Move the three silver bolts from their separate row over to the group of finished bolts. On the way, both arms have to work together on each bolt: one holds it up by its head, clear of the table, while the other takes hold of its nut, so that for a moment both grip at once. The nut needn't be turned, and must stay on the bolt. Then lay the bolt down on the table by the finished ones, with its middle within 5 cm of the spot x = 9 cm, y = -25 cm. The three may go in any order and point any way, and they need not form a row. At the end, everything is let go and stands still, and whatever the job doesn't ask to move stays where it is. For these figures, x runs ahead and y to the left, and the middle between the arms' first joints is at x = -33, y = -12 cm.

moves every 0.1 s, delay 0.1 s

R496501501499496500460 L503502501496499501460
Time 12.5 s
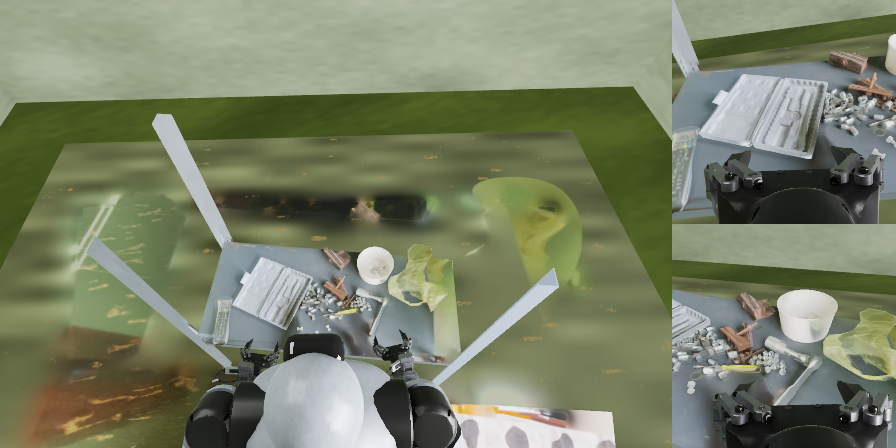C557 R546837353486559580598496520090e582762210 L439840345506558581599504490090e421760201

R492503502499493500460 L507503502492498501460
R488505505499488500460 L514500508489497501460
R483508505498485499464 L517502510485496501464e502534529
R482509507497483499476 L521501513484495501476e427531572
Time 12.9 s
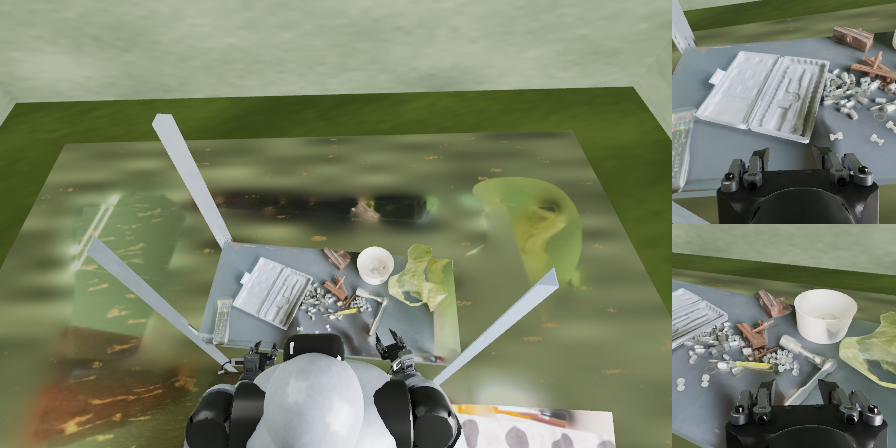C557 R540839354474560575593497535038e589764216 L442844344500573569600504495039e417767210

R480509507497482499487 L524501514484495501487
R482509507497482498500 L526509509480496503500e405521631
R481509506497482499500 L527513506476496504500e444526632
R481509507498482499500 L527517507474494504500e482531622
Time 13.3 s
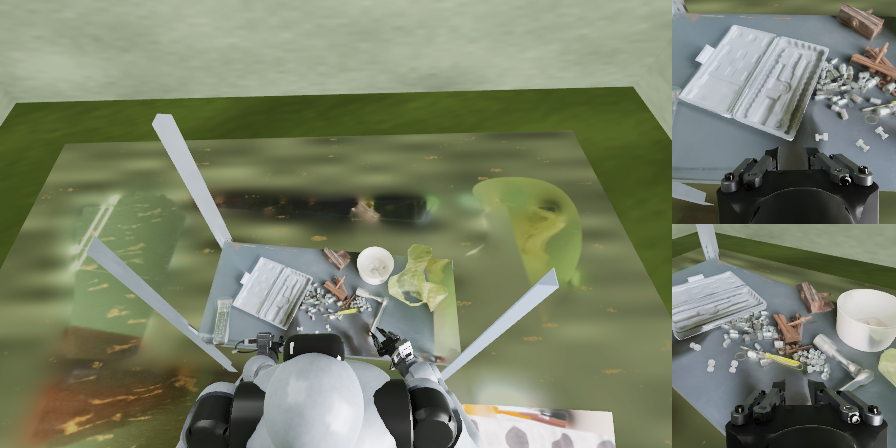C557 R532842356458563565583498556025e598766226 L450845349498582557600500502026e400776234

R482510507498482498500 L530516511474493504500e514534607
R483511506498484498500 L534514517479492502500e483491649
R485510506498485498500 L537512521484491499500e471455663
R489508503498489498500 L513511517489493504500e481455618
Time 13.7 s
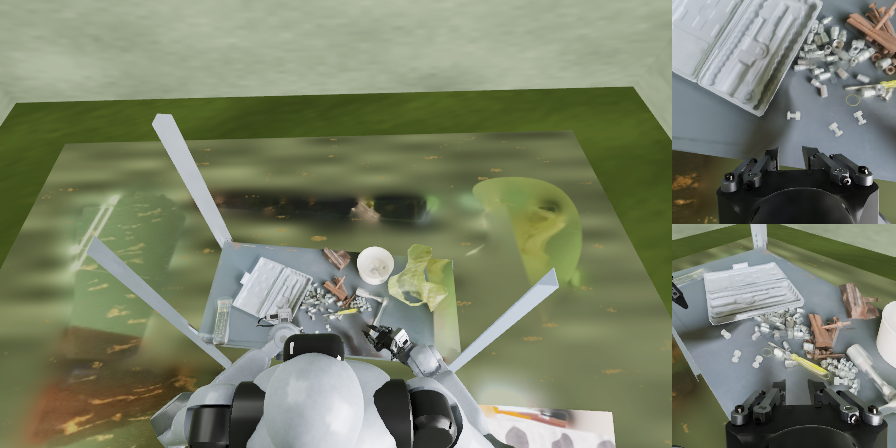C557 R524845358445566551567498574025e606769241 L465850350497595530599499512026e395782275

R491507504499490498500 L511512519492492504500e507473579
R488508502499489499500 L521514518494492501500
R489508505499488499500 L530516515493491499500
R494505503499493499500 L519510510495494499500e518495528
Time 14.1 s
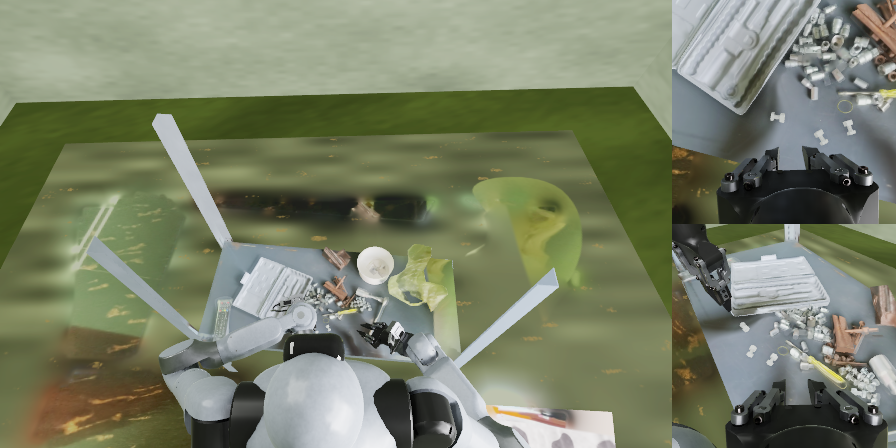C557 R519848358439568541554498584025e608771251 L473855355493598517597503524026e395773307

R495505504500493498500 L517510513498494500500
R491508501499490498500 L523514512499492499500
R491508504499490499500 L530516511498491499500e529502521
R494506503499493499500 L518512509498493499500e518494521
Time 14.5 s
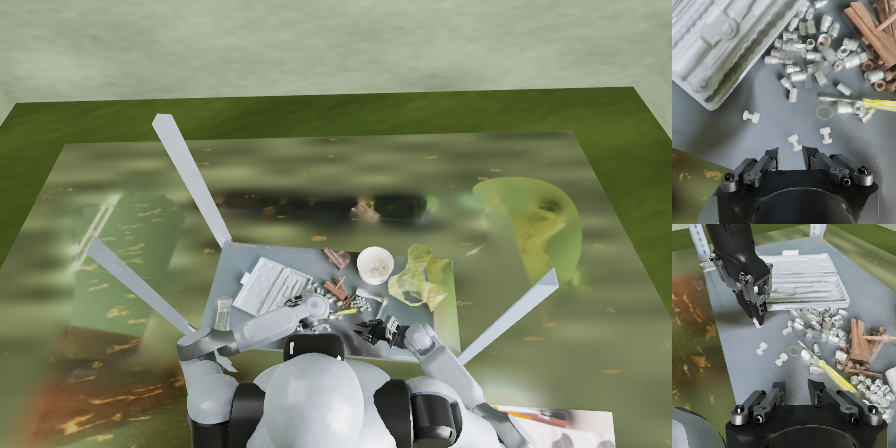C557 R516850359435569532543498590025e609773259 L483860360493599512594502533026e404774315

R496506502499494499500 L513510510500495500500
R495505501500494499500 L512511508500495500500
R496505502500495499500 L515510505500495500500e515496514
R495504501499496500500 L510508505500496500500e510491516
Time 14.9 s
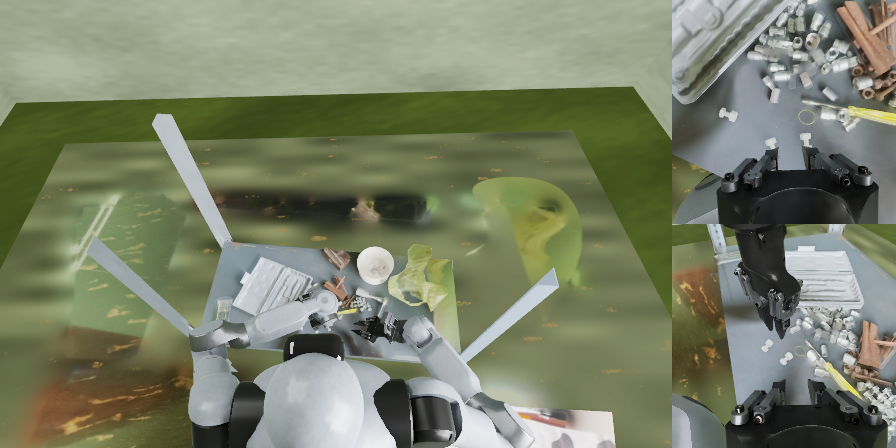C557 R514852360434570526535498594025e609774265 L490865363494599510591502541026e411773321

R497504501500497500500 L507506506500498501500
R498503500 L505504504500498500500
R498503499499498500500 L505504502
R498503500499497500500 L504505502500498500500e503490513
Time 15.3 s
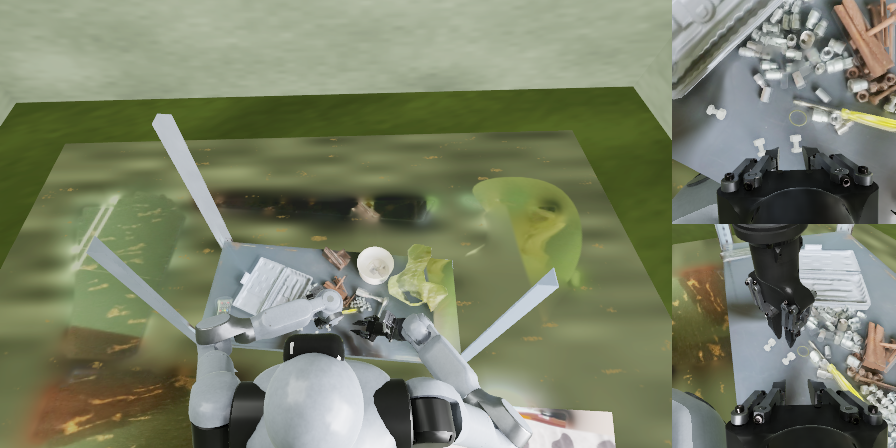C557 R513853360433571523532499595025e608775267 L492867365493599510590502544026e414771325

R499503501 L505507501500497500500e505488515
R499503500500498499500 L503506505
R498503499 L502505503500498500500
R498502500 L502502501
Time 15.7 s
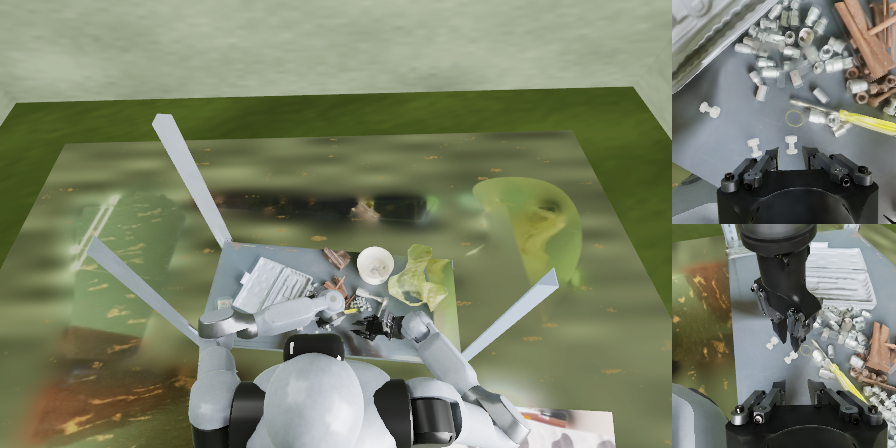C557 R513854360433571521529499596025e608776269 L494869365493599510588502547026e416769328

R499501499 Le500495505
Le500495505
hold
hold
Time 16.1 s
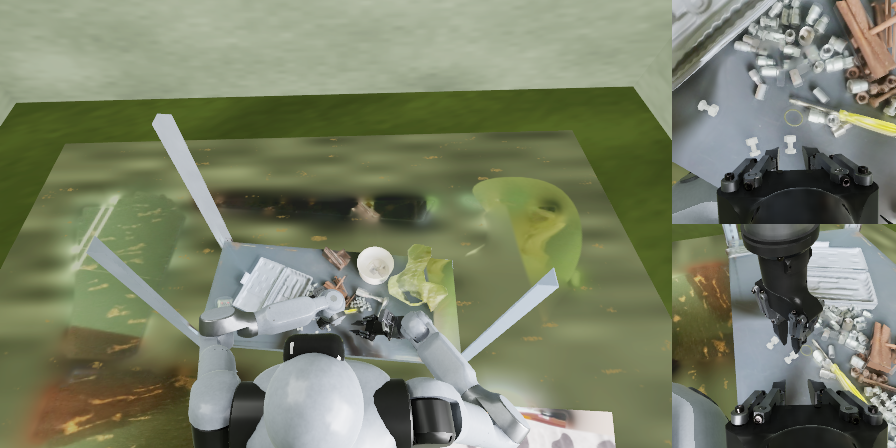C557 R513855360433571521529499596025e608776269 L494870365493599510588502548026e416768329

hold
hold
hold
hold
hold
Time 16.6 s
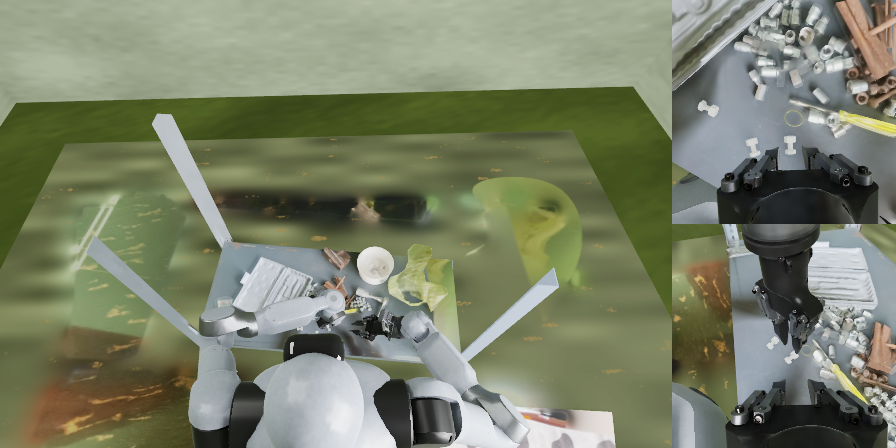C557 R513855360433571521528499596025e608776269 L494870365493599510588502548026e416768329

hold
L501506499
L501511497
L500513495
L500511496e503497504
L500509497e503494507
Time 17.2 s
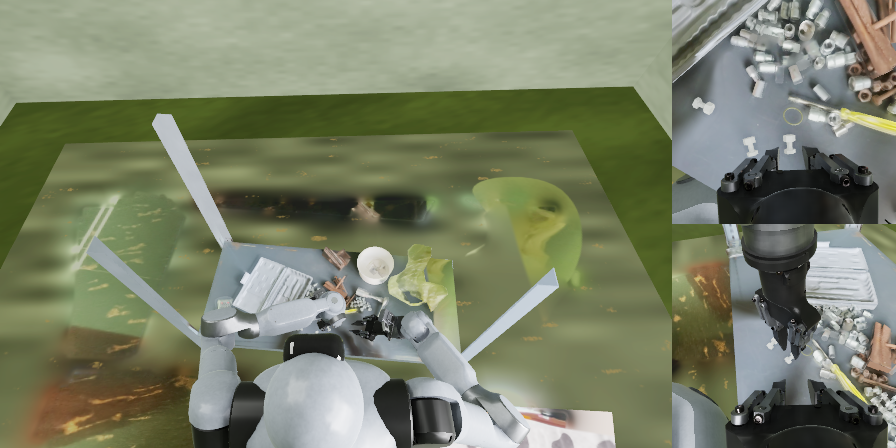C557 R513855360433571521528499596025e608776269 L495873364493599510588501548026e417769329

L499507499501501501500
L499507499
L501507499
L500507499
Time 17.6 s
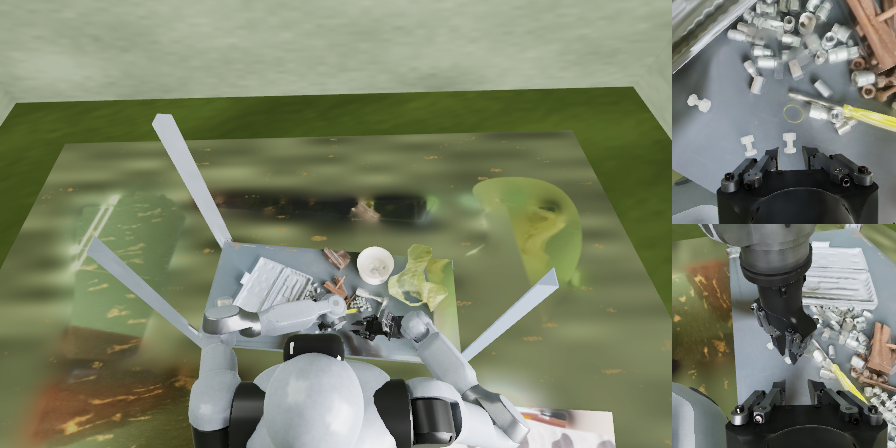C557 R513855360433571521528499596025e608776269 L495876364493599510588501547026e418768331

L499505498500500500483e501497503
L499502499500500500483e500496504
L499500500500501500488
hold
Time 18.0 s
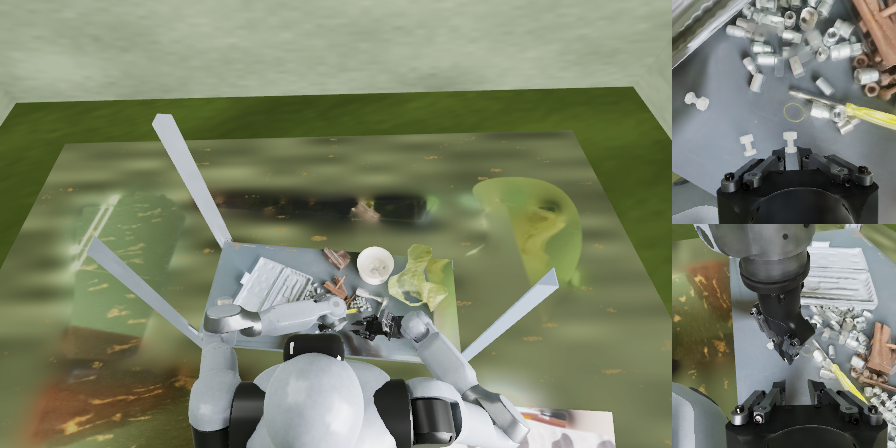C557 R513855360433571521528499596025e608776269 L495877364493599510588501547013e418767331

hold
hold
L500500500500500500505
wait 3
R499501500500499500500 L500492500500502500500
R498501500 L499484500500503500500
R496501501500498500500 L499486501500510500500
R495501501 L500492501500517500500
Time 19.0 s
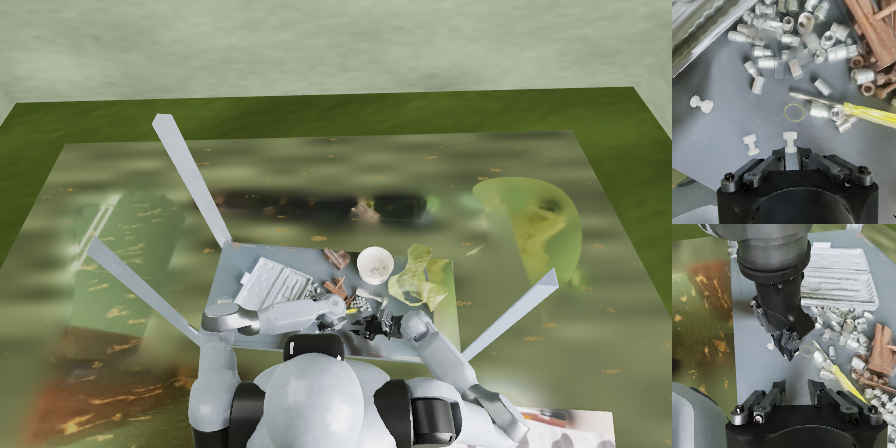C557 R512855360433571520527499596025e607776270 L495874363493599510590502543013e417765332

R495501502500498500500 L499496501501519500500
R495501501500497500500 L498496501501519500500
R494501502500496500500 L498496501500520500500e496485510
R493501502500497500500 L498495502500520501500e496485510
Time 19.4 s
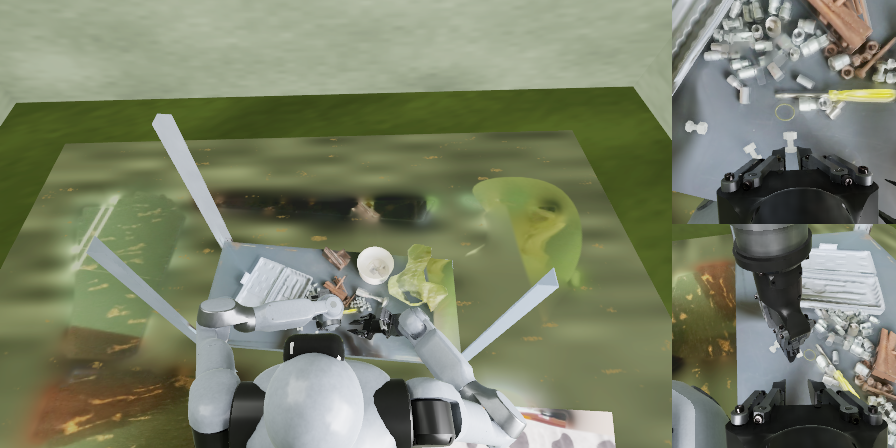C557 R510855361432571518524499597025e606777273 L495872363497599512598501517013e414761335

R492502503500497500500 L497495502501520501500
R492502502500496500500 L498496501501520500500
R492501503500495500500 L497496501500519500500
R491502503500495500500 L497495502500519500500
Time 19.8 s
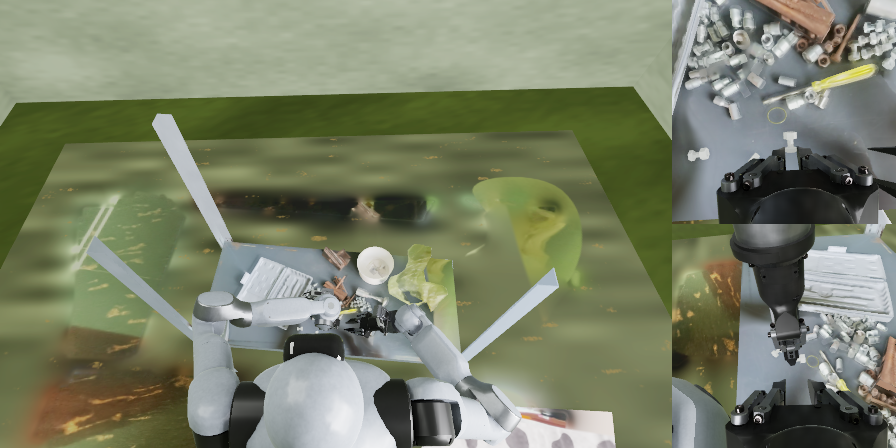C557 R507855361431571514518498598025e605778276 L493870363500599512599501488013e413756338

R490502504500495500500 L497496502500520500500
R490502503499495500500 L497496501501520501500
R491502503500496500500 L497496501501519501500
R491502503500496500500 L498496501500519500500
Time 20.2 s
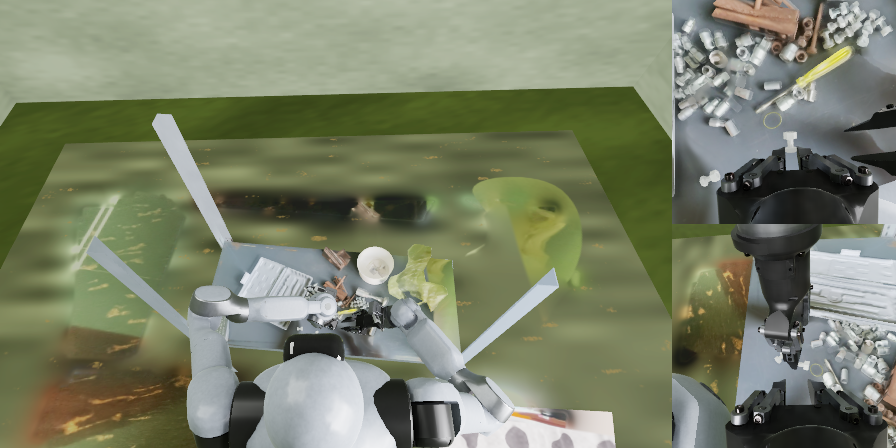C557 R503856363430571509512499599025e602780282 L492869363504599512592501461013e411750340

R492502502500496500500 L497496502500519500500e503474514
R492501504500496500500 L496496502501520501500e506470516
R493502502500496500500 L495496503501521501500
R492502502500496500500 L496497501500520501500
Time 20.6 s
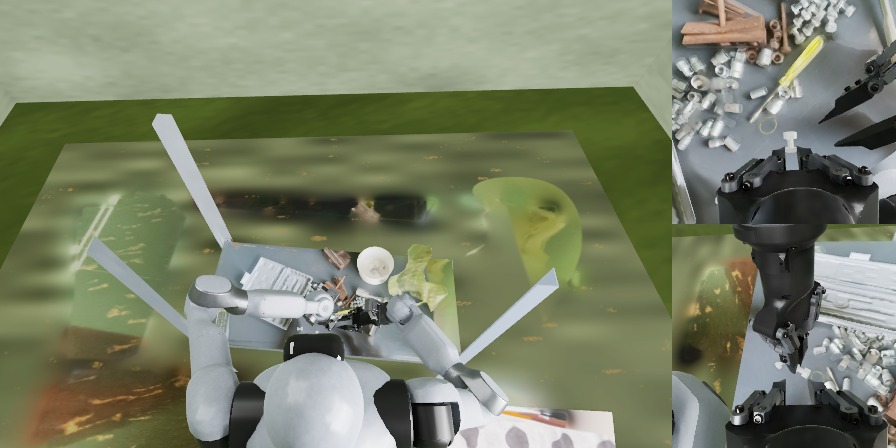C557 R500856363430571505506499600025e600781286 L491867363507599510577501436013e412742345

R494502502499497500500 L496496502500519501500e508474512
R494501502500497500500 L497496502501520500500e512469514
R495502502500497500500 L496496504501520500500
R494502501500497500500 L494497502501519501500
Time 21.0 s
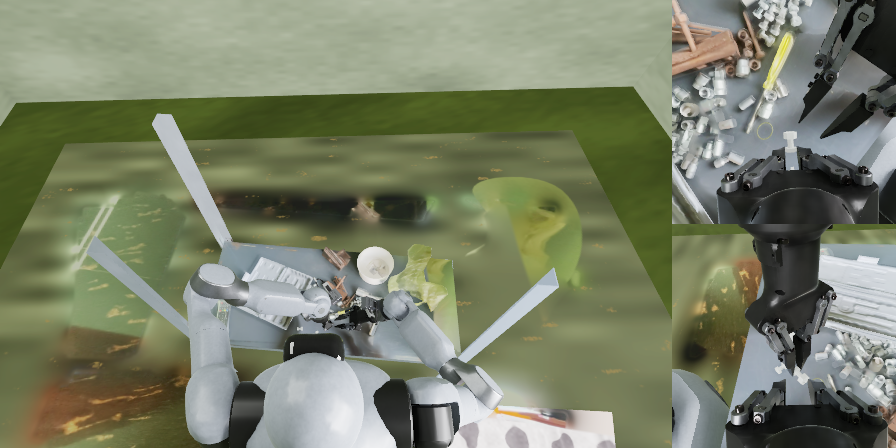C557 R497856364429571502501499600025e598782289 L490866364510599508556501417013e415732349

R495502502 L495497502501520501500e516472511
R496502501500498500500 L496497501500520501500e521468512
R496502501 L495497504501520501500
R497501501500498499500 L494498505501519501500
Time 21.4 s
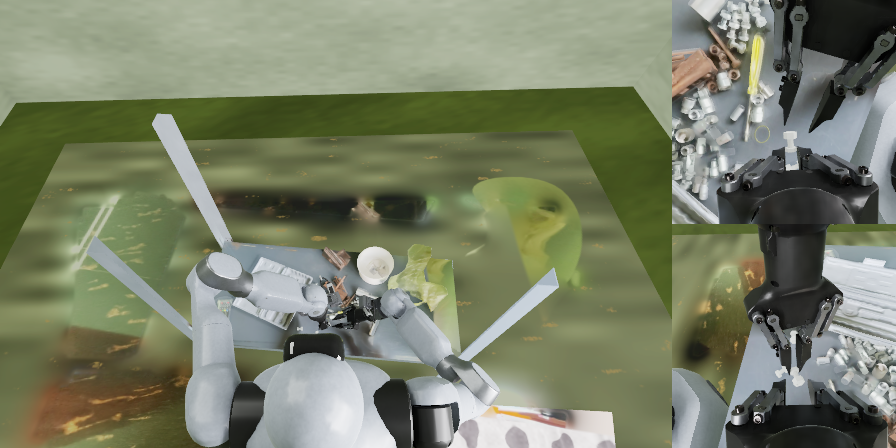C557 R495857365429571500498498600025e596782292 L488864364512599504527501404013e421721353

R497501500 L495498504501517500500e519477506
R498501501499498500500 L497498504501515500500e519478506
R499502500 L495498504501511501500
R499502501 L497499503500507501500
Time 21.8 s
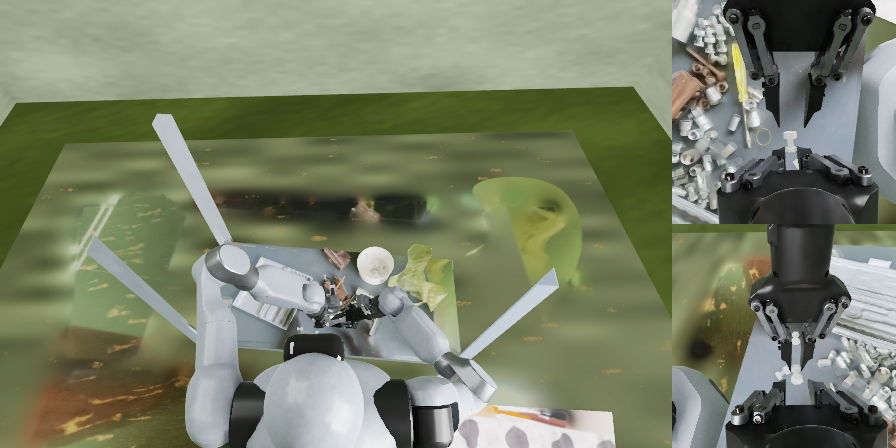C557 R494857365430571498496499600025e595783293 L486864365512599502508501400013e426715355

L499500502500503500500
L501500503
L500500502
hold
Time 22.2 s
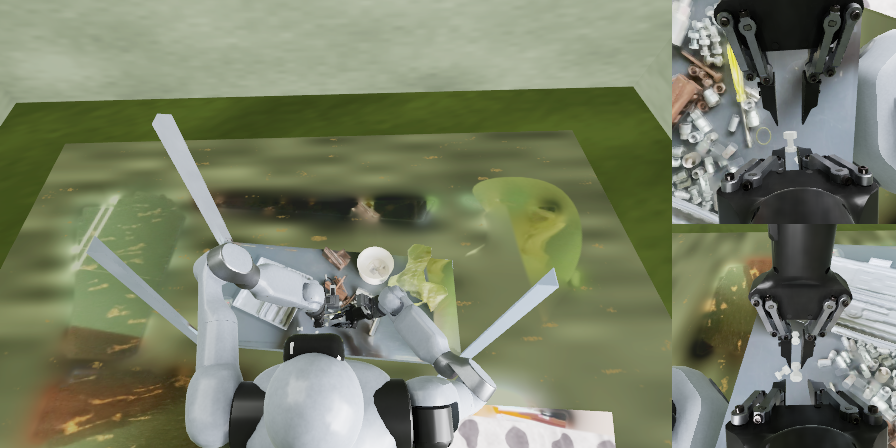C557 R494858365430571497495499600025e594783294 L486864365512599501503501400013e427713355

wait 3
R496503500
R494506500
R494507500
R498504501
R497503501
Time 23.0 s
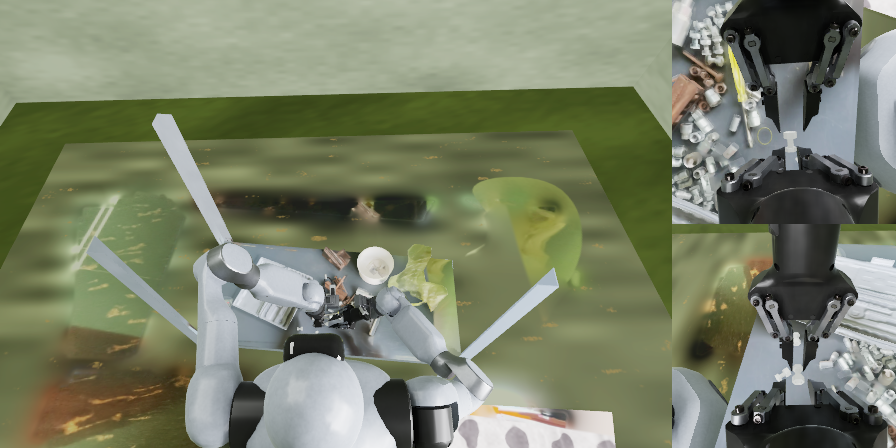C557 R492859365430571497495500600025e593784294 L486864365512599501503501400013e427713355

R496505501
R495506500
R497505500
R497503500
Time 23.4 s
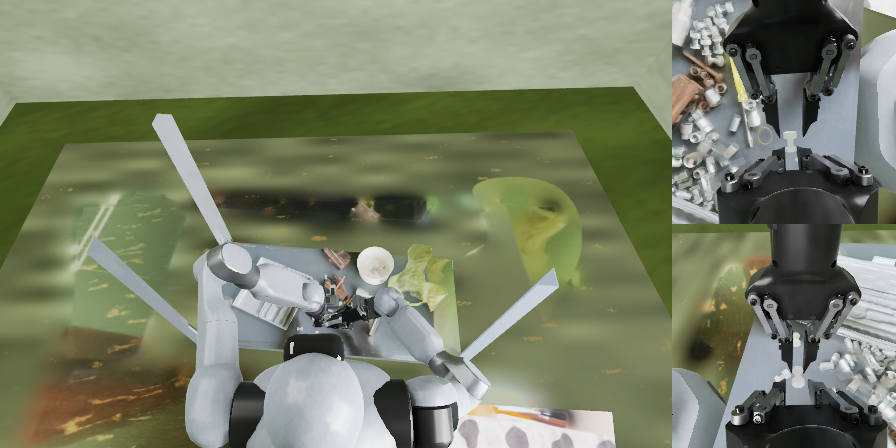C557 R490861365430571497495499600025e592784295 L486864365512599501503501400013e427713355

R499502500501500500484
R500501500501500500484
R501501500500500499489
hold
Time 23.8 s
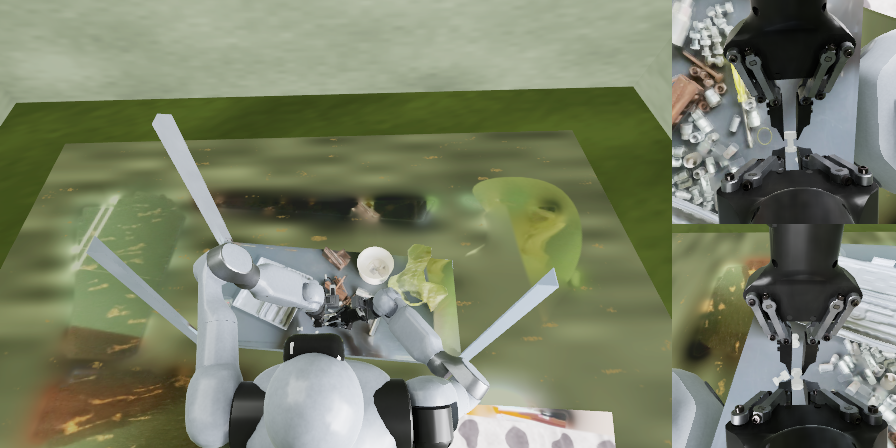C557 R489861365429571498496499600014e591785295 L486864365512599501503501400013e427713355

hold
hold
R501501499500500500505
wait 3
L500500500500500500514
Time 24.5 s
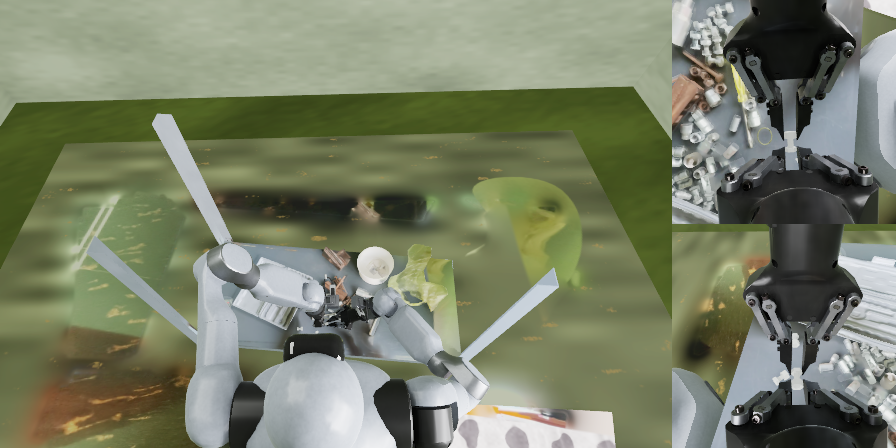C557 R489861365430571498495499600014e591785295 L486864365512599501503501400013e427713355

L500500500500500500513
R508499502500502500500 L492494500500500499510
R515495505500504500500 L483489500
R521496507500509500500 L472496499500501497500
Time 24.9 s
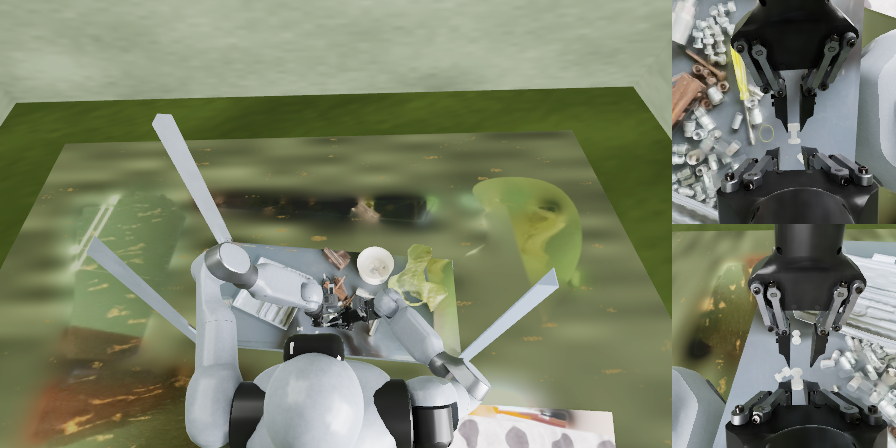C557 R492862365430571498497499600014e592784293 L483862366513599502504502400025e425712355

R520498508501512500500 L469505497500501494500
R520500505500512501500 L463511495499500495500
R523502507500514501500 L465514495499500495500
R528506510501516500500 L467516495499500494500
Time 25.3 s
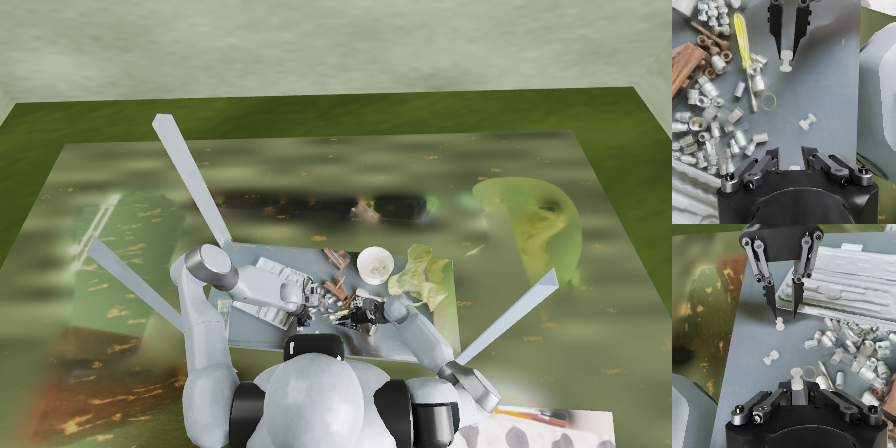C557 R502862369431571512516499599014e597783285 L470864366521598503502503400025e413710351

R519505506500511500500 L476513496499500497500
R517507505500511501500 L483510497499500498500
R518508509501514501500 L491507498499500497500e488508494
R514508503500510500500 L489507497
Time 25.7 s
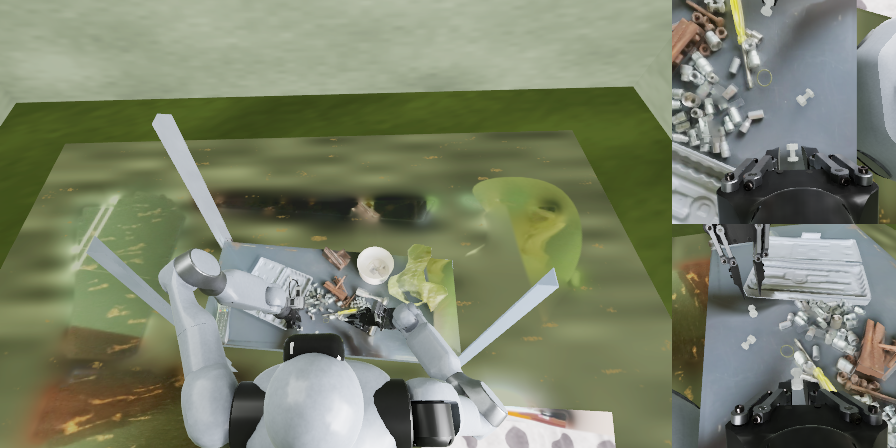C557 R510866371434571524533498594014e598783277 L461869366525597502502502400025e407712349

R509508504500508500500 L498503498
R508508507500509501500 L504500498
R507509503499507501500 L503500498
R506509502500504500500 L502500498
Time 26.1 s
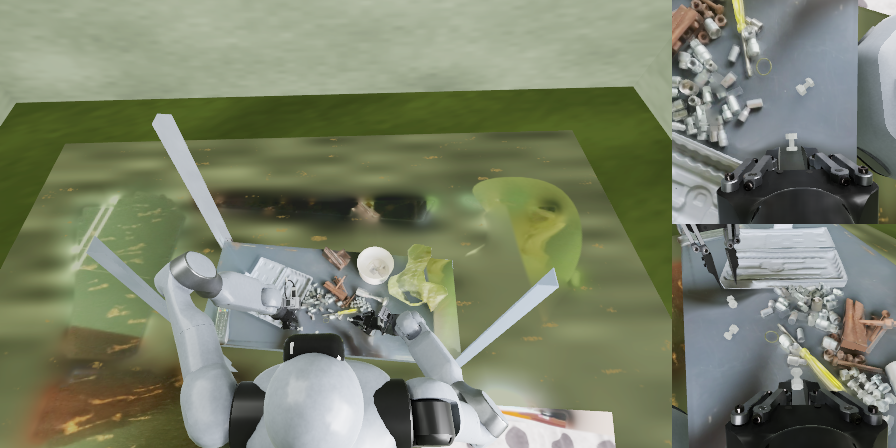C557 R514870372437572530542499591014e598784273 L460869366525597502503502400025e405713348

R504507504501503500500 L502500498
R502508503 L502500498
R502507503500502501500 L501500498
R501504503
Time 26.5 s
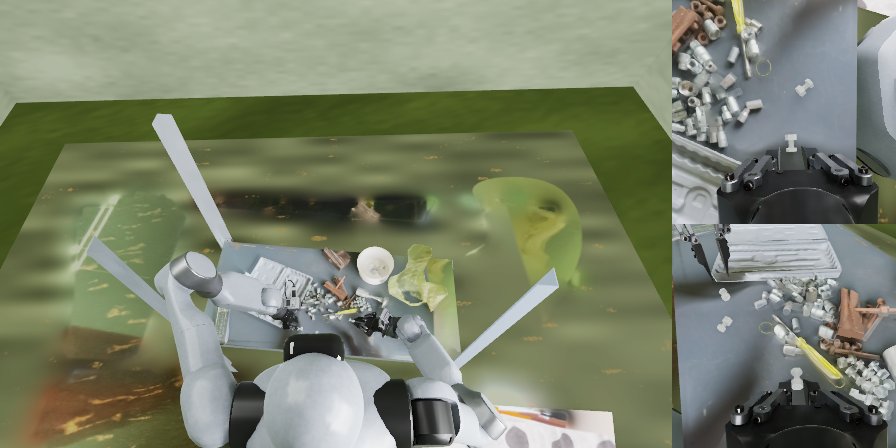C557 R515873373438572532545499589014e597784272 L461869365525597502503502400025e405714348

R500503503
R500505503
R500505503
R500502503500501500514
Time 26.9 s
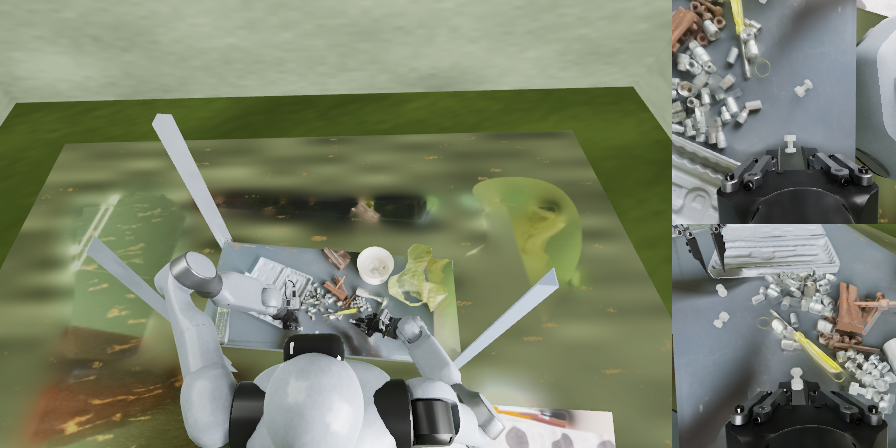C557 R516875373438571532546499589014e596785272 L461869365526597502503501400025e405714348

R499501502500501500510
R499500502500500500506
hold
R499499502
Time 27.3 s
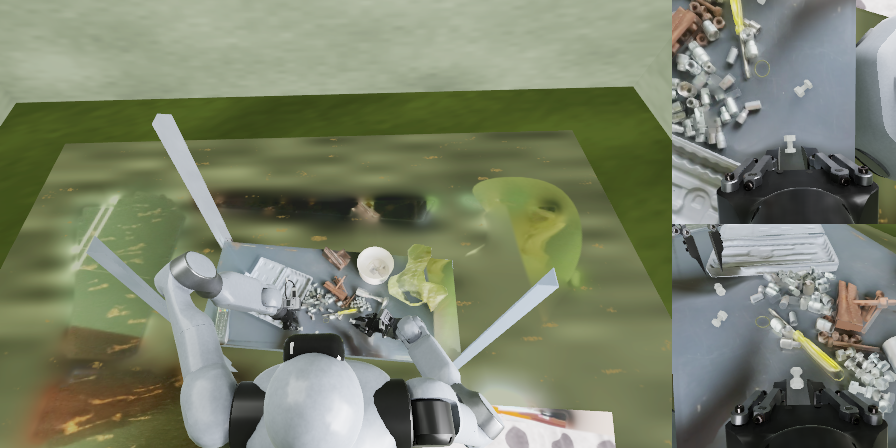C557 R516876373438571533546499589023e596785272 L461869365526597502503501400025e405714348

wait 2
R499489500 L500508500
R498479499501499500500 L499516501
R491469496501493500500 L499517502
R487468492500489500500 L498513503
R486470494501489500500 L499510503
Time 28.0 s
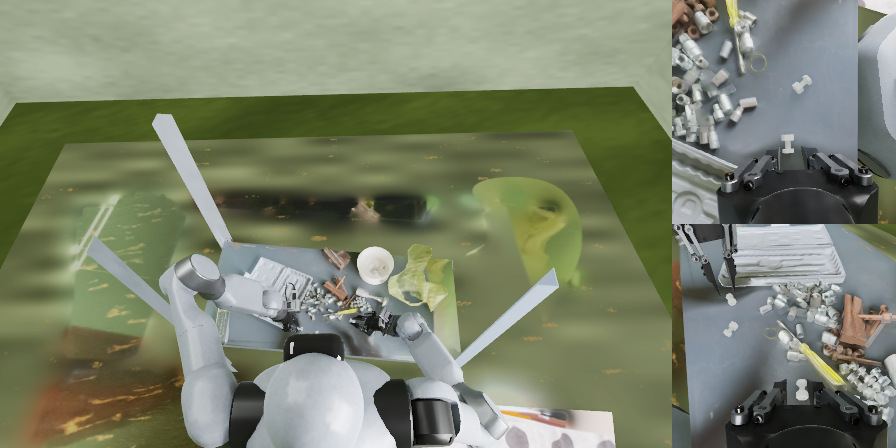C557 R513866371436572527539499592023e599783273 L461875364526597501503501400025e407718348

R492483496501494500500 L500506503
R491490495501495500500 L500503503
R489492492500494500500 L500502503
R488490493500494500500 L500503503
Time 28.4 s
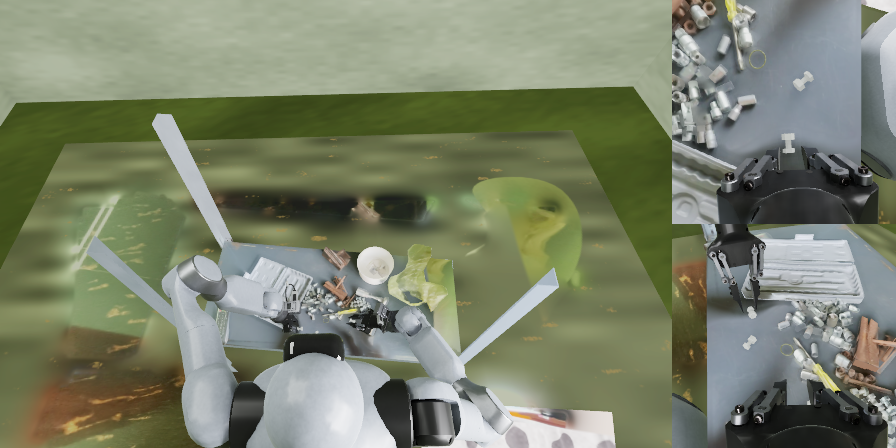C557 R510861369434571523531499595023e601782275 L460877364526597501503501400025e407720348

R491492495500496500500 L500503502
R493494495500497500500 L500502502
R496496496 L501501503
R496497497501498500500 L501500503501500500484
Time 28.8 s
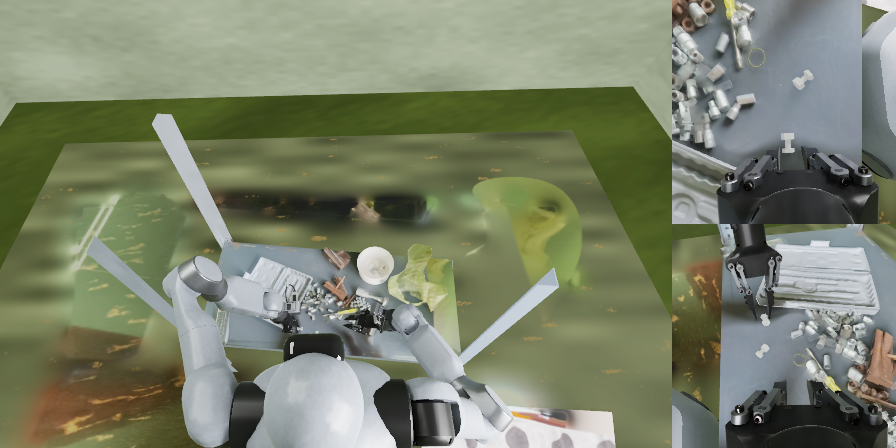C557 R506859367433571519526499596023e601781276 L460878364526597501503501400025e407720348

R495498496501497500500 L500500503501500500484
R494497495500497500500 L500500501501500500488
R494496496500497500500
R496497498
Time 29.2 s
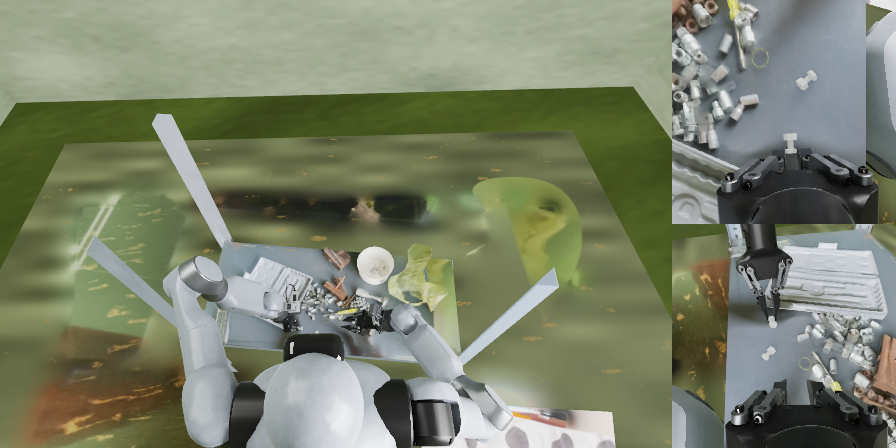C557 R504858365432571517523499597023e601781277 L461878365526597503503502400013e408720349

R498499499
L499500500500500500505
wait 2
L506490500500501500500
L512481500500502500500
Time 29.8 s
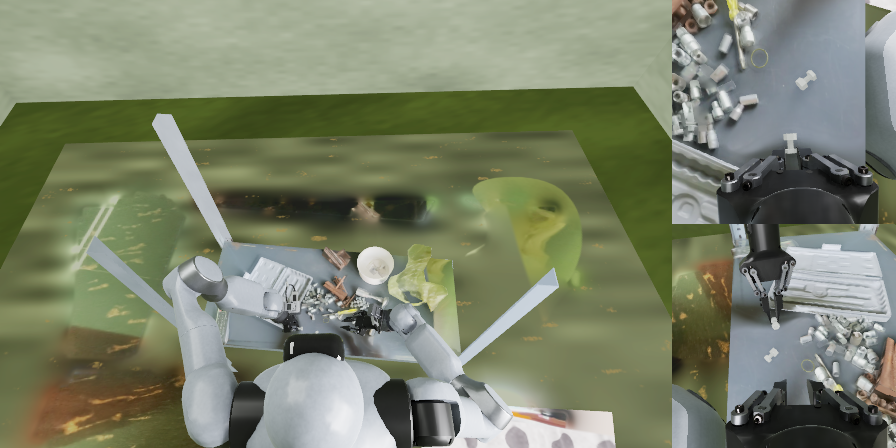C557 R504858364432571516522499598023e601781277 L461877365526597502502502400013e408720349

L524478502500505500500
L532481501500507500500
L537483501500507499500e514494506
L522489501500504499500e506498502
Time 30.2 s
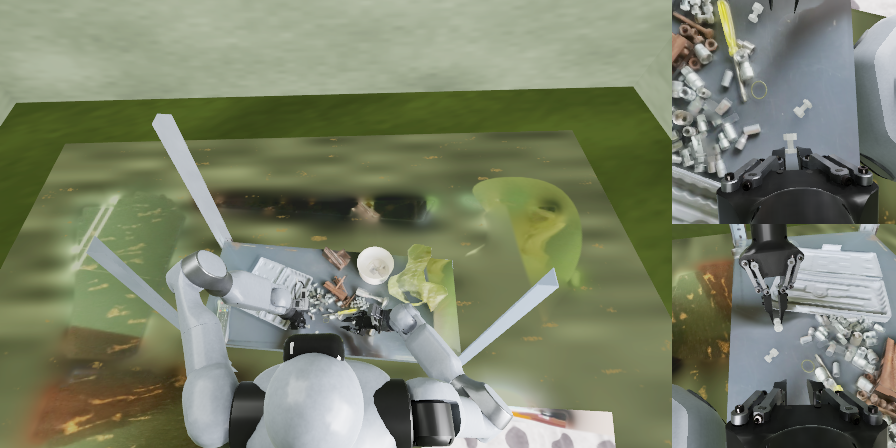C557 R504858364432571516522498598023e601781277 L471869365526597500494502400013e412715351

L523492501500504500500
L529493500500506501500
L537490502500507499500
L523493504500505500500e506505502
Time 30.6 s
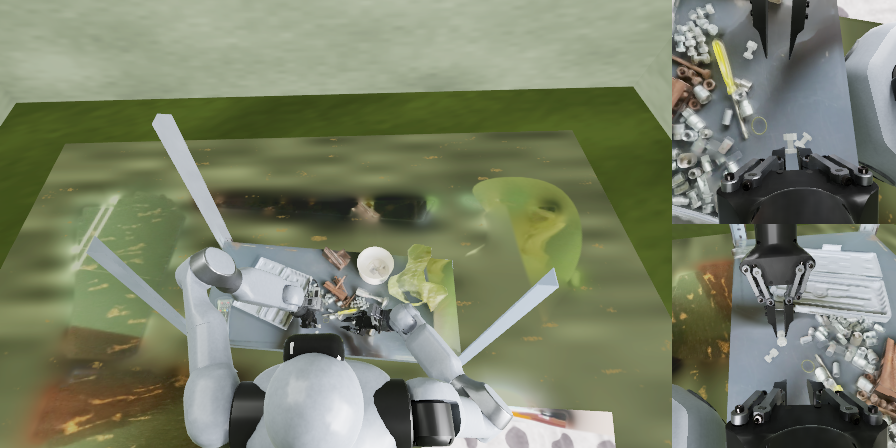C557 R504858364432571516522498598023e601781277 L481867365526597498488501401013e417715353

L518496504500504500500e502508500
L520497502500503500500
L519497501
L516498501500502500500
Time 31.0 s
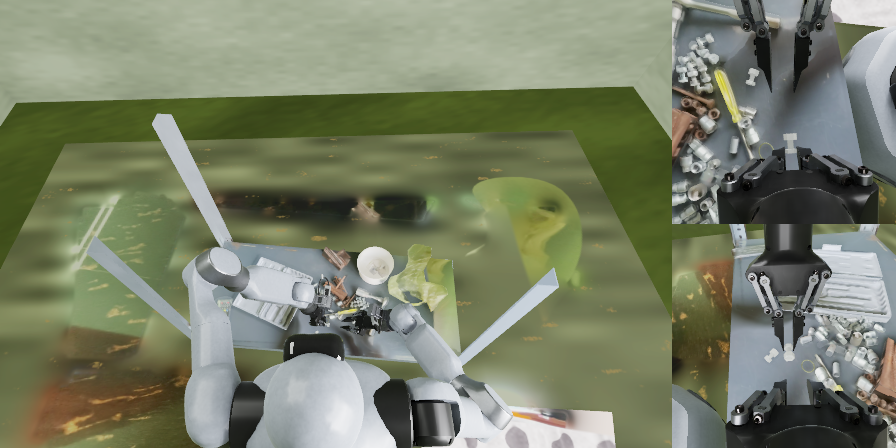C557 R504858364432571516522498598023e601781277 L489865366526597497482501402013e420717353

L511499501500502500500e501507500
L508499501e497508499
L507499501500501499500
L506499502
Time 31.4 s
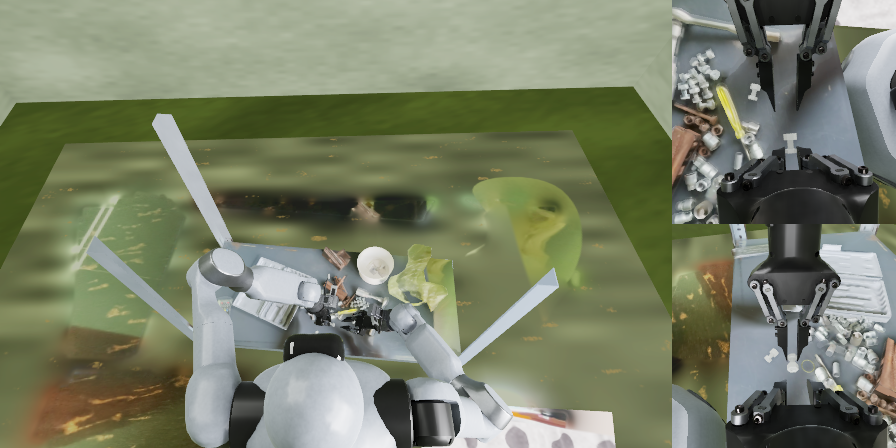C557 R504858364432571516522498598023e601781277 L493864366526597496479501402013e422719354

L508499502
L509499500500502500500
L507500500
L504500501e498506499
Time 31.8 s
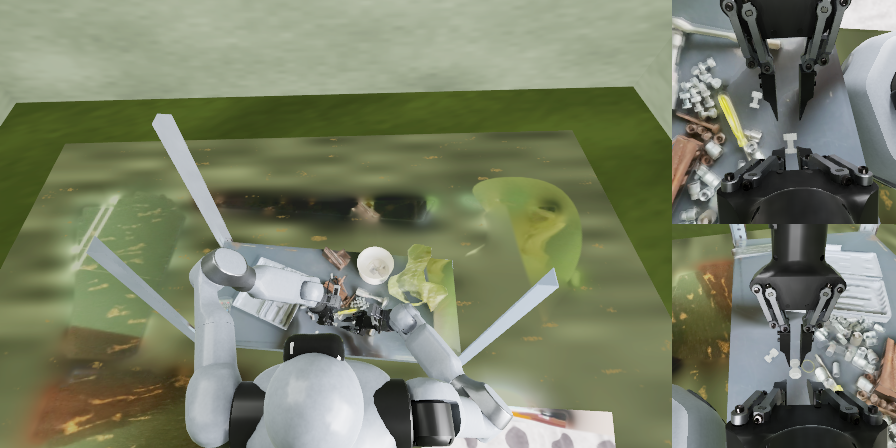C557 R504858364432571516522498598023e601781277 L496864366526597495477502403013e423719354

L502500501e496506498
hold
hold
hold
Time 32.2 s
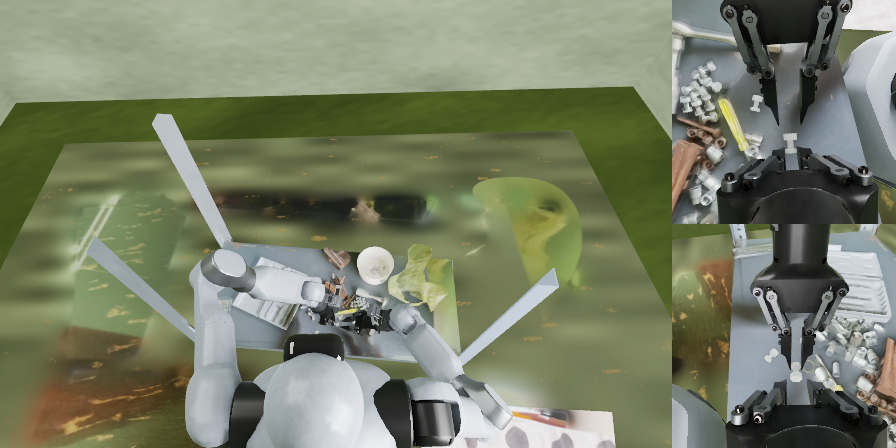C557 R504858364432571516522498598023e601782277 L496864367526597496477502403013e422720354

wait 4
R497503501
R494505502
R493507502
R497505502
R498505502
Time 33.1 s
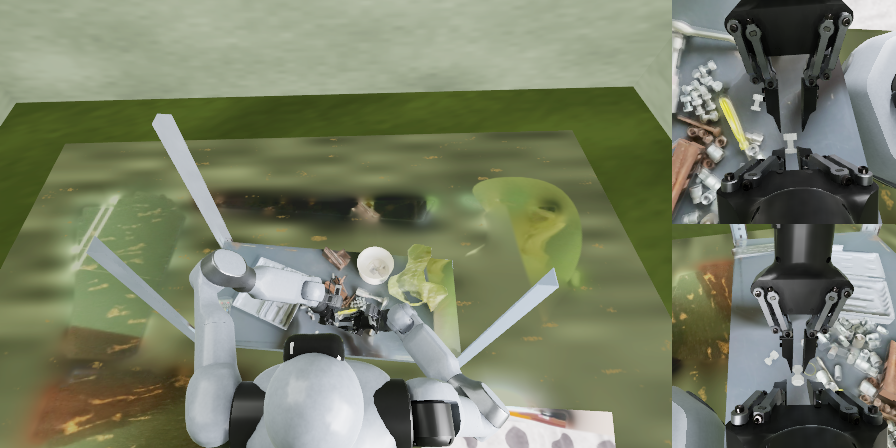C557 R501859365432571516521498598023e599782278 L496864367526597496477502403013e422720354

R497505503
R495506502
R496505502
R498505501
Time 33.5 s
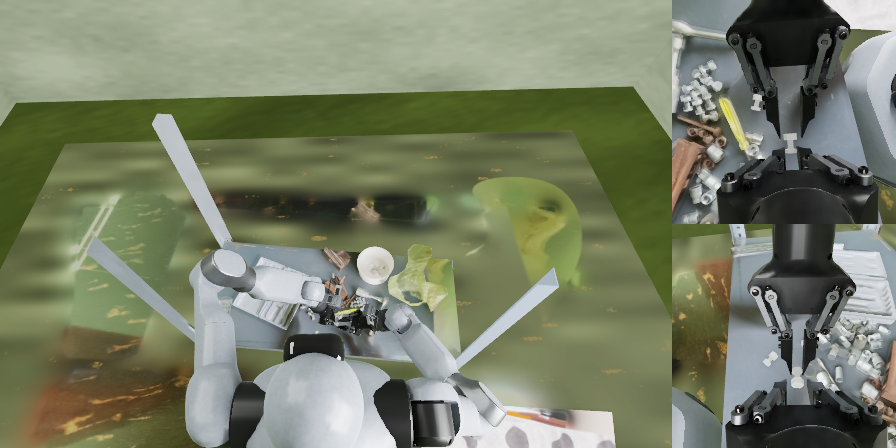C557 R500861365432571516521499598023e598783279 L496864367526597495477502403013e422720354

R499503501500500500486
R500502501500500500486
R500501501500501500491
hold
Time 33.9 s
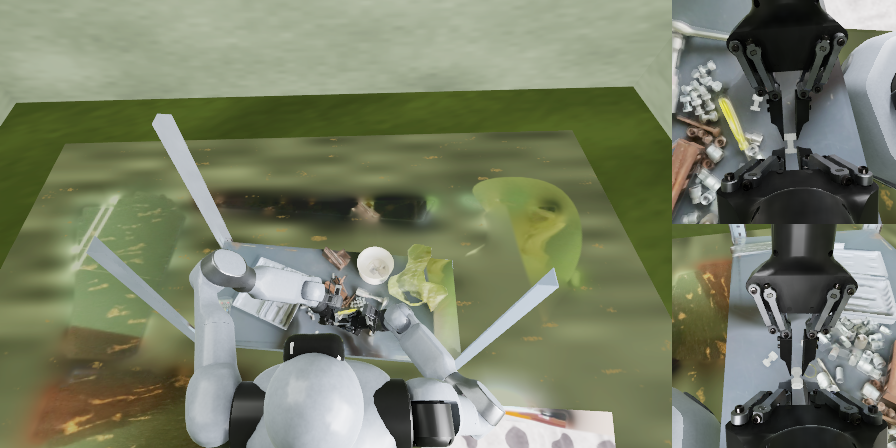C557 R499861366432571516521498598014e597784279 L496864367526597495477501403013e422720354

hold
hold
R501501500500500500505
hold
hold
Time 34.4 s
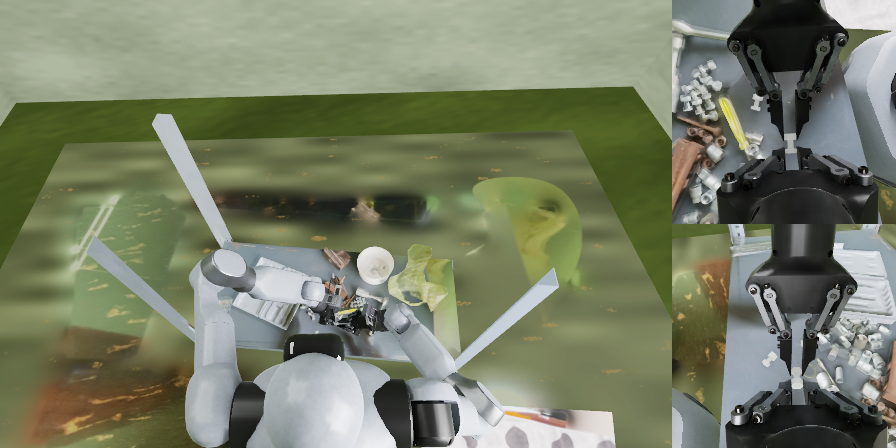C557 R499861366432571517522498598014e597784279 L496864367526597495477502403013e422720354

hold
L500500500500500500514
L500499500500500500513
R502499500 L496494500500498500510
R503497500 L492490499500496500500
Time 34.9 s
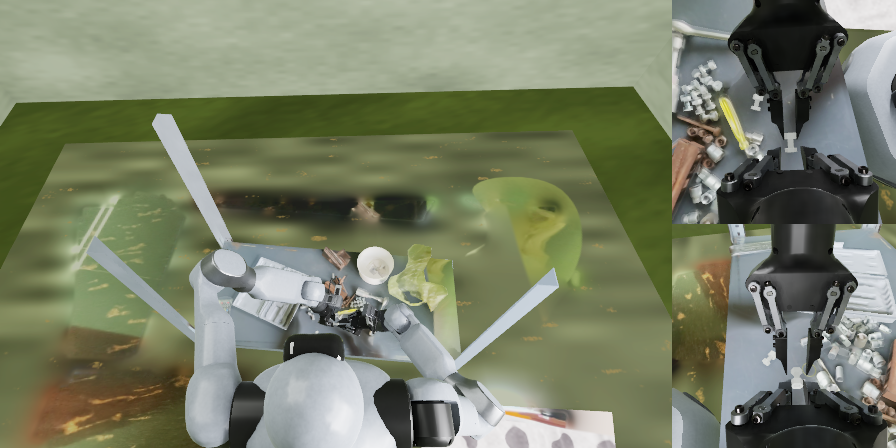C557 R500862366432571516522498598014e597784279 L496864367526597496477502403024e422720354

R505497500 L492492499500490500500
R506497500 L496496498500485500500
R507497500500502500500 L497499495499482500500
R509497500 L497500494499482500500
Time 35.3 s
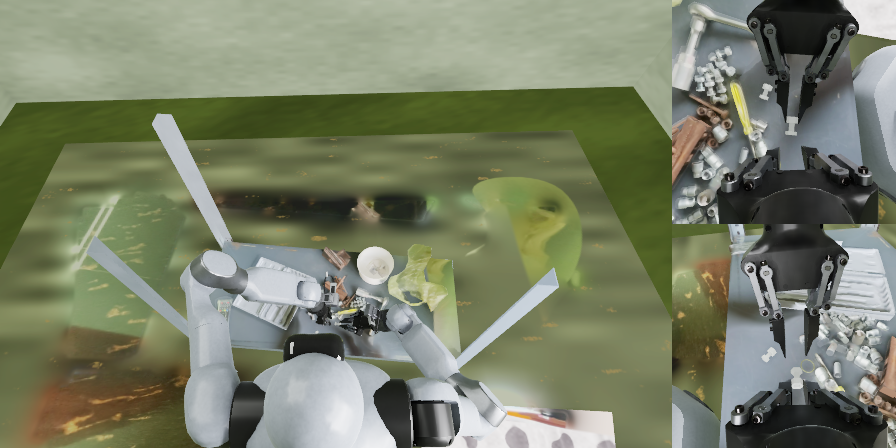C557 R502861366432571517522498597014e598783278 L493861367526597501494502400025e416720352

R510498500500503501500 L497500494499482500500
R512499502500504501500 L498501494499481499500e492505496
R513500502500504500500 L497501494499481499500e496502498
R514500502500504500500 L495501496500483500500
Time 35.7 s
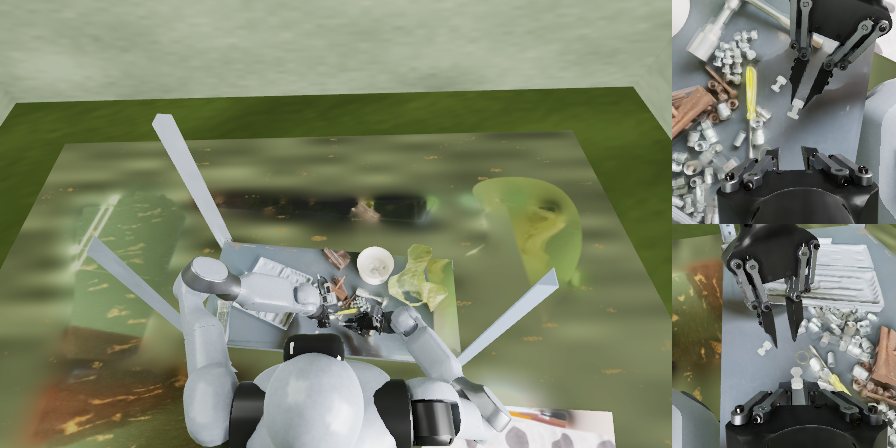C557 R507862366433571520528499596014e600782275 L492862365525597508525502403025e410725349

R515501502500505500500 L496502496500482500500
R514503502500505500500 L497503494499481500500
R513503502501504500500 L498502494499482500500e501503500
R513503502501504500500 L498502495499482500500e505497503
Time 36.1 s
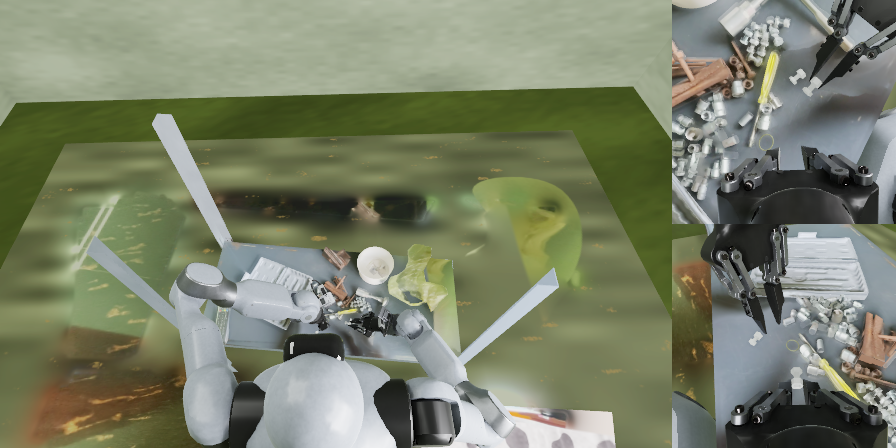C557 R512863367434571524533499594014e602781272 L491862364522597514548502412025e407729347

R513505501500504500500 L496501497500483500500
R511506502500504500500 L496502496500482500500
R511506502500504500500 L497503495499481500500
R510506501500503500500 L499503495499482499500e501509498
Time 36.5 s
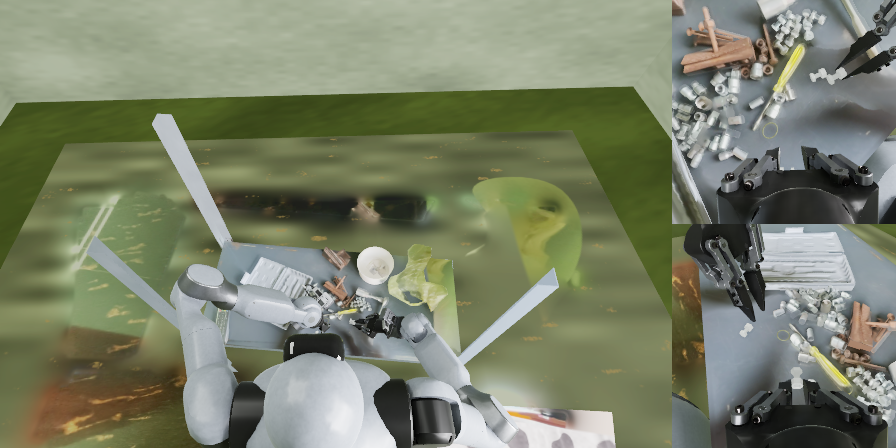C557 R516865368436571528538499592014e602780270 L489863363517597519570502428025e407731346

R509507501500503500500 L499502496500482499500e500509498
R508507502500503500500 L497503496500482500500
R506507501500503500500 L499503495499481499500
R505506502500503501500 L498503496500481500500
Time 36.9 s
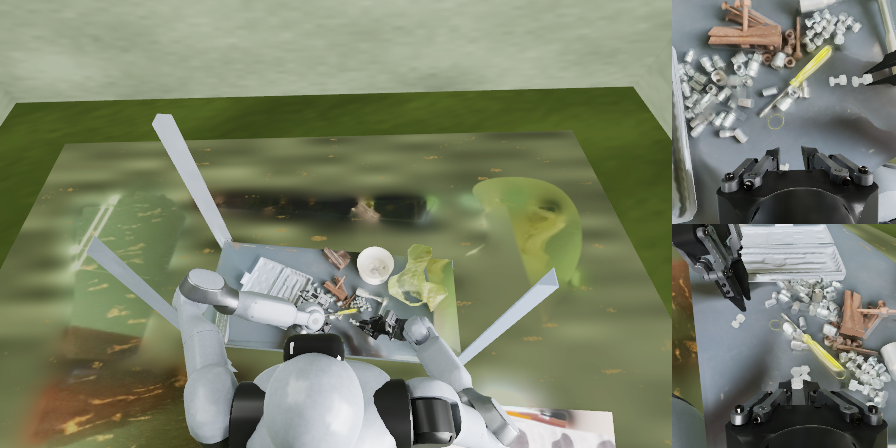C557 R520868368437572530542499591014e602780268 L488864363511597523586502450025e407735345

R504506501500503501500 L498503496500482500500
R504507501500503500500 L500503495499482499500
R502506501 L499503496499481499500e497520490
R502506501 L498503497500481500500e498521490
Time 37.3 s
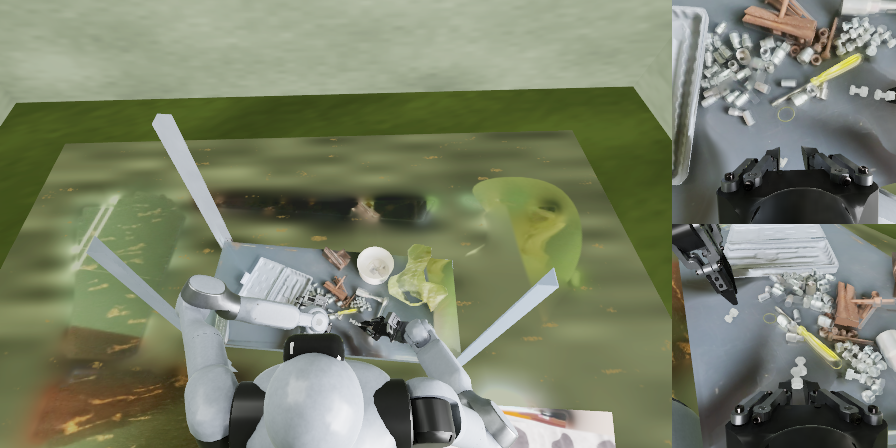C557 R522871368438571533546499589014e601781267 L488865362504597526598502478025e407742342

R502505501 L497504496500481500500
R501505501 L498503497500481499500
R500505501 L499503498500481499500
R500504501 L498504498499481500500
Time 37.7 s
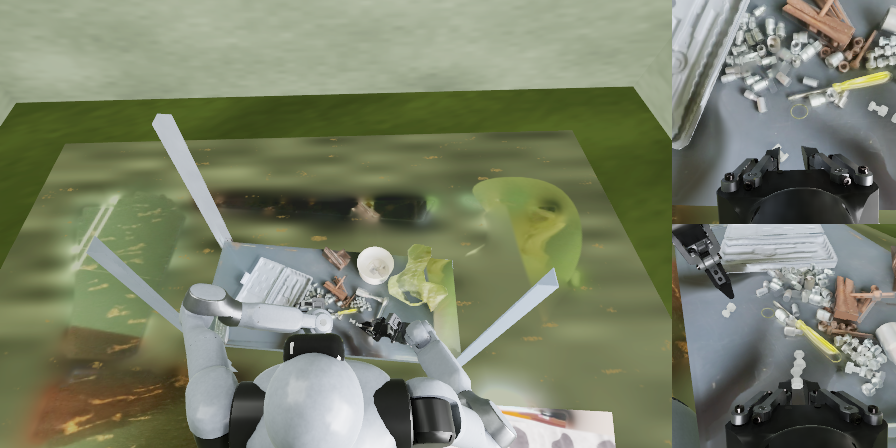C557 R523873368438571533546499589014e600782267 L486866361497596526600502506025e408749339

R500503501 L499504497499482500500
R499503502 L498503498500482500500
R499503501 L498503497500481499500
R499502501 L498504498500481499500
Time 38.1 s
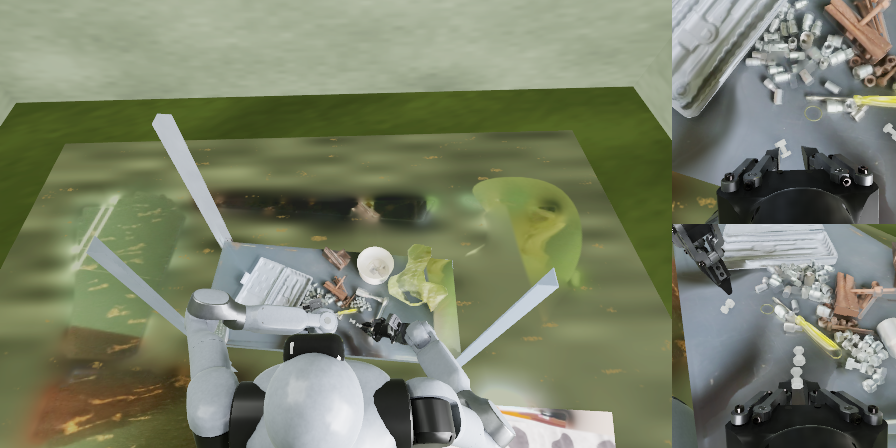C557 R523875368438571533546499589014e600782267 L486867360490596524595502533025e410754338

L498504498500481500500
R499501501 L498504498500482500500
R499501501500500500514 L499503498500484500500
R499501501500500500510 L498503498499486500500
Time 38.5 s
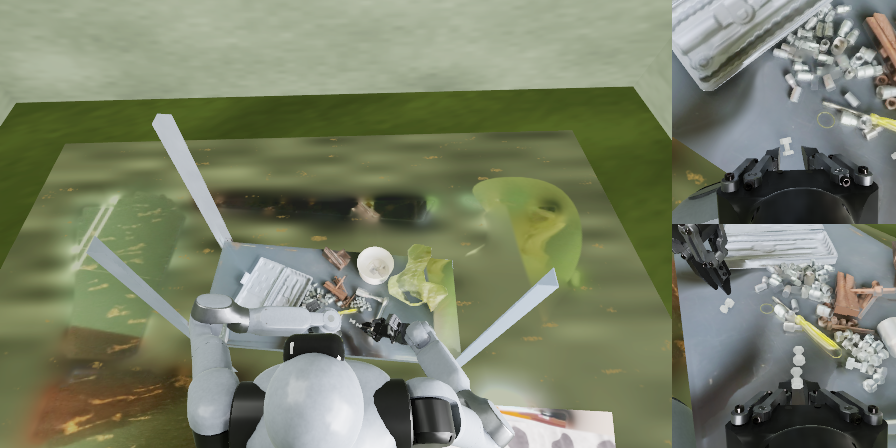C557 R523875368438571533546499589015e600782268 L485869360485596522585502553025e411757336

R499501500500500500507 L500502498499490499500
L499502500500493500500
L499501499500497500500
L501501500
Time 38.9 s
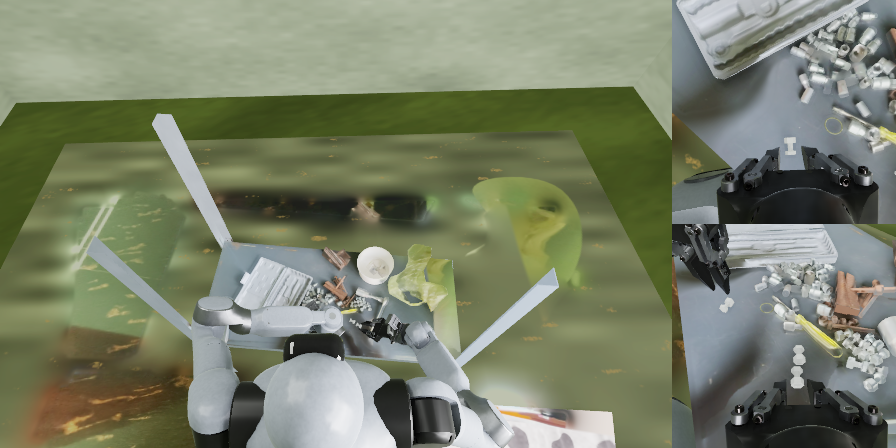C557 R523875368438571533546499589023e599782268 L484869360482597519577502564025e412759335

hold
hold
R499491500 L501508498
R499482500 L502516498
R493471497500495500500 L501518497
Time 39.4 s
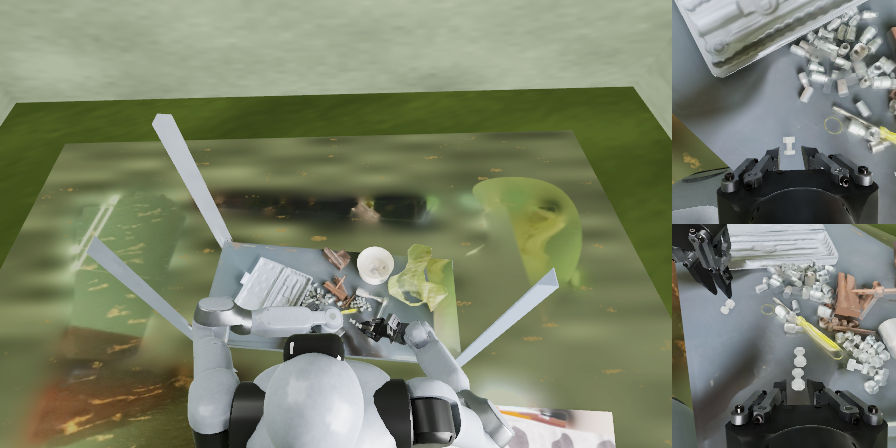C557 R522874368438571533546499589023e600782268 L485871360483597519577501564025e413760334

R487467494500491500500 L500515498
R487473497501492500500 L500510500
R482480493501493500500 L500507500
R479484489500492500500 L500505501
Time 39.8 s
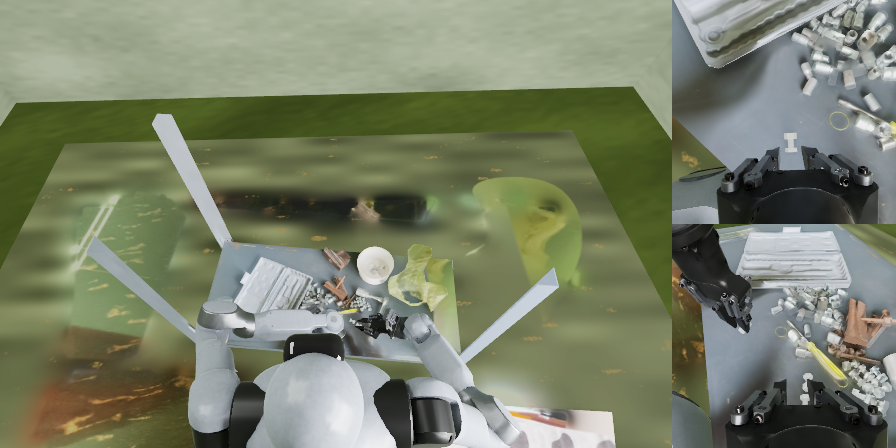C557 R518863366435571527538499593023e603779269 L485876359482597519577502564025e414763333

R478484490500492501500 L500505500
R488490495500495500500 L500503500
R490495494500496500500 L500501500500500500484
R489497494500496500500 L500500501501500500484
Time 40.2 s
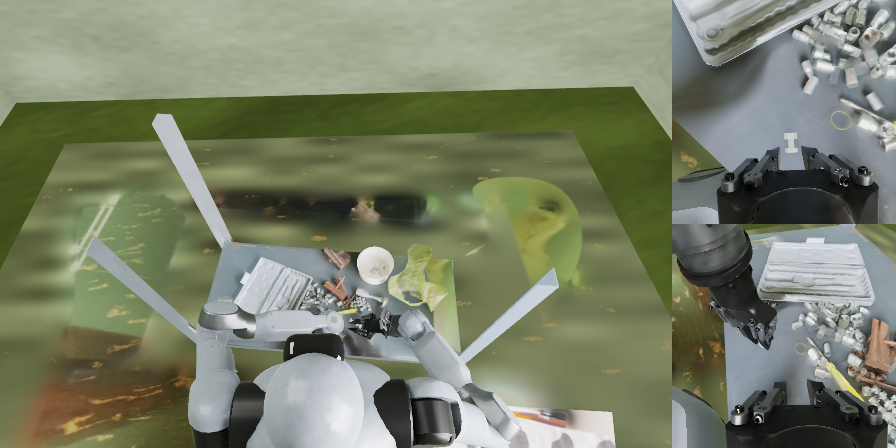C557 R511859363433571521529499596023e604779271 L485878359482597519577502564021e415764333

R488497494500497500500 L500500501501500500488
R489497495500497500500
R491498496
R494498498
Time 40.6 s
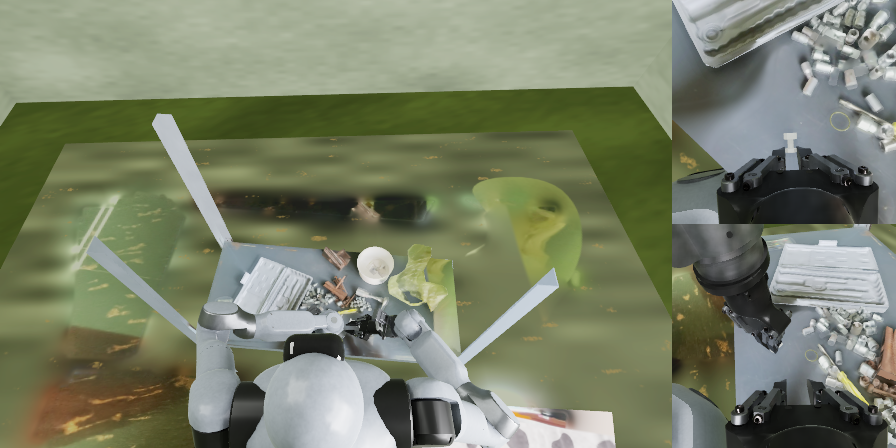C557 R507858361432571519525499597023e603780272 L485878359482597519577501564013e415764333

R494498497500498500500 L500500499500500500505
R494499497
R492499497500498500500
R493499497
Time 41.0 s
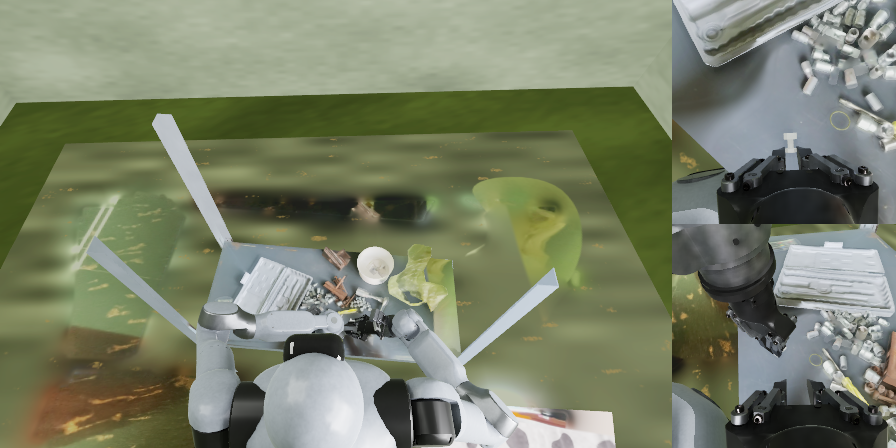C557 R505858360432572517523499597023e603780273 L485878359482597519577501564013e415764333

R496499498
hold
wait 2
L502493501500501500500
L503485501500503500500
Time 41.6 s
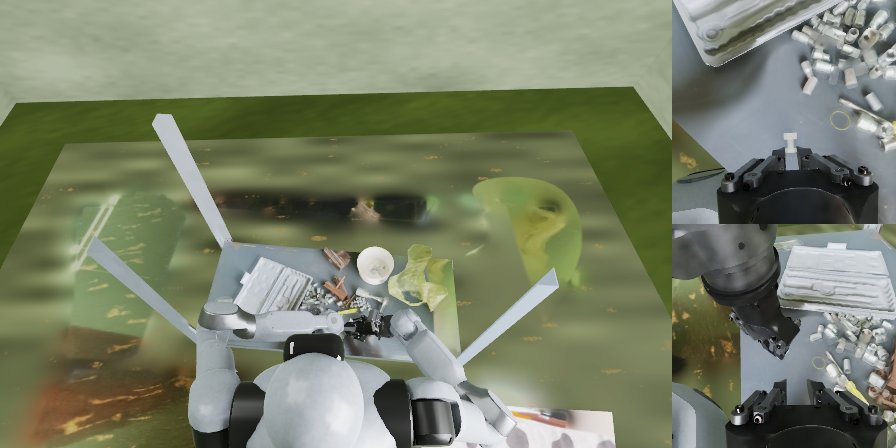C557 R504858359432571517523499597023e602780273 L485877358482597519577502564013e414763333

L504485503500510500500
L503491503500516500500
L501495502500518500500
L501495502500519500500
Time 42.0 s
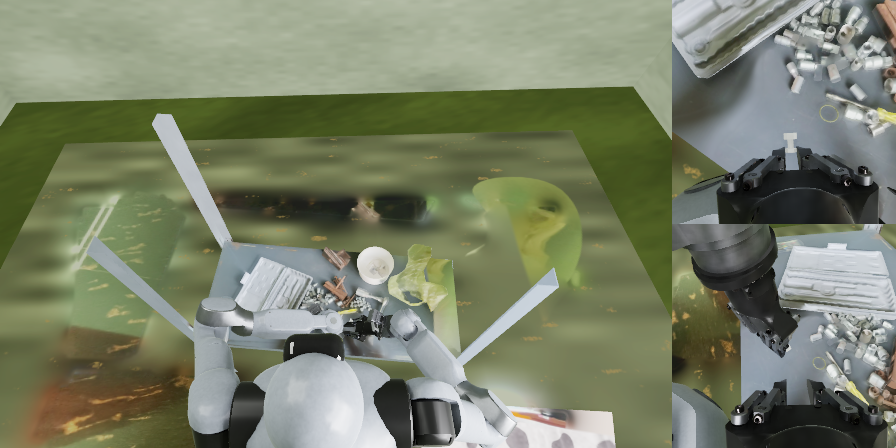C557 R504858359432571517523499597023e602780273 L486873358486597521586502551013e413760335

L502494502501519500500
L503494502501519500500
L503495502500519500500
L502495503500519500500
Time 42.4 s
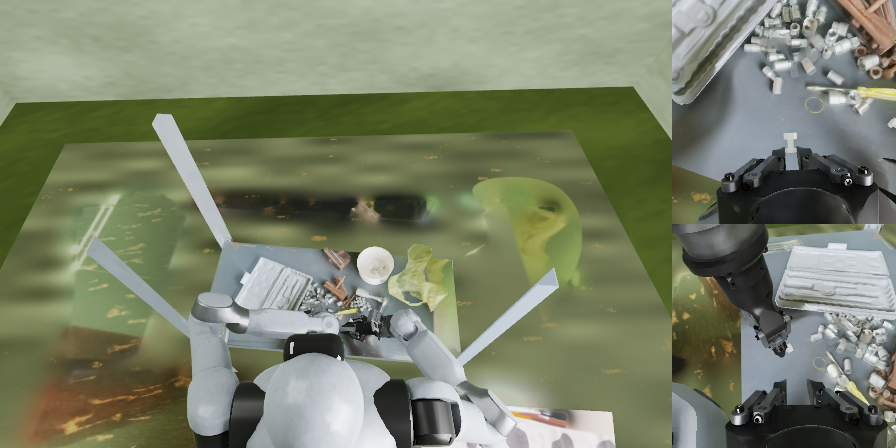C557 R504858359432571517523499597023e602780273 L487872358492597525597501526013e411755337

L502495503500519500500
L503495502500519500500
L503495502501519500500
L502495502501519500500
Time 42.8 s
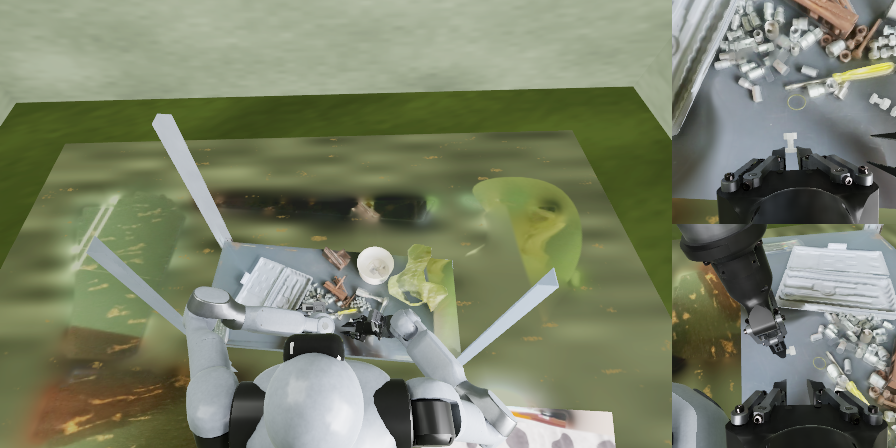C557 R504858359432571517523499597023e602780273 L488870358499597526600501498013e409750339

L502496502500519501500e494492501
L503496503500519501500e494492501
L504496502500519500500
L503495502500519500500
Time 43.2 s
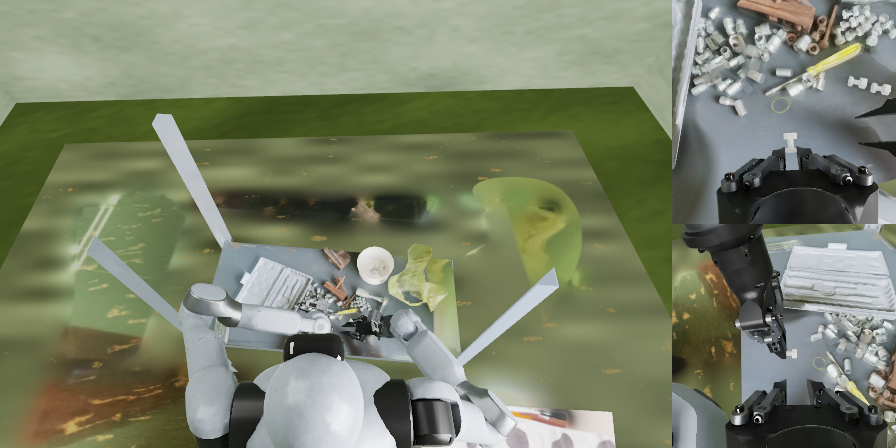C557 R504858359432571517523499597023e602780273 L489869358506597525596501471013e407747340

L502496503500519500500
L503496503500519500500
L502496503500518501500
L502496503501518501500e500487505
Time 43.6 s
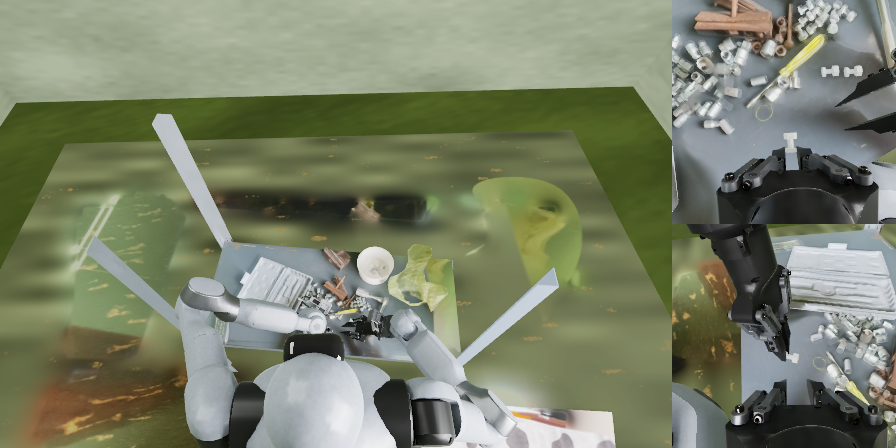C557 R504858359432571517523499597023e602780273 L491868358513597522584501446013e407741343

L503497503501519500500e502485507
L502497502500519500500
L502497504500519501500
L502497505501518501500
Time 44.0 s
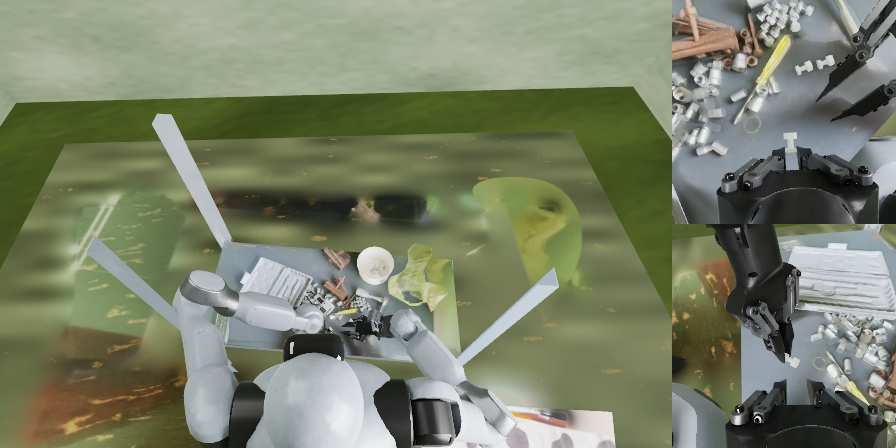C557 R504858359432571517523499597023e602780273 L492867358519597517566501425013e408735345

L502497505501518501500e517474514
L502497504500519501500e521470515
L502497507501519501500
L500498507501518501500
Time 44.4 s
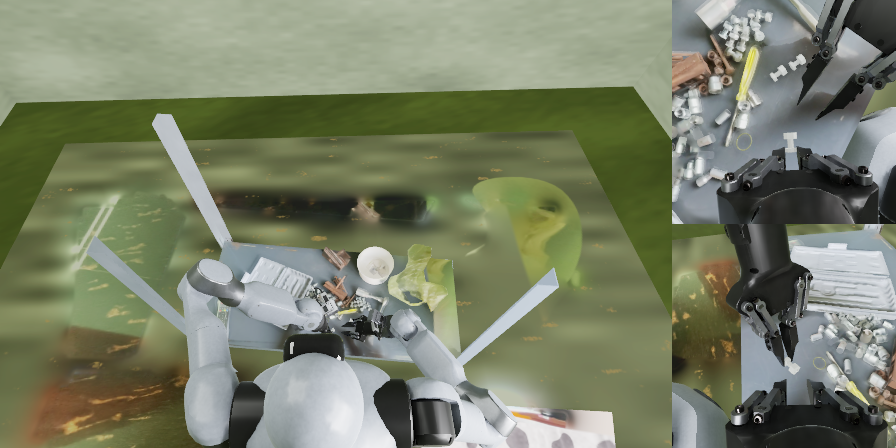C557 R504858359432571517523499597023e602780273 L494865359524597511540500408013e414726350

L501498505501518500500
L502497506501519500500e520480508
L503498506501519501500e522481508
L503497507501519501500
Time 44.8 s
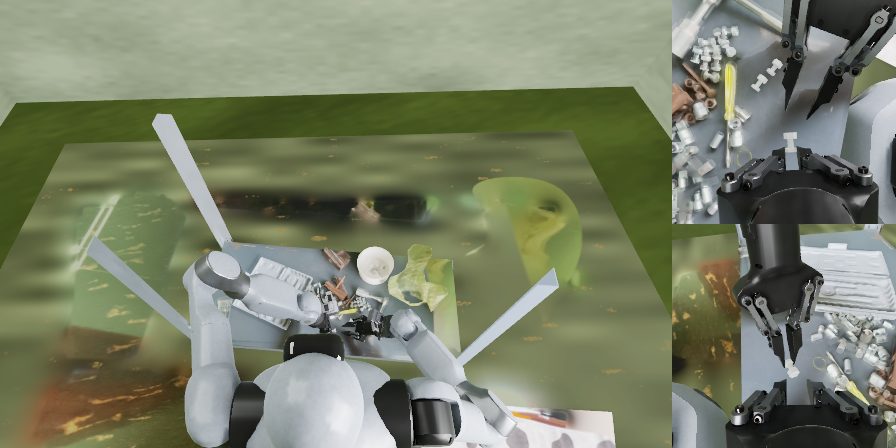C557 R504858359432571517523499597023e602780273 L495865359526596505516500401013e420720353

L503498506501518500500
L502498507501518501500
L502498506501515501500
L503498507501513500500e500501500
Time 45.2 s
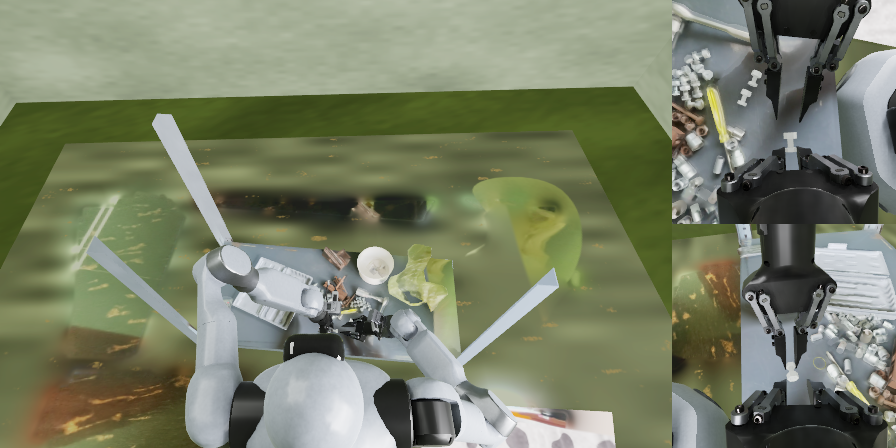C557 R504858359432571517523499597023e602780273 L496864360526597498490500401013e426716355

L501499505501509500500e493506498
L502499504500505500500
L501499502
L501499503e498501500
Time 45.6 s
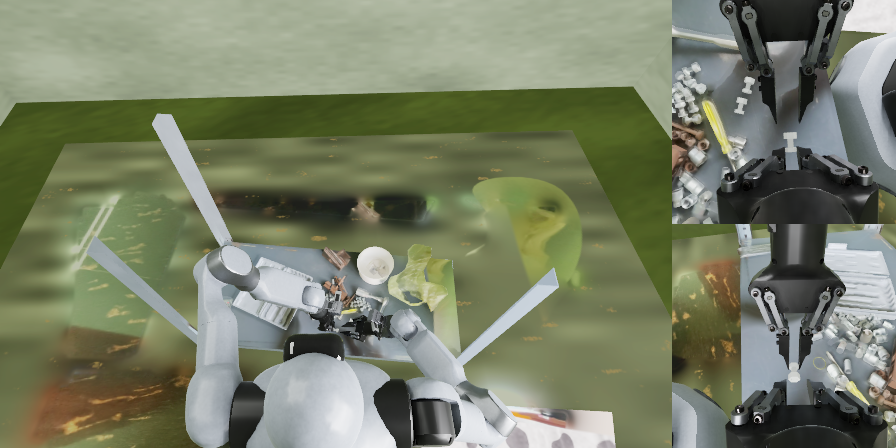C557 R504858359432571517523499597023e602780273 L496864361525597495478500403013e426716355

L500499503
L500499502
hold
hold
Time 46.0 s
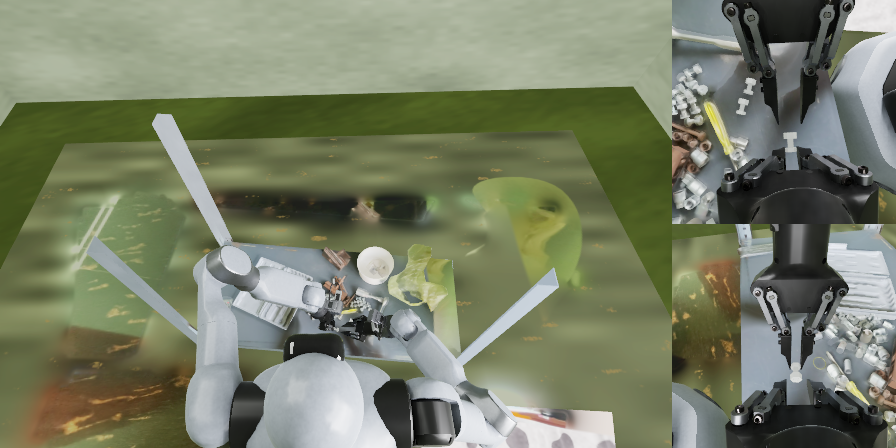C557 R504858359432571517523499597023e602780273 L496864361525597495477501403013e426716355

R497503501
R494506501500499500500
R494507502
R498504502
R498504502
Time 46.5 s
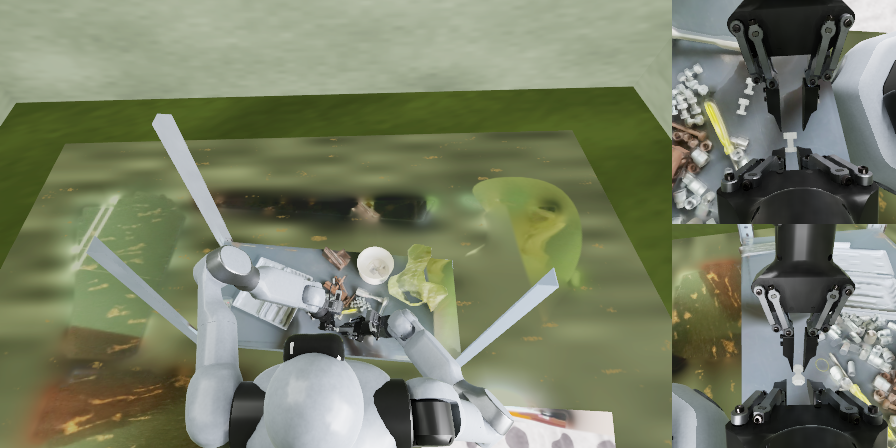C557 R502860359432571516522499598023e601782274 L496864361525597495477501403013e426716355

R497505502
R495506502
R497505503
R497504503
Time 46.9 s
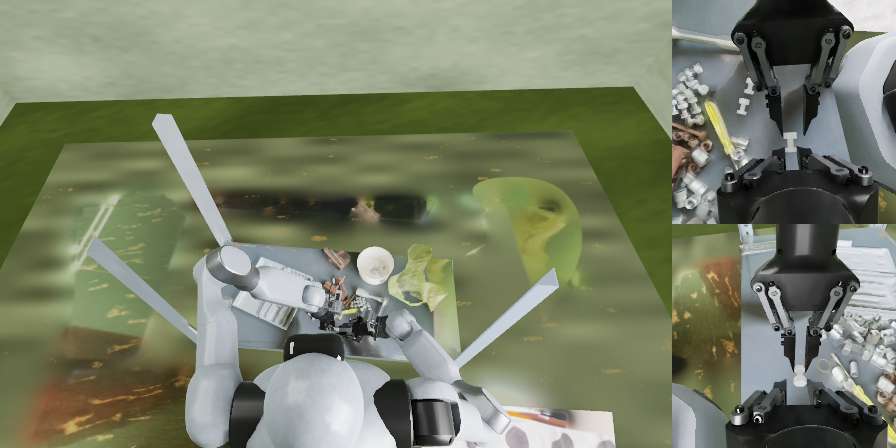C557 R500861359432571516522499598023e600782274 L496864361525597495477501403013e426716355

R499502503501500500486
R500501501500500501486
R501501501500500500490
hold
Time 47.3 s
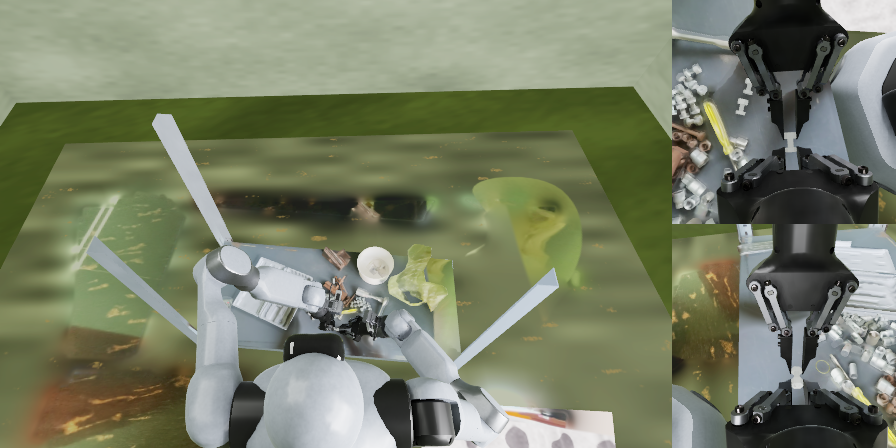C557 R500862360432571516522499598014e599783275 L496864361525597495477500403013e426716355

hold
hold
R500500499500500500505
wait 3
L500500501501500500514
L500500501501500500513
R508498503500502500500 L497490500500500500510
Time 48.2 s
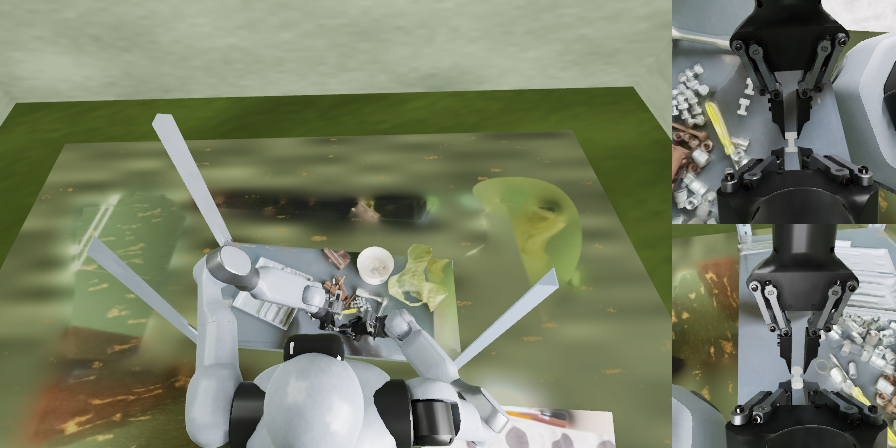C557 R500862360432571516522499598014e599783275 L496864362525597496477502403023e425716355

R518496509500503500500 L495480499e483491497
R528499518500507500500 L495474500e480487496
R531502523501509500500 L498473499
R528505520501508500500 L498477498
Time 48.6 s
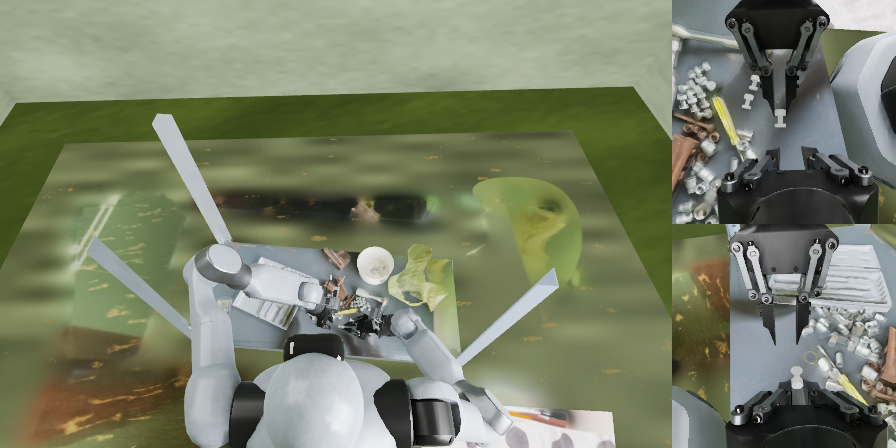C557 R508862365433571521529499596014e601782274 L494855363525597496478501403025e420712354

R527508520500509500500 L498482498
R527512521500510500500 L499486497
R522511517500508500500 L500490498
R516512513500506500500 L500495498
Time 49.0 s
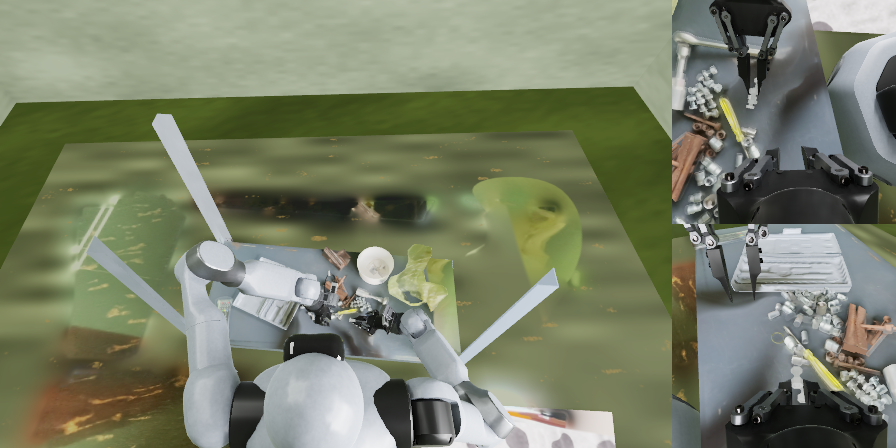C557 R516865371435571527538499592014e601782273 L493850363525597496477502403025e418707353

R513512513501506500500 L501498496
R512512512500505500500 L501499496
R508507508500504500500 L501499497
R506506507 L501499498
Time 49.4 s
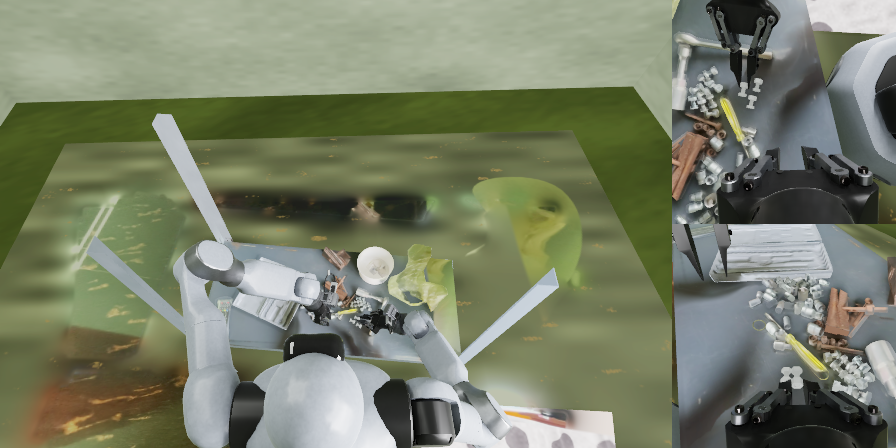C557 R521870375438572531544499590014e599783273 L493850363525597496477502403025e417707353

R504507506 L501499497
R504508505 L501499498
R503507505
R502505504
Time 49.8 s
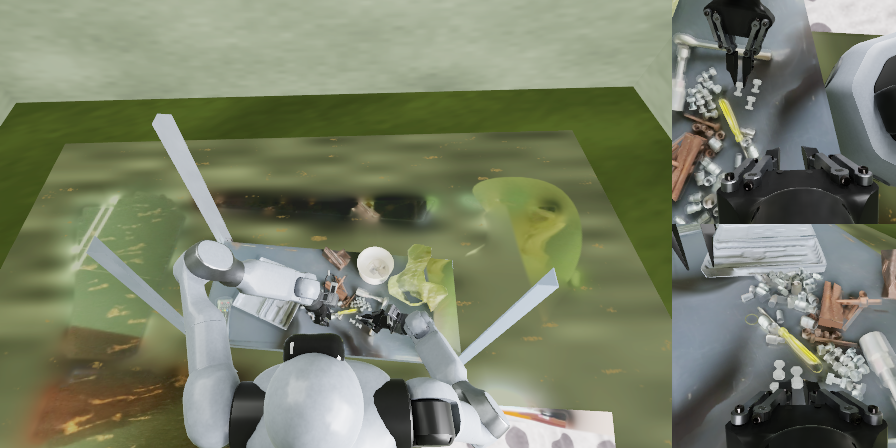C557 R523873376438572532545499589014e598783273 L493849362525597495477501403025e418707353

R502506503
R501506503 Le504496501
R501505503 Le504496501
R500502503501501500514
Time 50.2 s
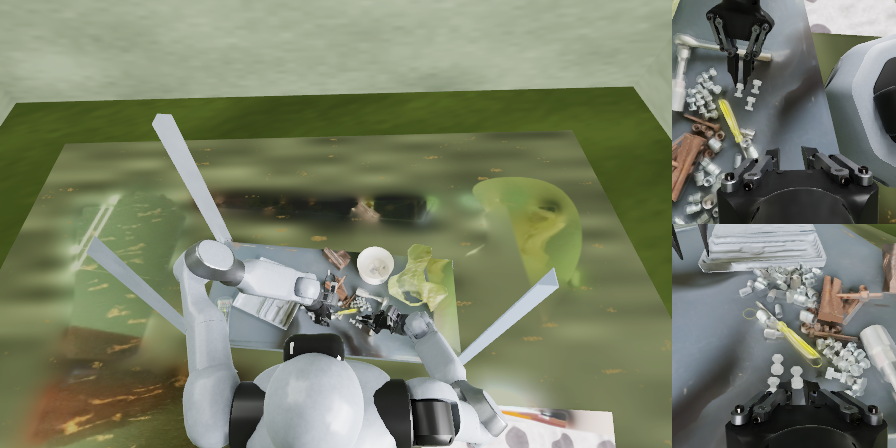C557 R523875376438572532545499589014e597784274 L493849362525597495477501403025e418706353

R500500503501501500510
R500500502500501501507
R501499503
R501499503
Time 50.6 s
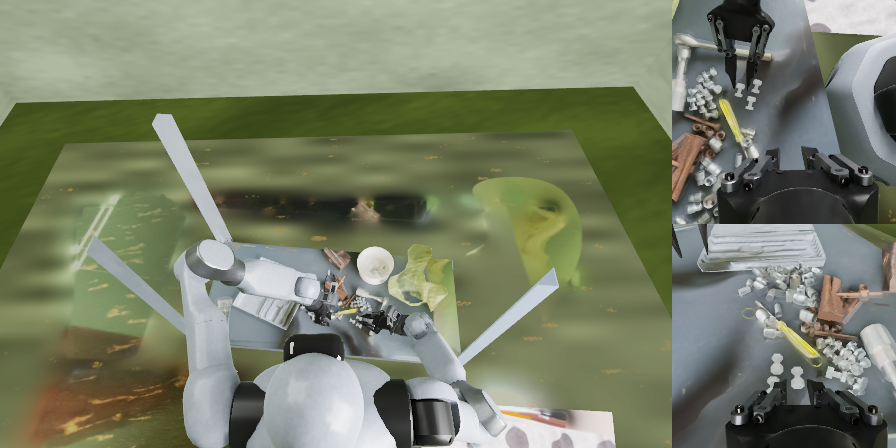C557 R523876376438571532546499589023e597784274 L493849362525597495477501403025e418706353

R501500502
hold
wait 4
R500490500 L500500500500500500540
R500480498 L500500500500500500540
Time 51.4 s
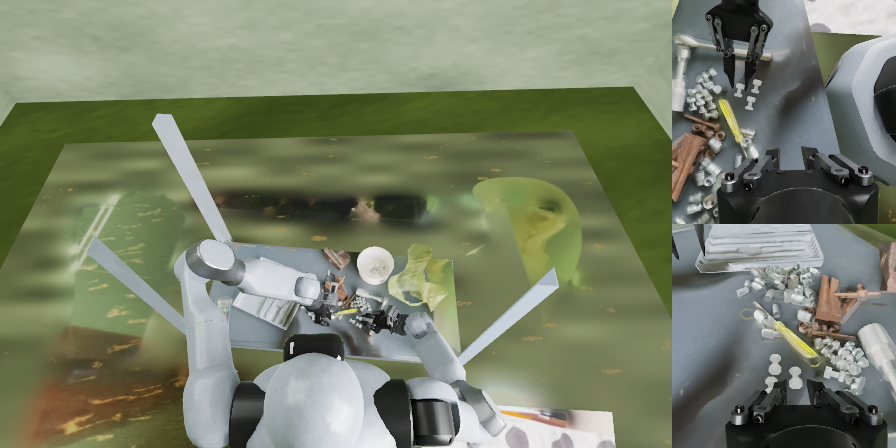C557 R523875377438571533546500589023e597784273 L493849362525597495477501403030e418706353

R501470491501499500540 L500500500500500500540
R500469485501499500540 L500500500500500500536
R500473484500499500540 L500500500500500500524
R498484491500500500537 L500500500500500500513
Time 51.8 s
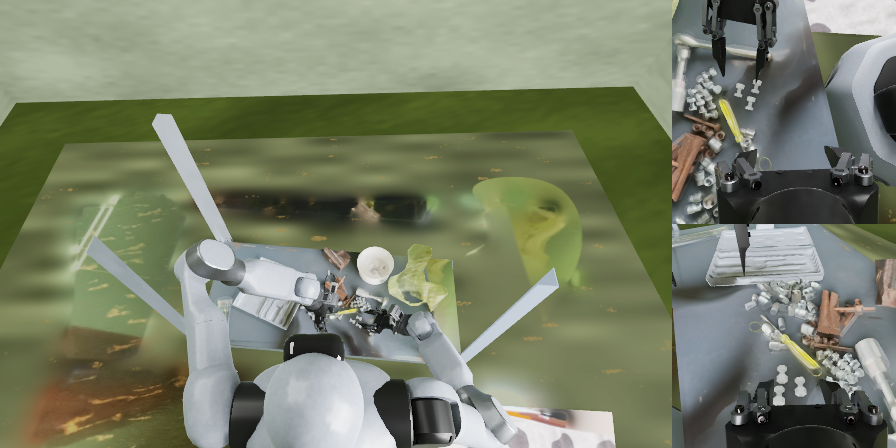C557 R524864373438571533546499589064e602780269 L493849362525597495477501403087e418706353

R500490490500500500526
R500491486500500500514
R502492485
R500493488
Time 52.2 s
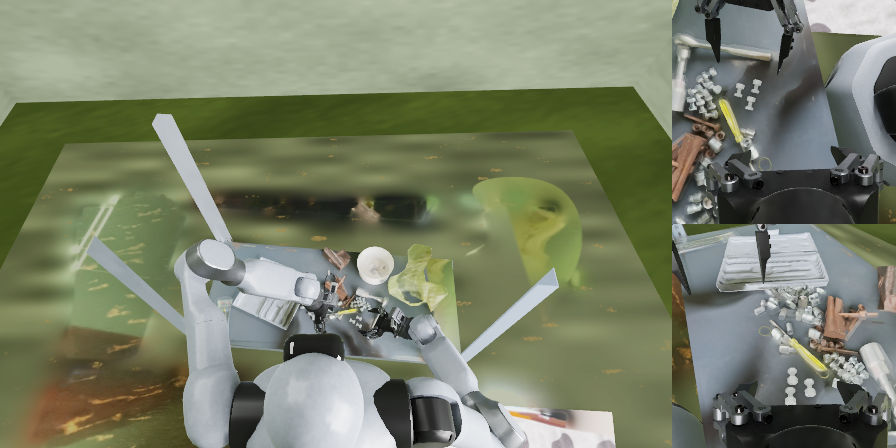C557 R524861369438571533547499588089e605778265 L493849362525597495477501403089e418706353

R500494491
R500496494
R501497494
R501498493
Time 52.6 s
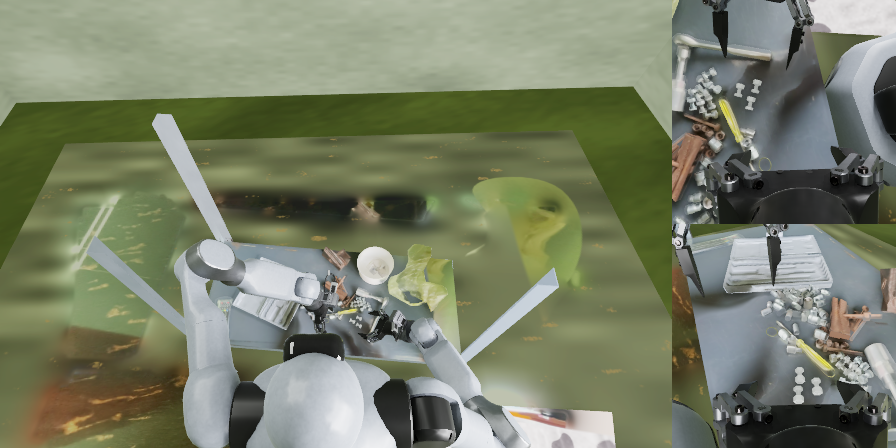C557 R524859366438571533547499588089e606776262 L493849362525597495477501403089e418706353

R500497492
R500497492
R500498494
R500499497
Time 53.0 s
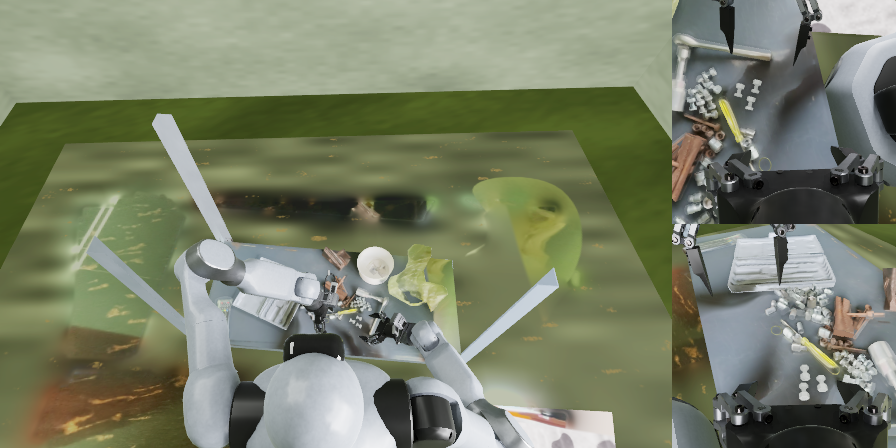C557 R525858363438571533547499588089e607775260 L493849362525597495477501403089e418706353

hold
hold
hold
hold
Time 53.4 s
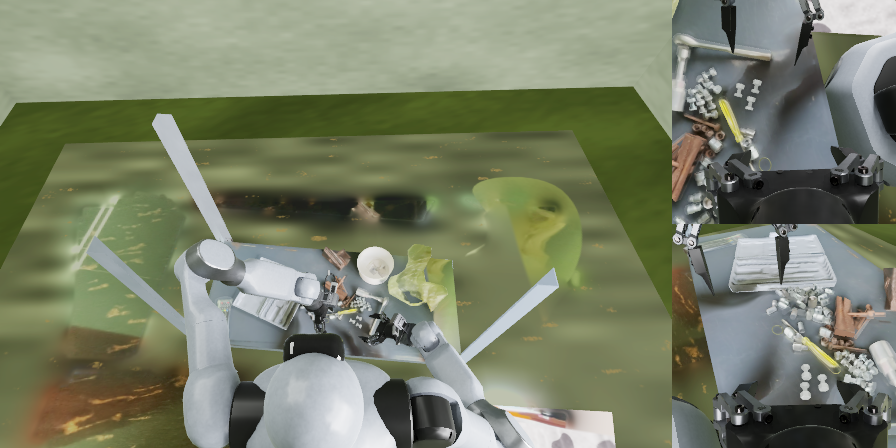C557 R525858363438571533547499589089e607775260 L493849362525597495477501403089e418706353

hold
hold
hold
hold
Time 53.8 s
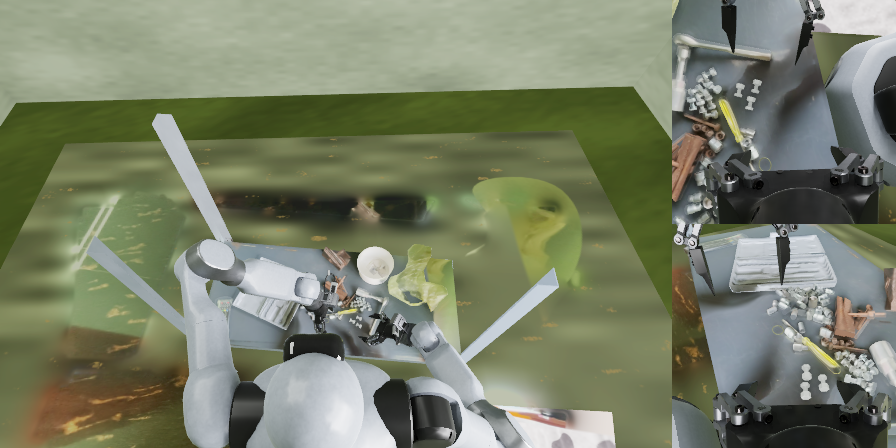C557 R525858363438571533546499589089e607775260 L493849362525597495477501403089e418706353

hold
hold
hold
hold
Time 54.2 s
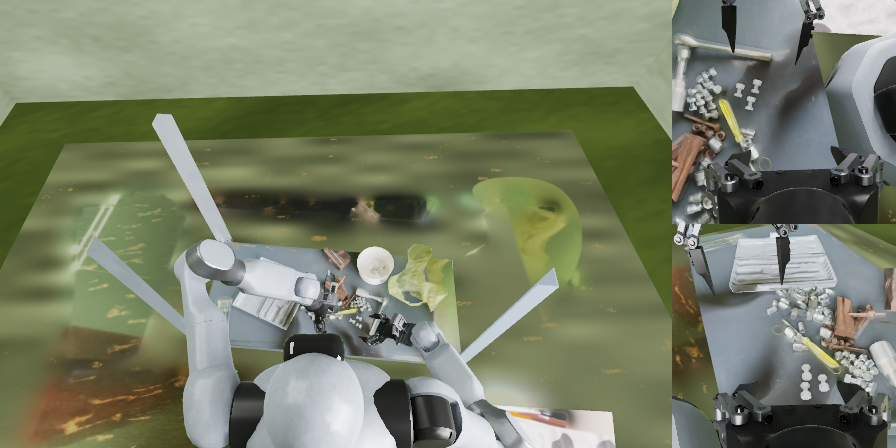C557 R525858363438571533546499589089e607775260 L493849362525597495477501403089e418706353

done
